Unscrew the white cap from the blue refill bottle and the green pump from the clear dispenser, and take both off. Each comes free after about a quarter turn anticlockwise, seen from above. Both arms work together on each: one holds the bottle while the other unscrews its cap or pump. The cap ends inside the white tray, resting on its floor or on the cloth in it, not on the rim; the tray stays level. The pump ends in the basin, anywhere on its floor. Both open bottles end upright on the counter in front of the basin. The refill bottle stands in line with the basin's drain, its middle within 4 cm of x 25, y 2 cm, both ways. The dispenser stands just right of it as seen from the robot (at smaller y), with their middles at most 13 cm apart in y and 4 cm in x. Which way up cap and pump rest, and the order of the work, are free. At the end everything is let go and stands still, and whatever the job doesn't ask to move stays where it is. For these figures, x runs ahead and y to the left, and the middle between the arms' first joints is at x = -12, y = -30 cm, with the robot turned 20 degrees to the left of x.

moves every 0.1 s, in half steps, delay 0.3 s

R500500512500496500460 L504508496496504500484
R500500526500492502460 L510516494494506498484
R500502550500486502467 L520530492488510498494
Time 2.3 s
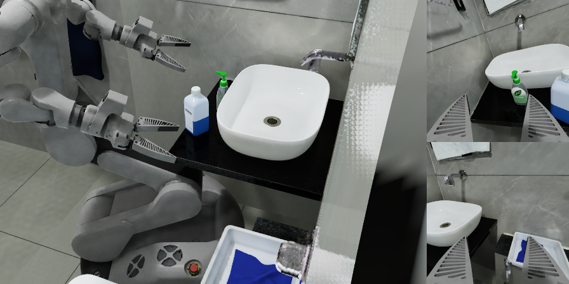C539 R474678466594535502502500400119e310640460 L476681596593538503491530405119e333618644

R500502570498482502491 L528542484484516498500e496532490
R500502562500484502500 L524532492488514498500e492536486
R500500562500484502500 L526528496488512496500
R500500572500480502500 L532534490484516494500
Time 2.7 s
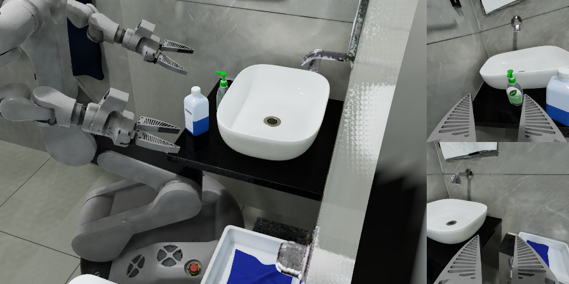C539 R474679472593536508508500400068e311641458 L478686593593537494484523404102e334619645

R500498574500480502500 L530540488484516496500
R498500576500480502500 L532538488484516496500
R498500580500478502500e540534458 L534538486484516496500e536546502
R500500576500480502500e544538458 L534534490486514496500e536546500
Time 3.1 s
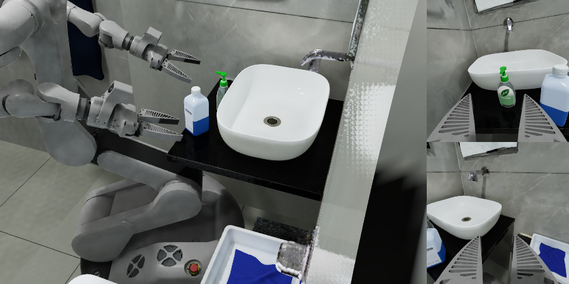C539 R474679485591538518520499402065e314644452 L483694590592534480474514404103e335626644

R500498574498480502500 L536532490488512496500
R500498576498478502500 L536536488490510496500
R502496572498480502500 L536534490492508496500
R502496574500480502500 L528518496496504496500
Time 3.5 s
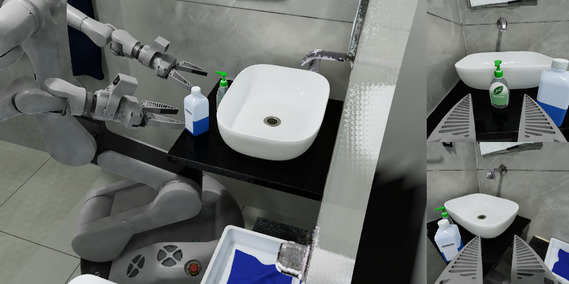C539 R473680501586541532535499406065e323652446 L489704586589530465462503407103e343635644

R502496576500480500500 L520508498
R502496570498482500500e572548488 L512508496
R502498568498484500500 L508504498
R504496568498486500500
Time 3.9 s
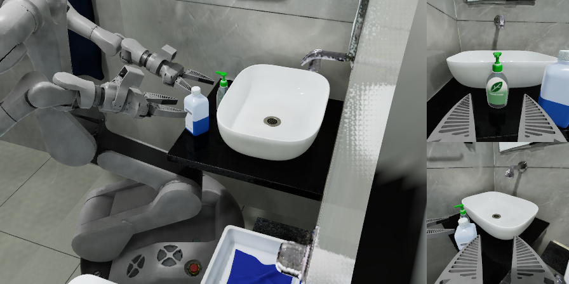C539 R473680514580542542547500412065e333661443 L493710585588527461459500409103e349642644

R504498562500490500500
R506494538
R504496532
R502500534e538518508
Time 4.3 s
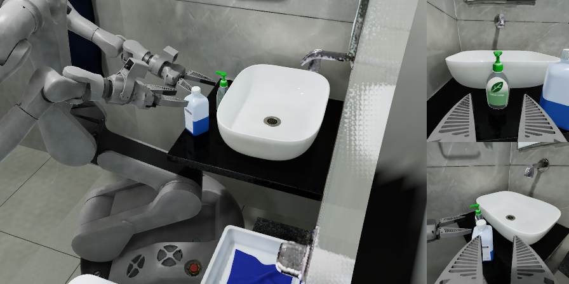C539 R473681529574544551556500417065e347670444 L494710584588527461459500409103e350643644

R504498530e538518504
R502500526498498498500
R498500522
R500500516
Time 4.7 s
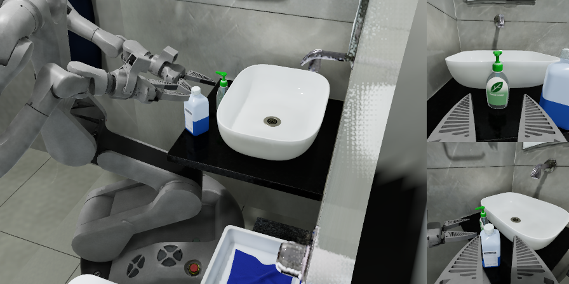C539 R473680535575543551556500417065e352674446 L494710584588527461459500409103e350643644

R500500514
R500500514e524508498
R500500514e526506494
R500498514
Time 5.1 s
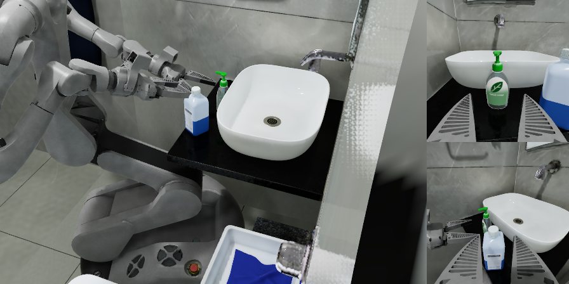C539 R473681538574543551557499418065e356676448 L494710584588527461459500409103e350643644

R500498514
R498500510
R498502506
R498502504e510502496
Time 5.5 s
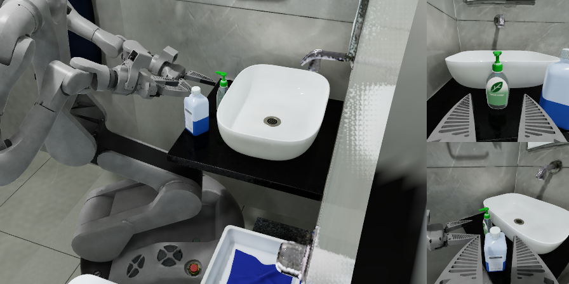C539 R473680540575543551557499418065e359677447 L494710584588527461459500409103e350643644

hold
R498500504
R498500506
R498500504
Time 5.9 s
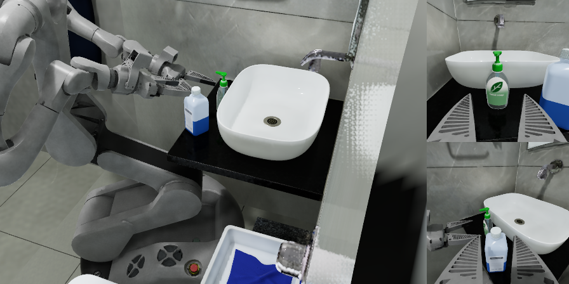C539 R473681541575543551557499418065e360677447 L494710584588527461459500409103e350643644

hold
hold
hold
R504502504 L506502498
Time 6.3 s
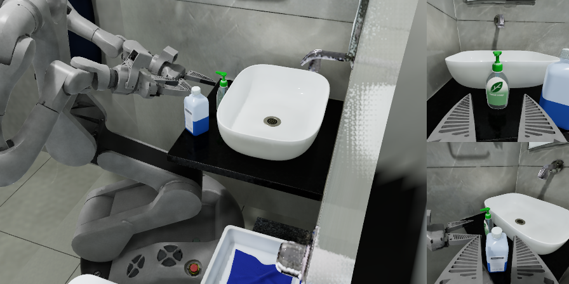C539 R473681541574543551557499418065e360677447 L494710584588527461459500409103e351643644

R510506508 L514504494498502500500
R520512516 L530510488500504500500
R530514520e542512506 L544512482500506500500
R536514520e548512504 L550510482
R532512518 L546508488500502500500
R526510514 L538506492
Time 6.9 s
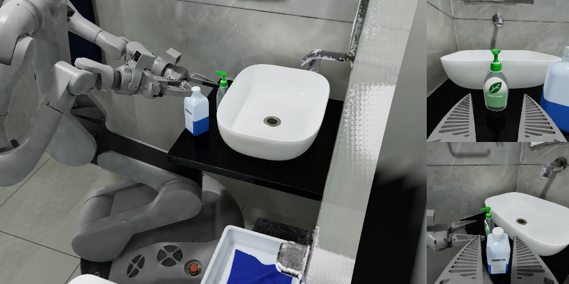C539 R475683544574544551557499418065e363678448 L498712582587526458457500410103e354646643

R516504508 L524504496
R512502508 L518504496500502502500
R512504510e522502498 L518506494
R512504508e524502496 L518506496
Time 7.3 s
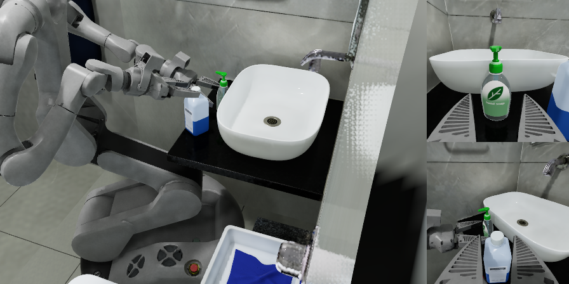C539 R481686547574544551557499418065e370680449 L505714579586526457455500411103e361650643

R512504504 L514504496
R508504506 L512504498
R506504506 L510506498
R506502506 L510506498
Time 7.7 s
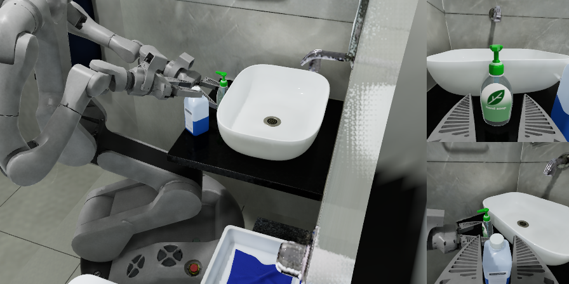C539 R483687548574543551557499418065e373680449 L509715577586527456454500411103e364652642

R506502506 L510506498
R504502506 L508504500
R502500504e512500494 L504504502
Re510498494 L502504502
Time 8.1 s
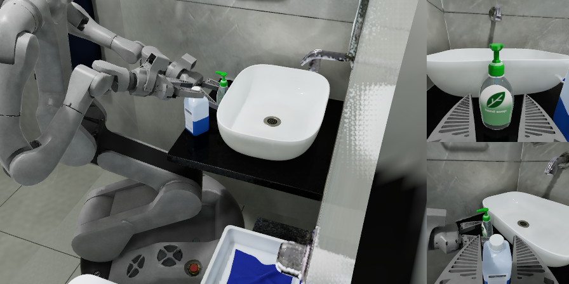C539 R484688549574544551557499418065e374680450 L511715576586527455454500411103e365653642

L500506502
L500506502
hold
hold
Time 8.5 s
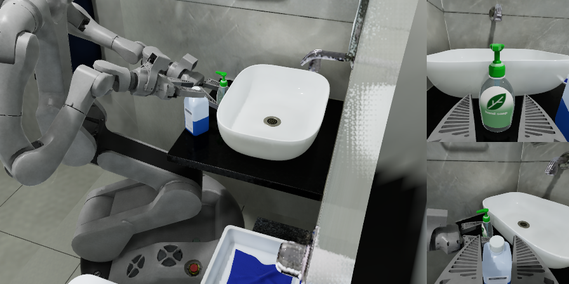C539 R485687550574543551557499418065e375680449 L511715576586527456454500411103e366654642

hold
R500500500500498502460 L500500500500500500460
R500500500500498502460 L500500500500500500460
R506498494500500498460 L500500500500500500460
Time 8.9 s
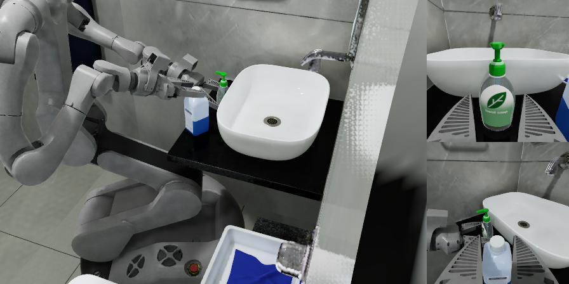C539 R485688550574543551557499418065e375680449 L511716576586527456454500411103e366654642

R508496494500502498470 L500500500500500500460
R506498496500502500471 L500500500500500500460
R502498498500500500471 L500500500500500500460
R502498498 L498490502
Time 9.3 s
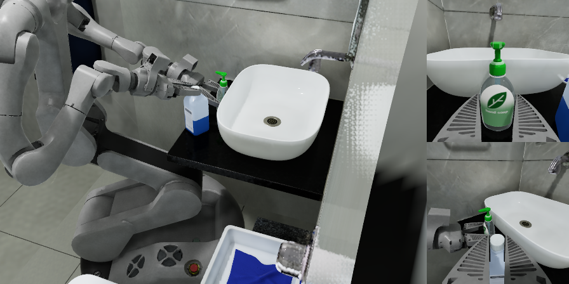C539 R484688550573544552558499419030e376680449 L511716576586527456454500411072e366654642

L496480502
R502494500 L476480512500498498490
R500490500 L454488518
R504484502500498500490 L436496516498498500490
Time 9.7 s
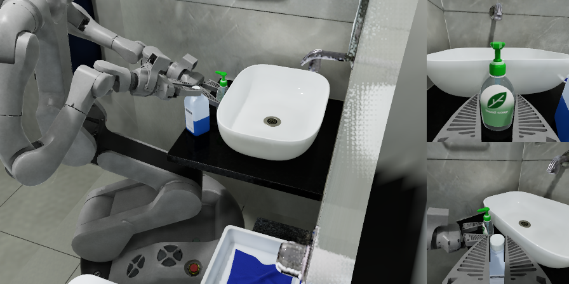C539 R484688550574544552558499418030e376680449 L511715576586527456454500411072e365653642

R508480506500494500490 L428498514498496500490
R510484506e530498494 L444498508
R518490518500486500490e554492474 L442498498
R530496530500476498490 L434494494500498500490
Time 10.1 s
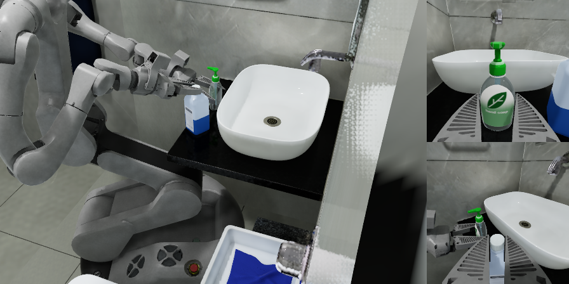C539 R485686550573544553559499419030e378680449 L502713580587527458456500410072e358649643

R532494518500482496490 L446498494
R534496522500478498490 L448498482498496500490
R534496540500468500490 L444492472
R534492526498478496490 L454494472
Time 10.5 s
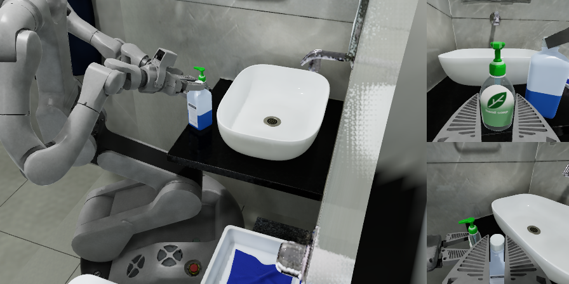C539 R488685555565544562569500427030e390678445 L489714580587528459457500409072e348644643

R530492532498478496490 L462494462498498500490
R516502552500466500490 L462494446498496498490
R520498536500476498490 L470492456
R520498530498480498490 L486490454498496500490
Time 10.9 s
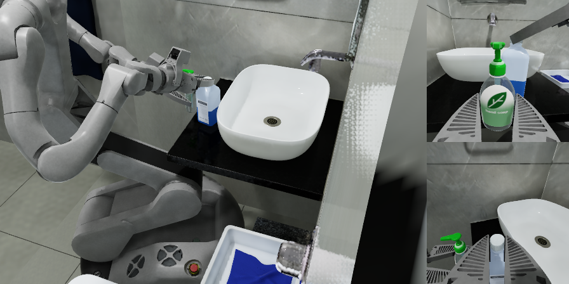C539 R493685561554544572580500440030e401675441 L481713576588527461459500409072e343642641

R508506544500474500490 L492492436
R510500532500482498490 L498492450
R506504518500490498490 L514490456500496498490
R496518516500492500490 L524492440
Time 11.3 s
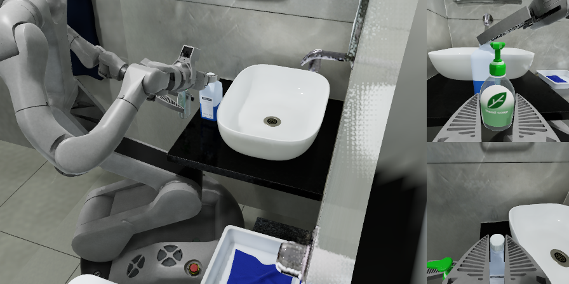C539 R497685570538544582591500458030e413670441 L475714563589528463461499408072e340645637

R496518512 L524488454
R494512508 L538488462500496496490
R490508506 L546494454
R490510506 L540490470
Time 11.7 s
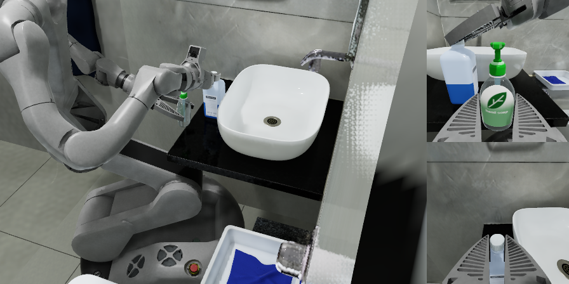C539 R499686572535543583593499462030e417668441 L477714554589528464463500407072e341651633

R490510506500498502540 L532498484498496498490
R490510506498498502540 L526510484
R488508502498500502540 L520510492
R486508498498502502529 L510508498
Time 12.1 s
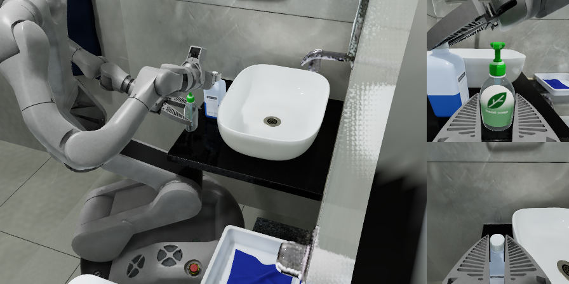C539 R499686572535543583593499462033e418668441 L484713546590527466465500407072e345659628

R480506480500514502519 L502504500
R476504462500526502509
R464510450500534502500
R454518448500538504500
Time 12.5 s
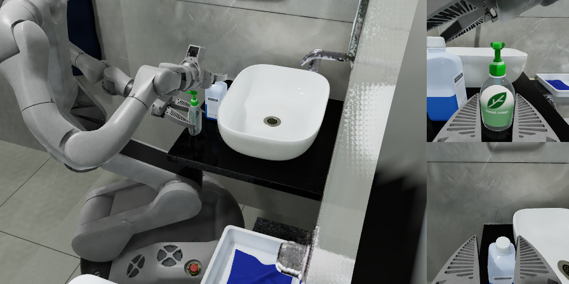C539 R498686572537543583592498460084e416669441 L487715545590526467466500406072e347662626

R448526448500538506500e382542526
R448526450500538504500e376536534
R450530452500540504500
R454532458500536504500
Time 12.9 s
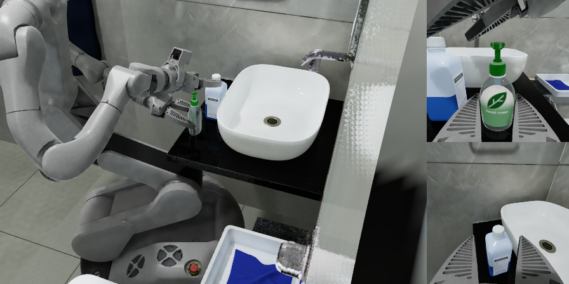C539 R493686562557542571579498438089e399675441 L487715545591526467466500406072e347662626

R456530482502520506500
R468526486502514506500
R476526484500512504500
R476524488502510502500
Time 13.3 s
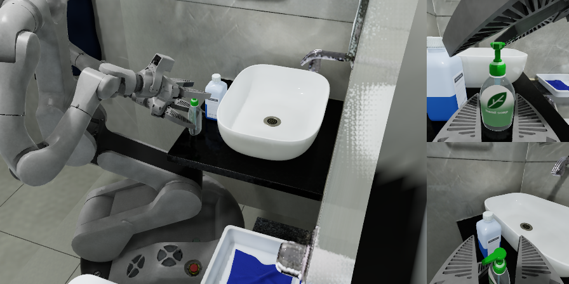C539 R486690551574543552558498419089e377679447 L487715545591526467466500406072e347662626

R480522488502508502500
R482522490500506504500
R486518496
R492516504
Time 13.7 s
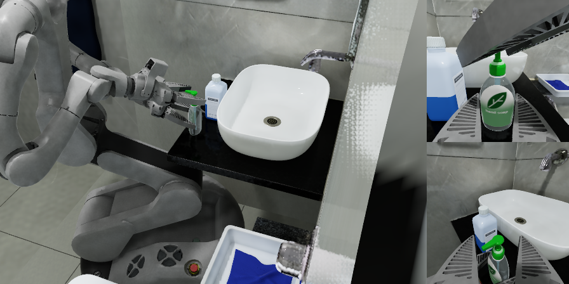C539 R484692548578542547552499414089e370679447 L487715545591526467466500406072e347662626

R496516506500502502500
R496516508
R498514506
R500514506
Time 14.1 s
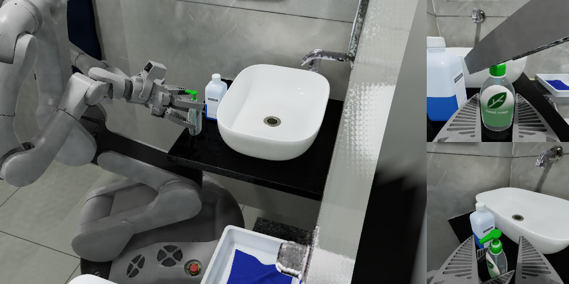C539 R483695546579543544549499413089e368678447 L487715545591526467466500406072e347662626

R498512506
R496508506
R496504506
R494504506
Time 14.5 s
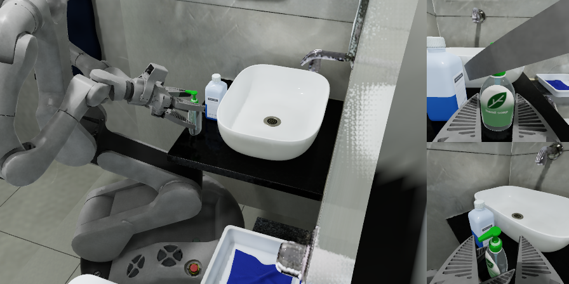C539 R484697546579544543548500413089e367679447 L487715545591526467466500406072e347662626

R494504506
R494504506
R496504504
R498502502
hold
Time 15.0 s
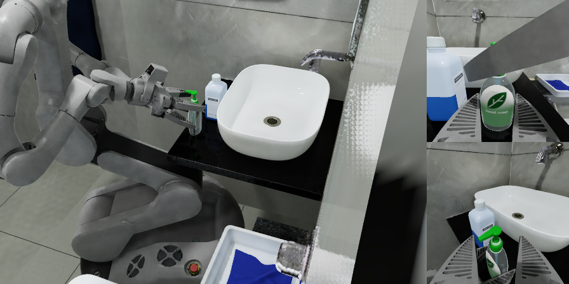C539 R484697547579544544549500413089e367679447 L487715545591526467466500406072e347662626

hold
R498500500500500500460
R500500500500500500460
R500500500500500500460
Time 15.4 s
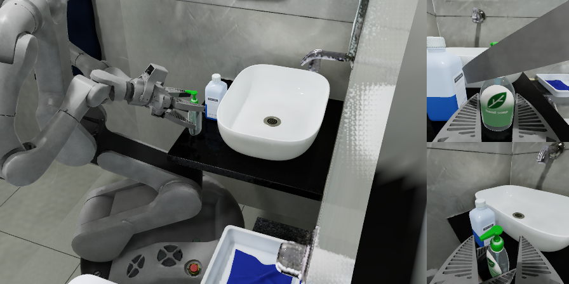C539 R484697547578544544549500413089e368679447 L487715545591526467466500406072e347662626

R500500500500500500460
R500500500500500500465
R500500500500500500474
R500500500500500500474
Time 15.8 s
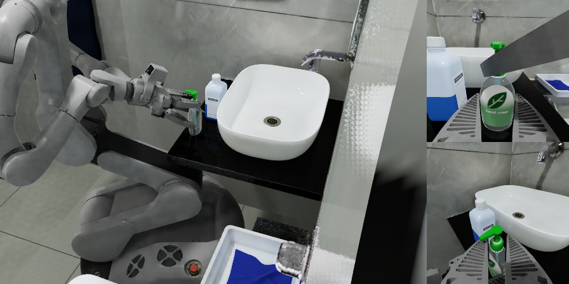C539 R484698547578544544549500413031e368678447 L487715545591526467466500406072e347662626

R500500500500500500474
R500500500500492500490 L500500498500504500490
R498500502500482500490 L500500498500508500490
R498502500500472500490 L500500498502512500490
R498502500500466500490 L498502496502516500490
R498502500498462500490 L498502496500518500490
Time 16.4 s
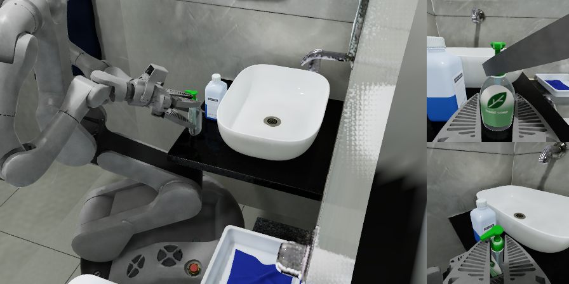C539 R483697547577544547552499415027e369677444 L487715545590526465464499407072e347661627

R498502498498460500490 L498502494500518500490
R500502498500460500490 L498502494502518500490
R500502496500460500490 L498502494502520500490
R498500496498460500490 L496502494500520500490
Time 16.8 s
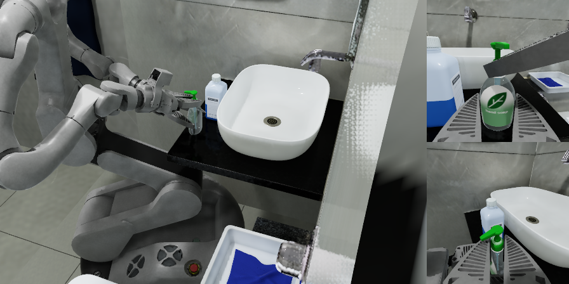C539 R483697548563543564572499430027e377671431 L486715545586526456454499411072e350659632

R500502496498460502490 L496502492500520500490
R502500496498460502490 L498502494502520500490
R502498496500460500490 L498502496502518500490
R502496498500460500490 L498502496500518500490
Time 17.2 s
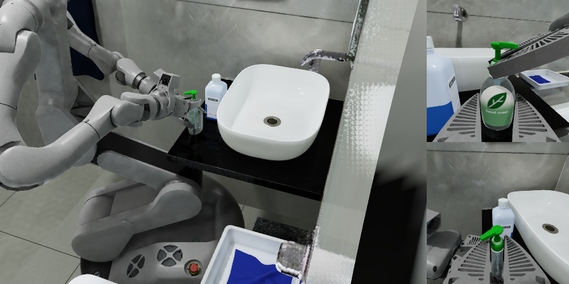C539 R483697548542543580589499454027e388663421 L486715544579526445443499418072e355656637

R504494498500460498490 L498502496500518500490
R504494500500462498490 L500502498502518500490
R504494500500462500490 L500502500502518500490
R504494500500462500490 L500502500502518500490
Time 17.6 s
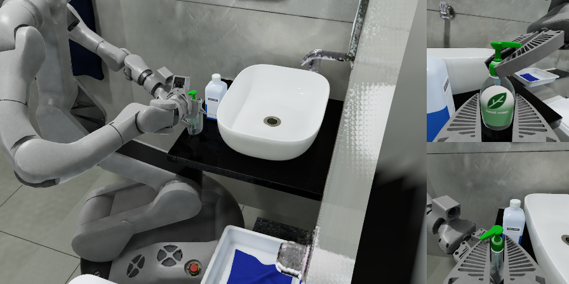C539 R482697548516543589598499482027e401661421 L485715543572526435433499426071e360653640

R506494500498464498490 L500502500502518500490
R506494502498470498490 L502502500500514500490
R506494502500474498490 L504502502500510498490
R506492502500486500490
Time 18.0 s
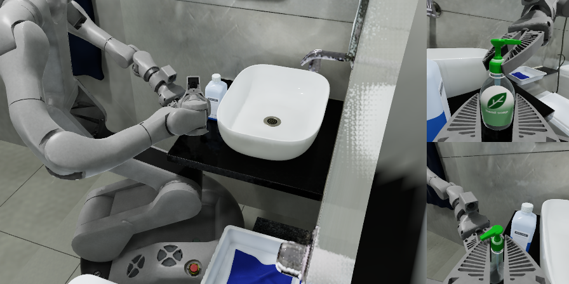C539 R481696548491543590599500510027e415661428 L485715543562527427424499435071e365652643

R508488502
R504488500e512476480
R502488500e510474476
R504480496
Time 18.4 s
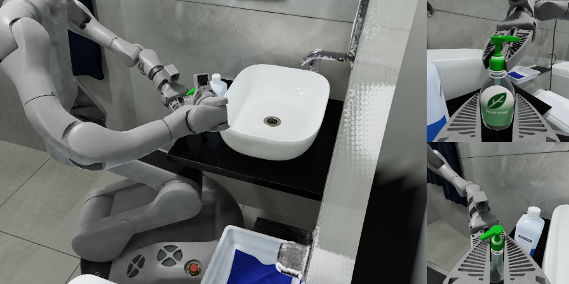C539 R481695548478543587597499525027e425659435 L485715543558526423420500440071e369652644

R504488498
R502494500
Re502492492
Re502492492
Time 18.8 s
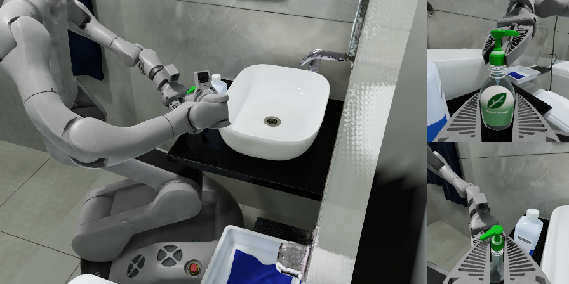C539 R482693548478544587597500525027e426656432 L485715543558526423420500440071e369652644

R504496500
hold
hold
R500476502
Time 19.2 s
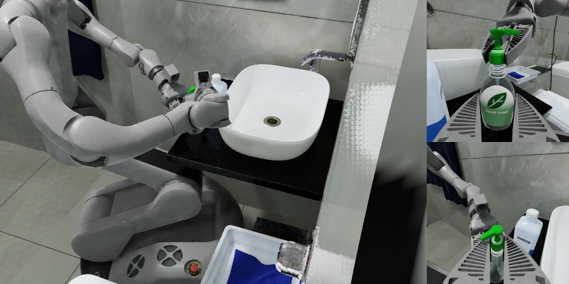C539 R482693548478544587597500525027e427655432 L485715543558526423420500440071e369652644

R498452500
R502418498
R508388496
R510386496
R510396496e526448480
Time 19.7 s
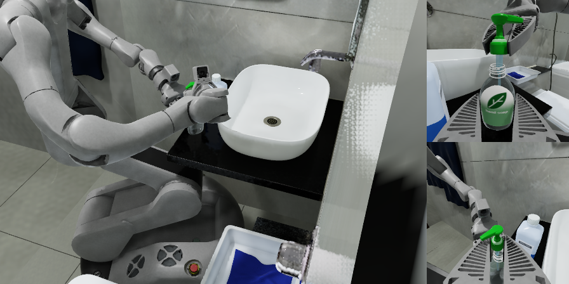C539 R481687549477543587597501525027e428653430 L485715543558526423420500440071e369652644

R520426494498500494490e526454488
R530462492496500492490
R542488494492494488490
R556504494488488480490
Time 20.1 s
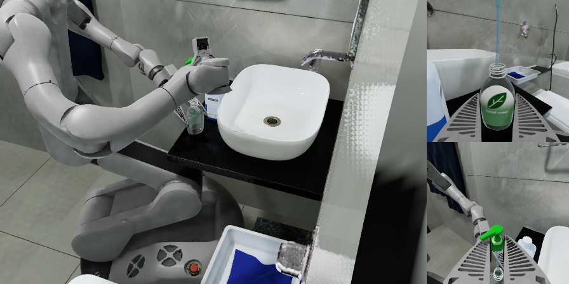C539 R482666549478543587597499525027e433645428 L485715543558526423420500440071e369652644

R568500498488484472490
R572500498488484470490e552450534
R546496502494490480490e534454512
R554494496492490476490
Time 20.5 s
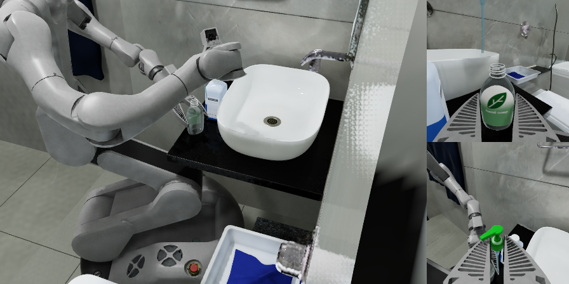C539 R491664547478551583595490531027e440640432 L485715543558526423420500440071e369652644

R566508492488486472490
R544504498492490482490
R542510502492490480490e526462522
R558526494486486474490e530456530
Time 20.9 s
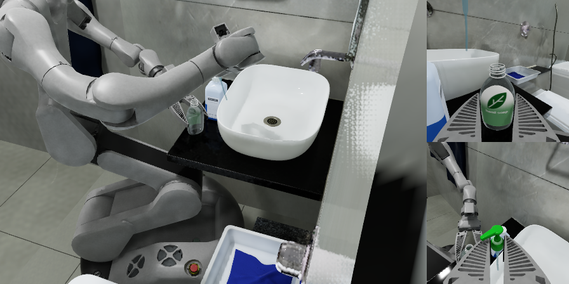C539 R503666546481561577589477540027e448632437 L485715543558526423420500440071e369652644

R550502496492490478490
R542510500492490478490
R552536494486486474490
R536522500490490482490e518470524
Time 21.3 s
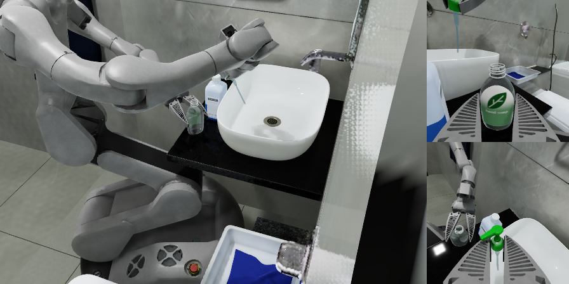C539 R513668545485569571580466550027e454626444 L485715543558526423420500440071e369652644

R532526502490488482490e514470518
R552532494488486470490
R536524498492490478490
R526534498492490482490
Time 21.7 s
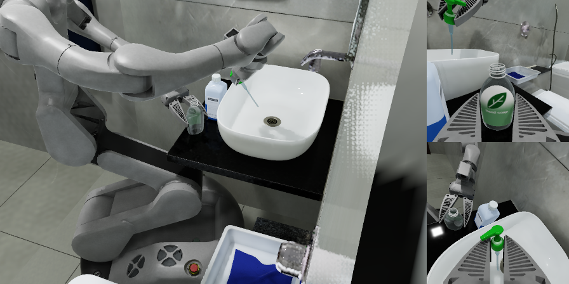C539 R521676544490576564570460559027e456623450 L485715543558526423420500440071e369652644

R536554494486486474490
R522538500490490482490e506484510
R518538502492490482490e504484502
R532544496488486472490
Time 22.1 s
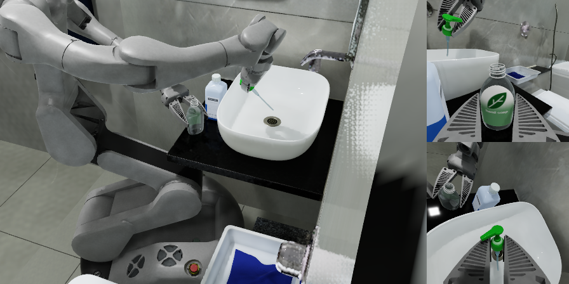C539 R529684543500582557556453568026e458622453 L485715543558526423420500440071e369652644

R518536498490488482490
R512540500490488482490
R520560496488486474490
R508544498492490482490
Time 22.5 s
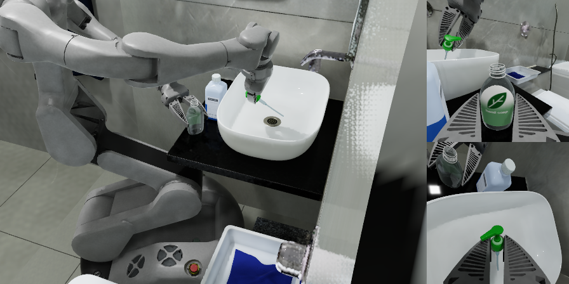C539 R533692544506585552545451574026e458621454 L485715543558526423420500440071e369652644

R506542494492494486490
R510550492490492484490
R506550494492492484490
R502536496494494490490
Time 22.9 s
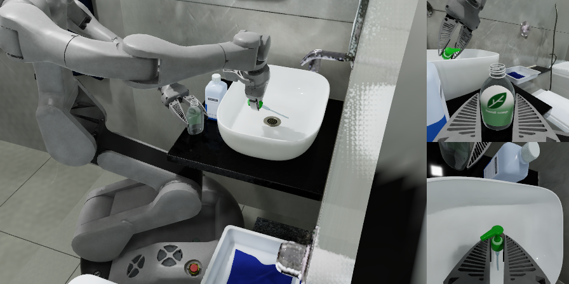C539 R536699544515587548531450581026e458622454 L485715543558526423420500440071e369652644

R500532494494496492490
R502530496494496490490
R500528496496496492490
R502524494496498494490
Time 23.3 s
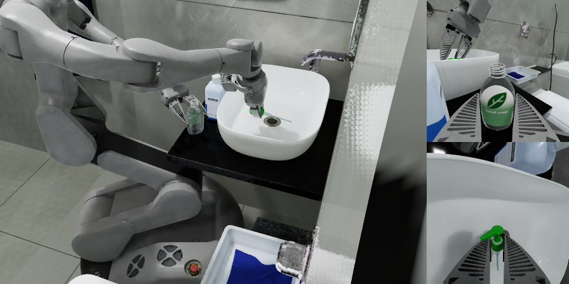C539 R538706544522587544521452585026e457623452 L485715543558526423420500440071e369652644

R502522494496498496490
R500520494498498496490
R498520496498498496490
R498520494496498496490
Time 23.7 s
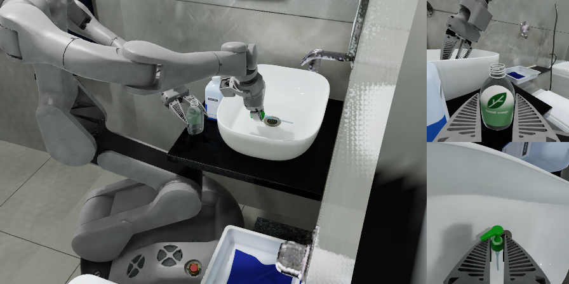C539 R539710544526587542516453587026e457625451 L485715543558526423420500440071e369652644

R500518494
R500514494496498494490
R500512494494496490490
R498508496496498494490e494510494
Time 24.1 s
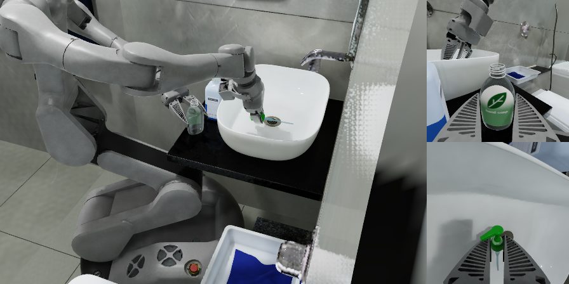C539 R539712544528587542513454588026e456625451 L485715543558526423420500440071e369652644

R500506494e496510498
hold
R502496500
R504496502
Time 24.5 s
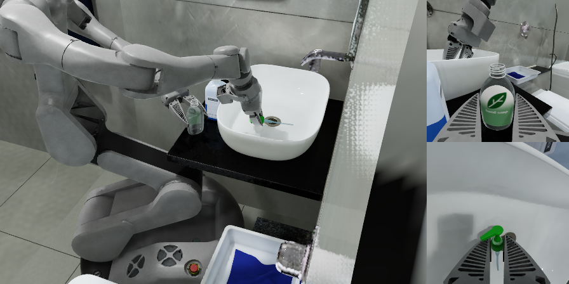C539 R539714543531587539509456589026e456626450 L485715543558526423420500440071e369652644

R504496502
R504496500
R502496500
R502498500
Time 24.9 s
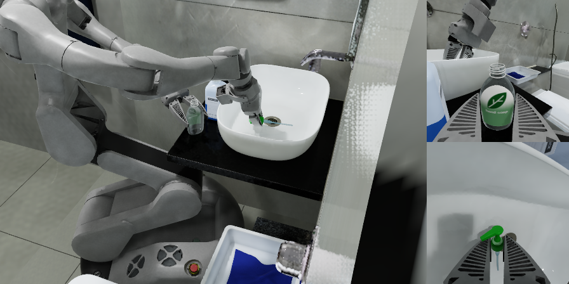C539 R538714543531587540509456589026e455627450 L485715543558526423420500440071e369652644

hold
hold
R500500500500500500518 L498500500500500500519
R500500500500500500518 L498500500500500500519
R500500500500500500516 L500500500500500500517
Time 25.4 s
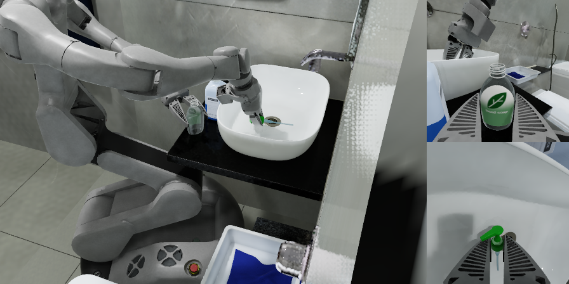C539 R539714543531586540509456589026e455627449 L485715543558526423420500440071e369652644

hold
hold
hold
hold
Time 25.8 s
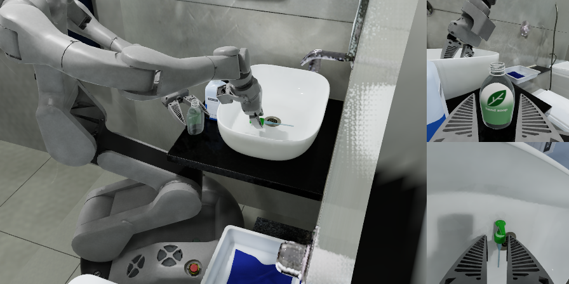C539 R539714543531586540509456589042e455627449 L485716543558526423420500440088e369652644

R500494500
R498490498 L498498502
R494476494504504502500 L492498512
R492462492508508504500 L486496522
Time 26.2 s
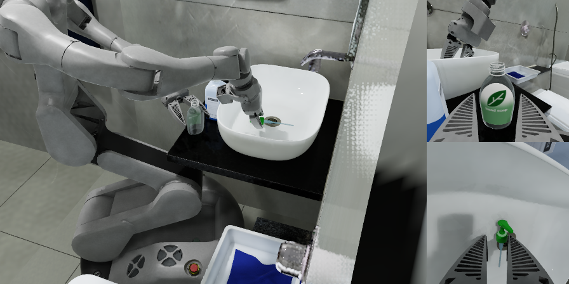C539 R539714543531587540509456589042e455626449 L485716543558526423420500440088e369652644

R494454490514516508500 L478498532500498500500
R492454490520522512500 L472498538500494502500
R490458488522526514500 L470496540498486502500
R484466488522528516500 L470494538498478502500
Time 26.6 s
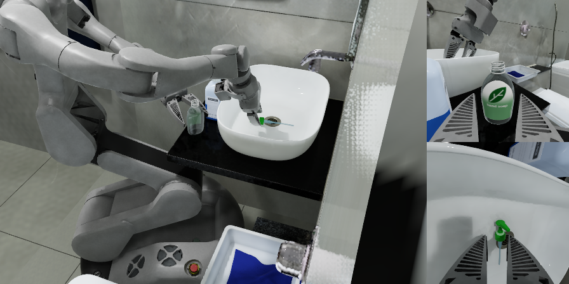C539 R537708542530585543516451586042e454626445 L483716547559527424421501439088e366649645

R482468490524530516500 L470494536498476502500
R480468490524530516500 L470494536498476500500
R476470492524528516524 L478490540498474500500
R476468496524528514524 L482486542498474500500
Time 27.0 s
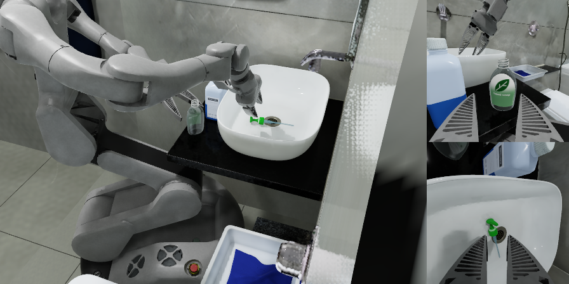C539 R534699541530580551537441571042e449626436 L478715556568527432430500429088e357644645

R474470496524528516512e464522464 L492480540498476500500
R472472498524528516500e464524468 L504478538498474500500
R464484500522528518500 L518476534500474502516
R464482502522528516500 L526478530500474502516
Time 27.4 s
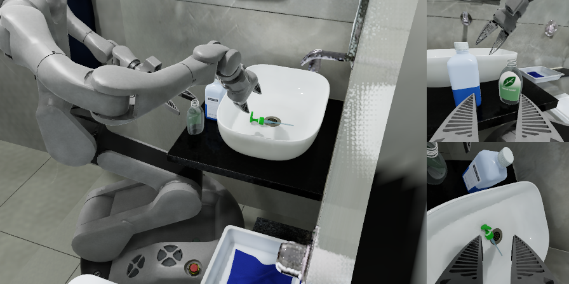C539 R530690541534574559556434550065e443628428 L476712565580526446444500417088e346641643

R466480504524530516500 L528480528498476500509
R464484506524530516500 L528484528498476500500
R464488508522528516500 L524490526500482500500
R462488510522526516500 L518492520500490500500
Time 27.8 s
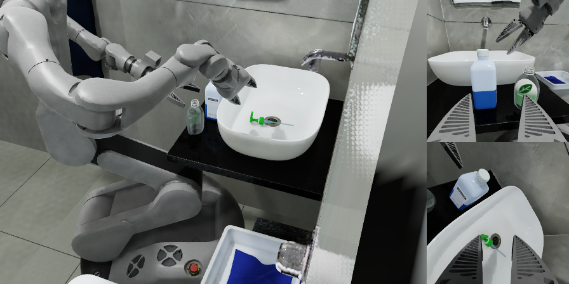C539 R525686542537568563570435529065e438631424 L480709571587527460458500409103e341641641

R460490512524528516500 L508496512
R458494514524528518500 L506494506
R456500516522526518500 L504496504
R458500518522526516500 L502496502
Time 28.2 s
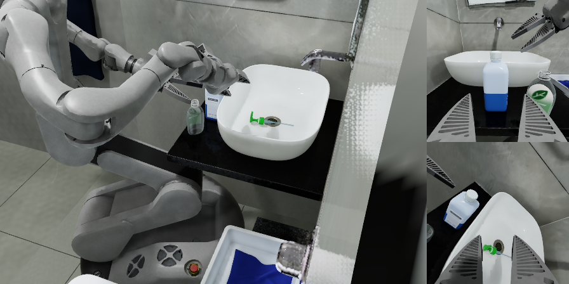C539 R517680545545560566581441498065e432635420 L484707576591527469468500405104e339643638

R456504520522526516500e474554516 L502496502
R454506524524526518500e474562524 L502496502
R448516528524526520500
R452512530524526518500
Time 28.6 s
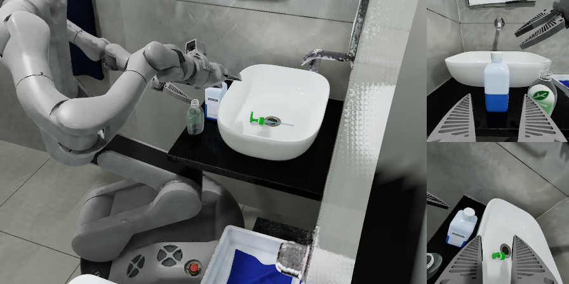C539 R512677547552554566584451475065e428641420 L484707576591527469468500405104e339642638

R454510532524526518500
R454512532524526518500
R454512536524526518500
R456510536524524516500
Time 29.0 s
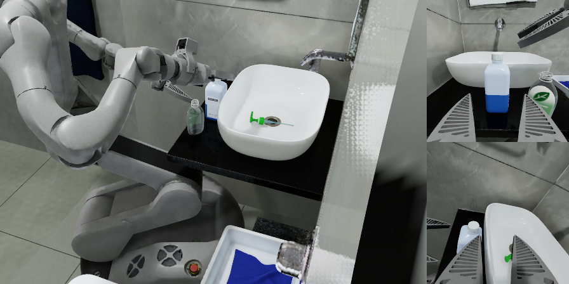C539 R505677552559549564580467451065e423653426 L484707576591527469468500405104e339642638

R470506526516514510500
R476504524514510510500
R480504522514512510500
R478504522514512508500e456542546
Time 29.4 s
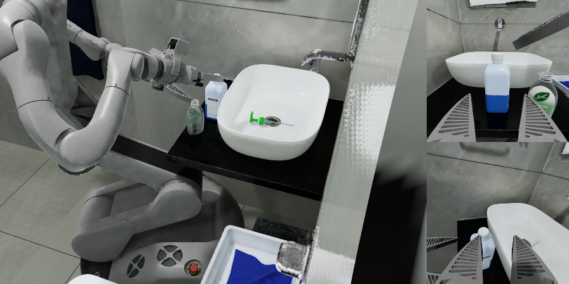C539 R498679557566546560572484433065e416666436 L484707576591527470468500405104e339642638

R480506518512510508500e454540544
R482508516508506506500
R486504514504504504500
R488504512504504502500
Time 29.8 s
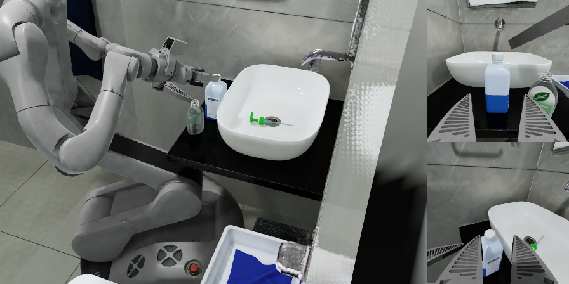C539 R495679560569544558567494426065e410672443 L484707576591527470468500405104e339642638

R484508516e472520528
R480512516502500504500e468522534
R484508514504502506500
R492502508
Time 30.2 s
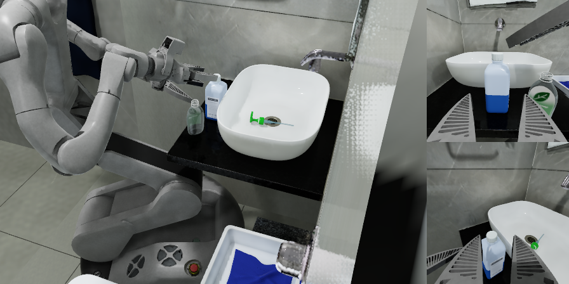C539 R494680562570543557564497423065e405676448 L484707576591527470468500405104e339642638

hold
hold
hold
R504504504 L508504498
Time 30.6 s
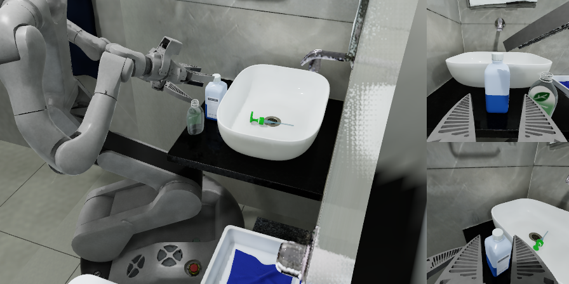C539 R491681564570544557563500423065e402678452 L484707576591527470468500405104e339643638

R508506506500502500500 L514506496
R516512518500504500500 L530510490
R520518528500506500500e484516554 L544514486
R520516530500506500500e480516558 L550512484
R508520530 L544510486
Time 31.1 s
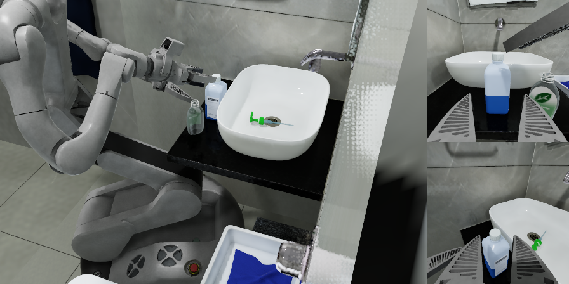C539 R494682563571544555561499421065e402679453 L486707576591527470468500405104e341644638

R508516524502502502500 L536506490
R500510520e486506524 L522504496
R500504520e488506524 L518504496
R500510516 L516508492
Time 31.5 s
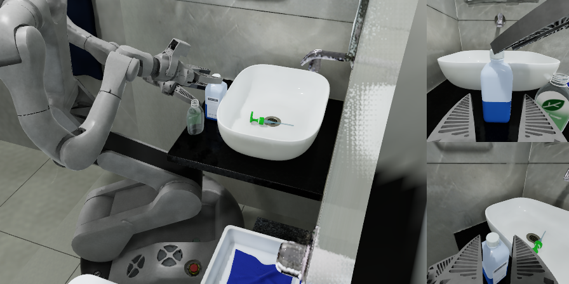C539 R499685567574544551557499418065e400681462 L494710573591527469468500405104e347651637

R508508508 L518508494
R506504508 L514506496
R506500510e494502514 L512506496
R504498512e494502516 L510506494
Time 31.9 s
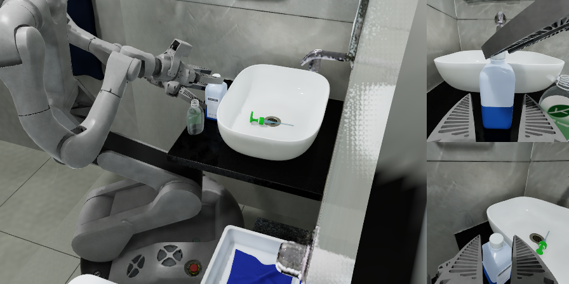C539 R500687570574544552558500418065e398682465 L498711572591527470468500405104e350653637

R502504508 L510506496
R504506504 L510506496
R504502504 L508504496
R502498504 L504502498
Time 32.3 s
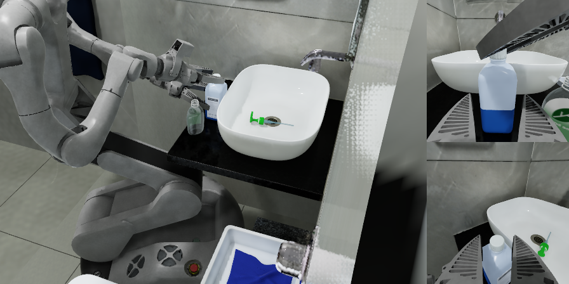C539 R501687571574544552558500418065e398682467 L501711571591527470468500405104e352655636

R500496504 L500504498
R500496504 L500504498
R500496504 L500504498
R500496504
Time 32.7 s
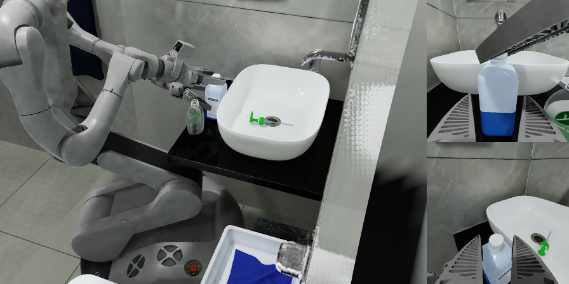C539 R502688571573544552558500418065e398682467 L502712571591527470468500405104e353656636

R500496504
hold
hold
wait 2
R498502502500500500460 L500500500500500498460
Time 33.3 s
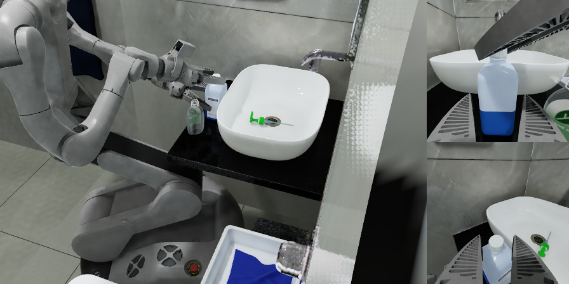C539 R502688571574544552558500418065e398682467 L502712571591527470468500405104e353656636

R498502502500500500460 L500500500500500498460
R498502502500500500460 L500496500500500500460
R498502500498500500470 L500496500500500500460
R498502500498500500471 L500496500500500500460
R498502502500500500471 L500498500500500498460
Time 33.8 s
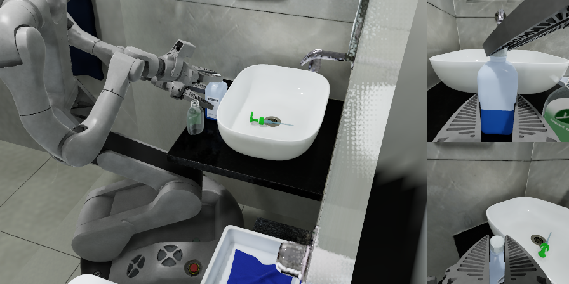C539 R502687571574543552557500418030e398682468 L501712571591527470469500405072e353656636

R496502502500490500490 L500498500500504498490
R496502502500482500490 L498498500500508500490
R496502498500474500490 L496498498500514500490
R496502498500468502490 L496498496500516500490
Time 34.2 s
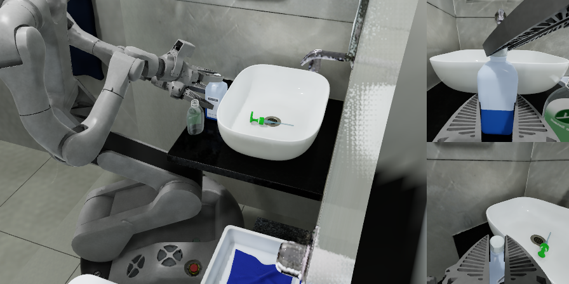C539 R502687572573543552558499419030e399681466 L501712571591527469468500405072e353656636

R496502496498462502490 L496498496500518500490
R496502496498460500490 L496498496498520500490
R496502494498462500490 L494498494500520500490
R498502492498462500490 L496498494500520498490
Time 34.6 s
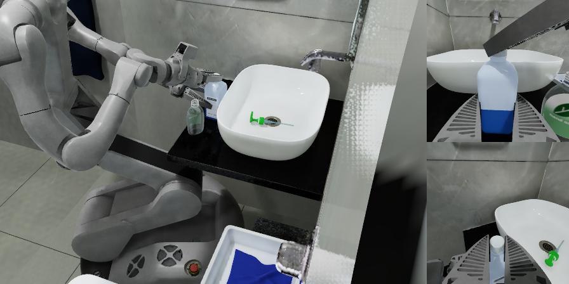C539 R501687573562543566573499432030e406678455 L501713571588527462460500408072e355653639

R498502494498462500490 L496498496500520498490
R498502496498464500490 L496496498500520500490
R500500496500464500490 L496498498500520500490
R498500496500462500490 L496498498500520500490
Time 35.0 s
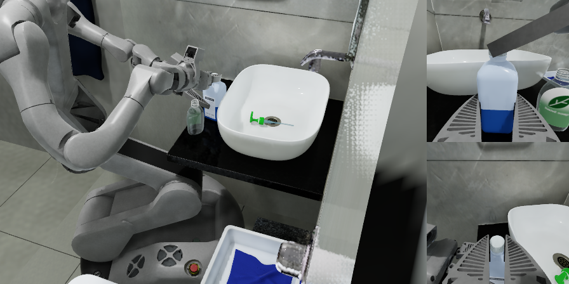C539 R499687573537543582591499459030e418668441 L500713571581527449447500415072e359650643

R500498496498462500490 L496496498500520500490
R500496496498462500490 L498496498500520500490
R500494498500464498490 L498496498500520500490
R502494500500464498490 L500496500498518498490
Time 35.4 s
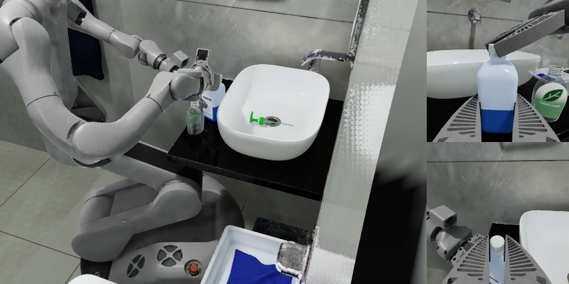C539 R498687573516543589598500482030e426661439 L499713570574527439437500423072e364648645

R502494500498464498490 L500496500498518498490
R502496500498466498490 L500496500500516500490
R502496502500472498490 L502496500500514500490
R502496504500476498490 L502496502498512500490
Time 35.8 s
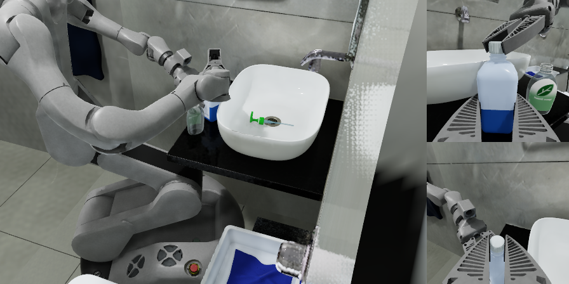C539 R496686572488543589599500513030e438654446 L497713570564527428425500434072e370647647

R504490504498488500490 L502496502500506498490
R506482504 L504496502
R502480500
R502480500e510478484
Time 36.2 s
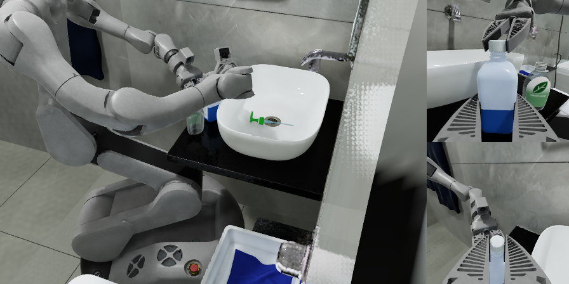C539 R496685572474543586596500529030e445650454 L497712570558527423420500440072e375647647

R502482500e512476484
R504482498
R504482500
R502486502
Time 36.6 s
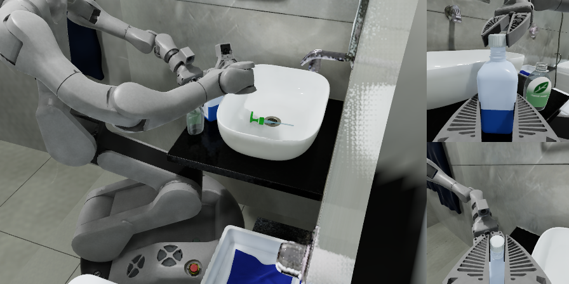C539 R496683572474544586596501529030e446648454 L497712570558527423420500440072e375647647

R500488500
R500490500e508482488
R502492500e508484490
R508492498
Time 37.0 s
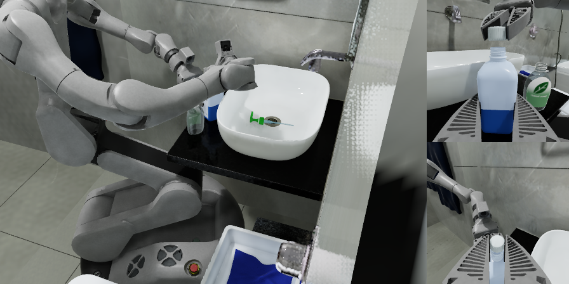C539 R496681572474544586596500529030e447646453 L497712570558527423420500440072e375647647

R504494502
R502494502
R502494502
R502494502
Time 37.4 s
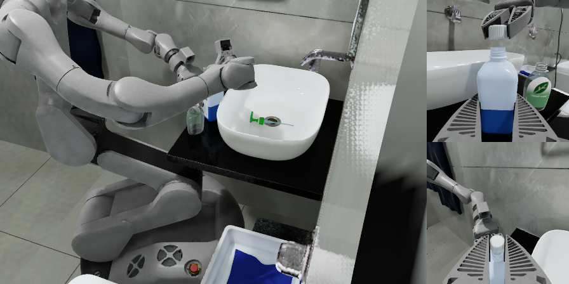C539 R496680572474544586596500529030e448644451 L497712570558527423420500440072e375647647

R502496502
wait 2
R506496496502500500490e498502500
R516494486506506502490e492510494
R530488470508512504490e482518484
R544492448510518508490e472528476
R554500424512524510490e462534468
R562512396512530510490e452538458
R566520372510534512490e444540450
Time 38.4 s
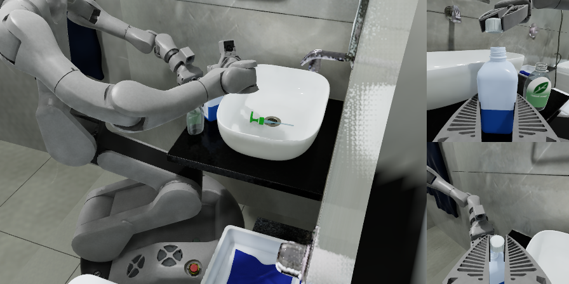C539 R501677569478539589597499524030e446646449 L497712570558527423420500440072e375647647

R565528348508536512490e438536448
R559536326506538512490e430532444
R549542306502540510490e424526440
R535546294498540510490e420520438
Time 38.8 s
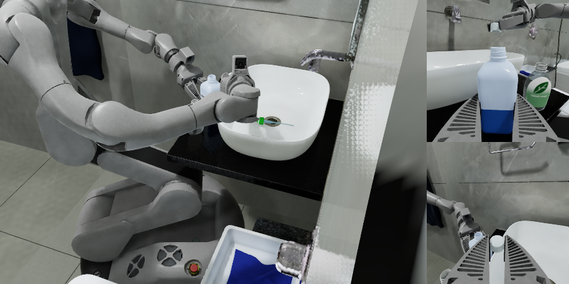C539 R516675547497530595600503503030e437652441 L497712570558527423420500440072e375647647

R517546288494538508490e420510438
R503540290492534506490e420500440
R491532298488532506490e426490444
R483518310486528504490e430484448
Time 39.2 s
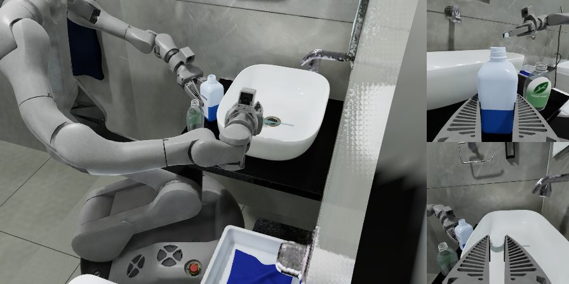C539 R528678502526528592595507471030e422656428 L497712570558527423420500440072e375647647

R473512332484524504490e438478454
R472504354486520504490e446476460
R470500382486516504490e454474466
R476494406488512502490e464476472
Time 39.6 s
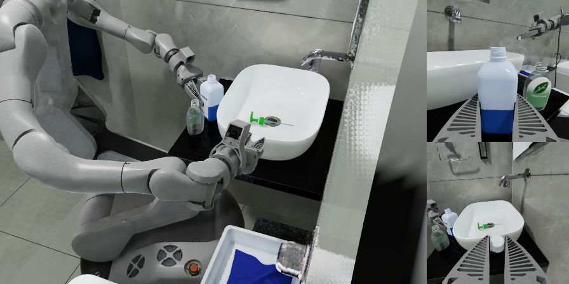C539 R527678464545535582587504451030e409653418 L497712570558527423420500440072e375647647

R480496436490508502490e474482480
R486498462494504502490e484490490
R490504484e492496496
R496504492
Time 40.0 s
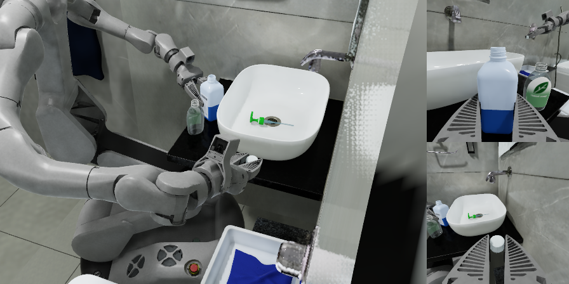C539 R524675444552541575582499443030e402649412 L497712570558527423420500440071e375647647

R498502494
R498502494
R498502494
R498502494
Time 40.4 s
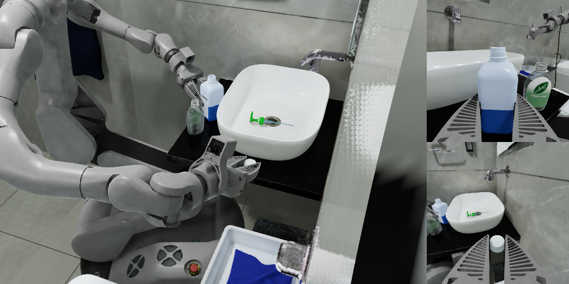C539 R523675443552542575582499443030e401648412 L497712570558527423420500440071e375647647

R498500496
hold
hold
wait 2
R502514496500504500490 L500502500
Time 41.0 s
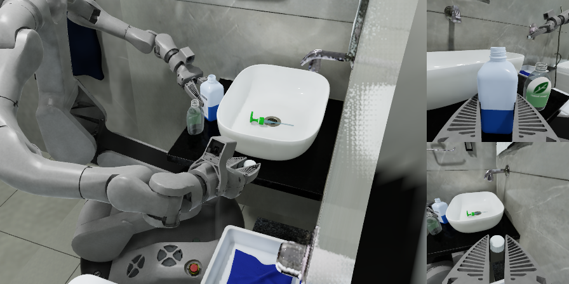C539 R522675442552542574582500443030e400648411 L497712570558527423420500440071e375647647

R502526490498508502490 L500504500
R502552484496512506490 L500504500500500502530
R504568478494516508490e468496490 L500504500498500502530
R502562480496516508490e470494490 L498504502498500502526
R496572484494514510490 L498504504500500502505
R496580484494516510490
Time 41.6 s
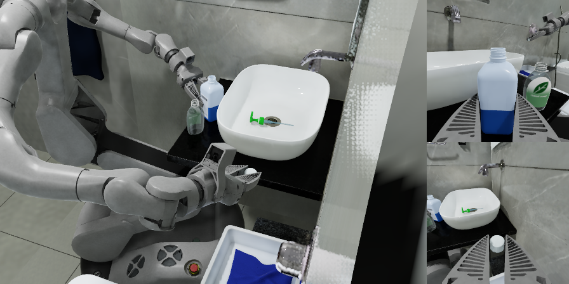C539 R524681439556545569578500437030e397649411 L497712570558527423420500440085e375647647

R498578482494516510490
R500574478496516510490 L492496512
R502574478496518508490 L486492520
R500580484494518510490 L480492520500498500500
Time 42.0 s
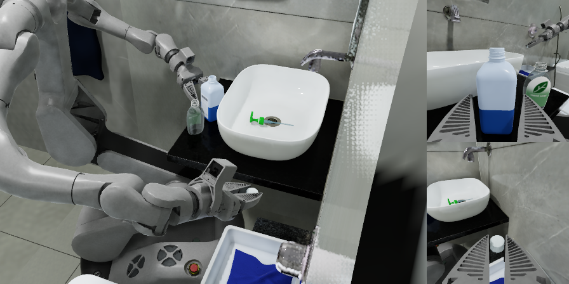C539 R525696434562552559569501427030e392650411 L497712570558527423420500440100e375647648

R496584488494516512490 L472484526500494500500
R496584488496516512490 L466480532500492500500
R496582488496516510490 L458484530500492502500
R498580488494516510490 L456482528500488502500
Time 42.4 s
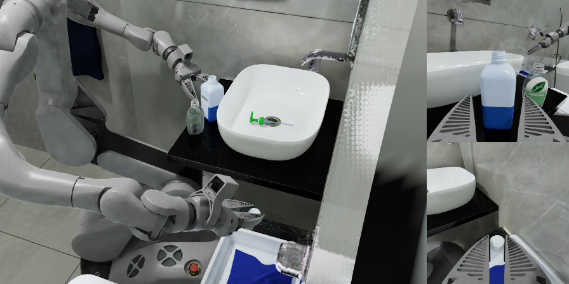C539 R526707428566556549560500420030e390652412 L495710574559527424421500439100e372644648

R500582490494516510490 L454480526500486502500
R502576492496516508490 L450482522498484504500
R502574492498514506490 L452482518498486504500
R502576492498512506490 L454484514498490504500
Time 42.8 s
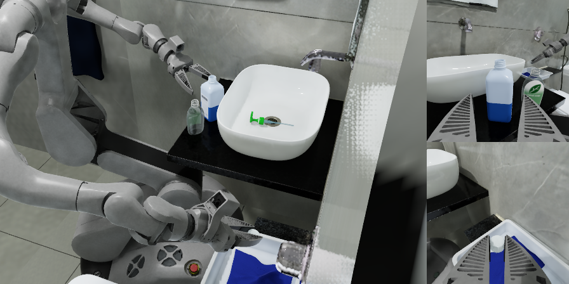C539 R526722424568563538549500413030e389656415 L489704581565526429426501433100e362637650

R504568494498510506490 L460488514500492502500
R504542500498506504490 L474494510500494502500
R504536502 L486498504
R500540502 L494500500
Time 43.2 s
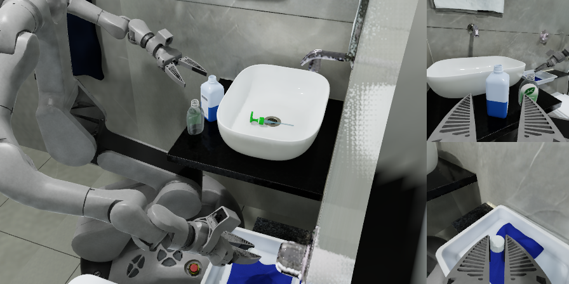C539 R527737420568567529540499408030e390661419 L481698586571526435432500426100e350631649

R502536504 L496500500
R504528506
R504524508
R502520508 L500500502
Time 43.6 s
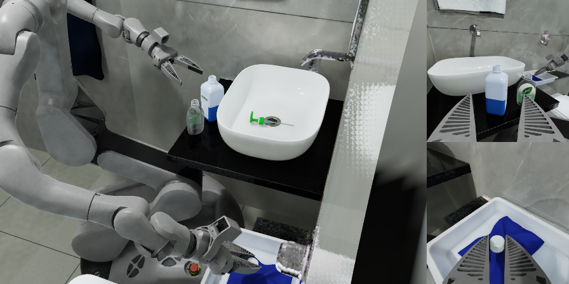C539 R527745418568568527537499407030e392663422 L479698586572526436434499425100e347629649

R502518510
R502516510
R502514510 L498500500
R500514510
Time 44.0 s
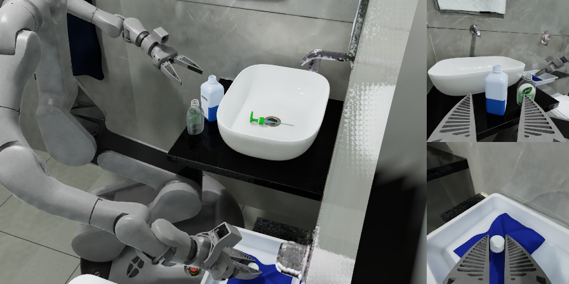C539 R527748417568568527537499407030e394664423 L479697586572527436434500425100e346629649

R500516510
R500514512
R502508512
R500506512
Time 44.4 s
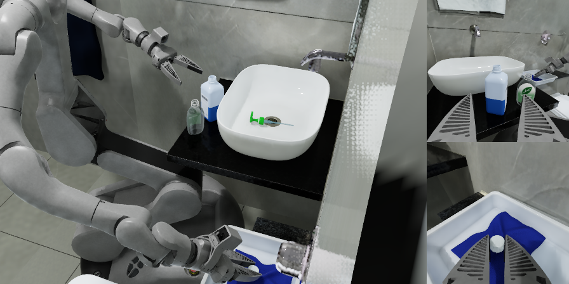C539 R527750416568568527537499407030e395665424 L478697586572527436434500425100e346628649

R500506512
R498506512
R498506512
R500504508
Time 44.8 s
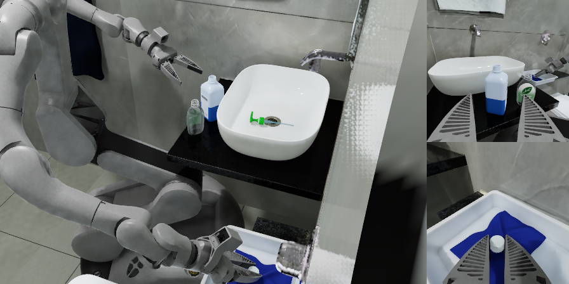C539 R528750416568568527537499407030e395665425 L478697587572527436434500425100e346628649

R500502506
hold
hold
hold
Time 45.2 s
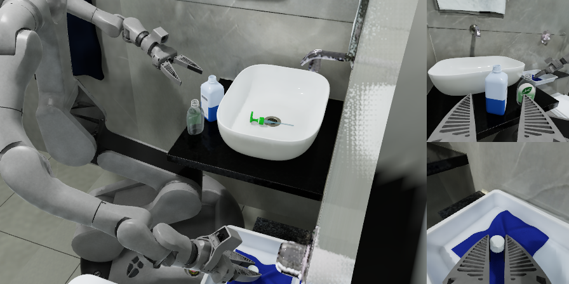C539 R527751418568568527538499407030e395665425 L478697587572527436434500425100e346628649

R500500502500500500531
R500500502500500500531
R500500500500500500526
R500502498500500500505
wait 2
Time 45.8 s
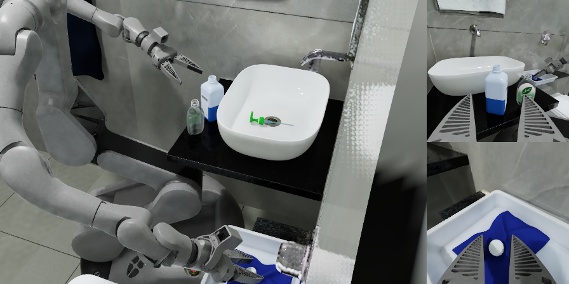C539 R528751418568568527538499408056e395666425 L478697587572527436434500425100e346628649

hold
R496486498
R490476496
R474446482
R464420472
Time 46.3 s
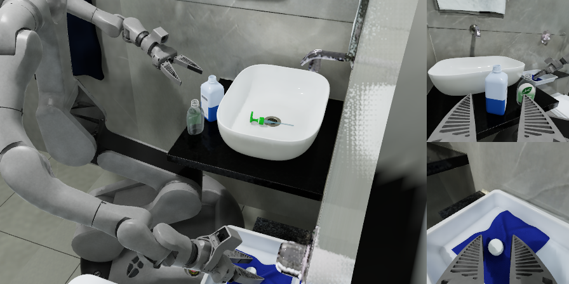C539 R528751418568568528539499408059e394665424 L478697587572527436434500425100e346628649

R450414472
R444414474
R452436480
R460460486
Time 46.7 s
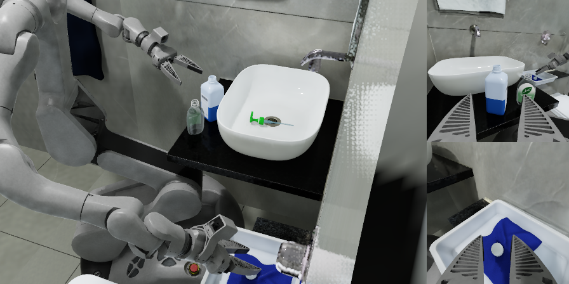C539 R524737417569567528538500408059e388660419 L478697587572527436434500425100e346628649

R478482488
R490496492
R498496492
R500494492
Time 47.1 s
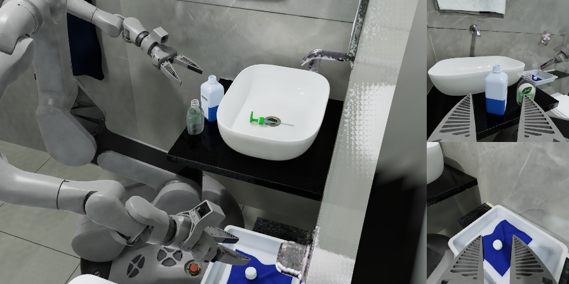C539 R516725414568568528539499408059e379654412 L478697587572527436434500425100e346628649

R502492490
R502492490
R502494494
R500498496
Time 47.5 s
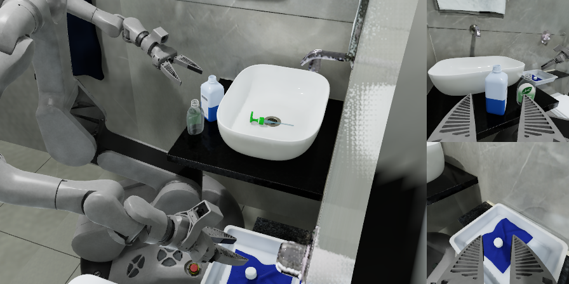C539 R515725414568568528539499408059e378653412 L478697587572527436434500425100e346628649

hold
hold
hold
hold
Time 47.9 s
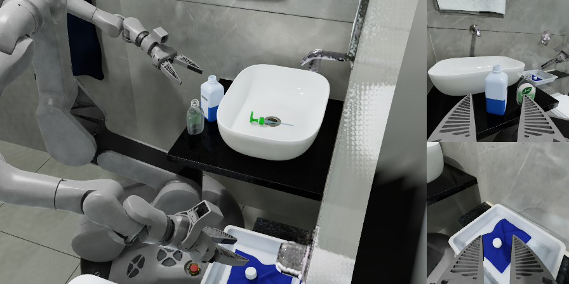C539 R516725414568568528538499408059e378653412 L478697587572527436434500425100e346628649

hold
hold
hold
hold
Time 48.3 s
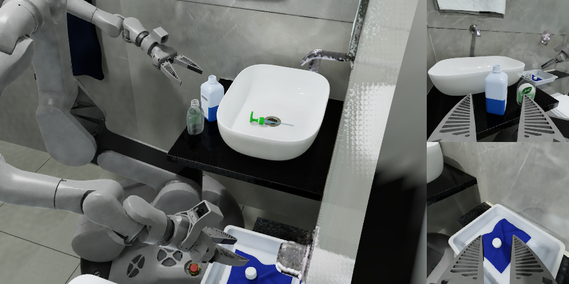C539 R516724413568568528538499408059e378653412 L478697587572527436434500425100e346628649

hold
hold
hold
hold
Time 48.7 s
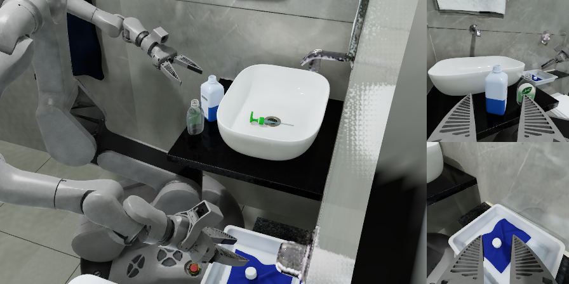C539 R516724413568568528538499408059e378653412 L478697587572527436434500425100e346628649

hold
hold
hold
hold
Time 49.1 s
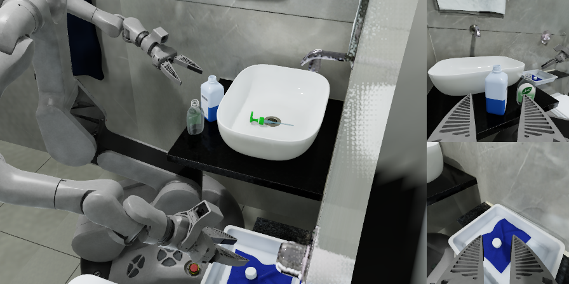C539 R516724413568568528538499408059e378653412 L478697587572527436434500425100e346628649

done
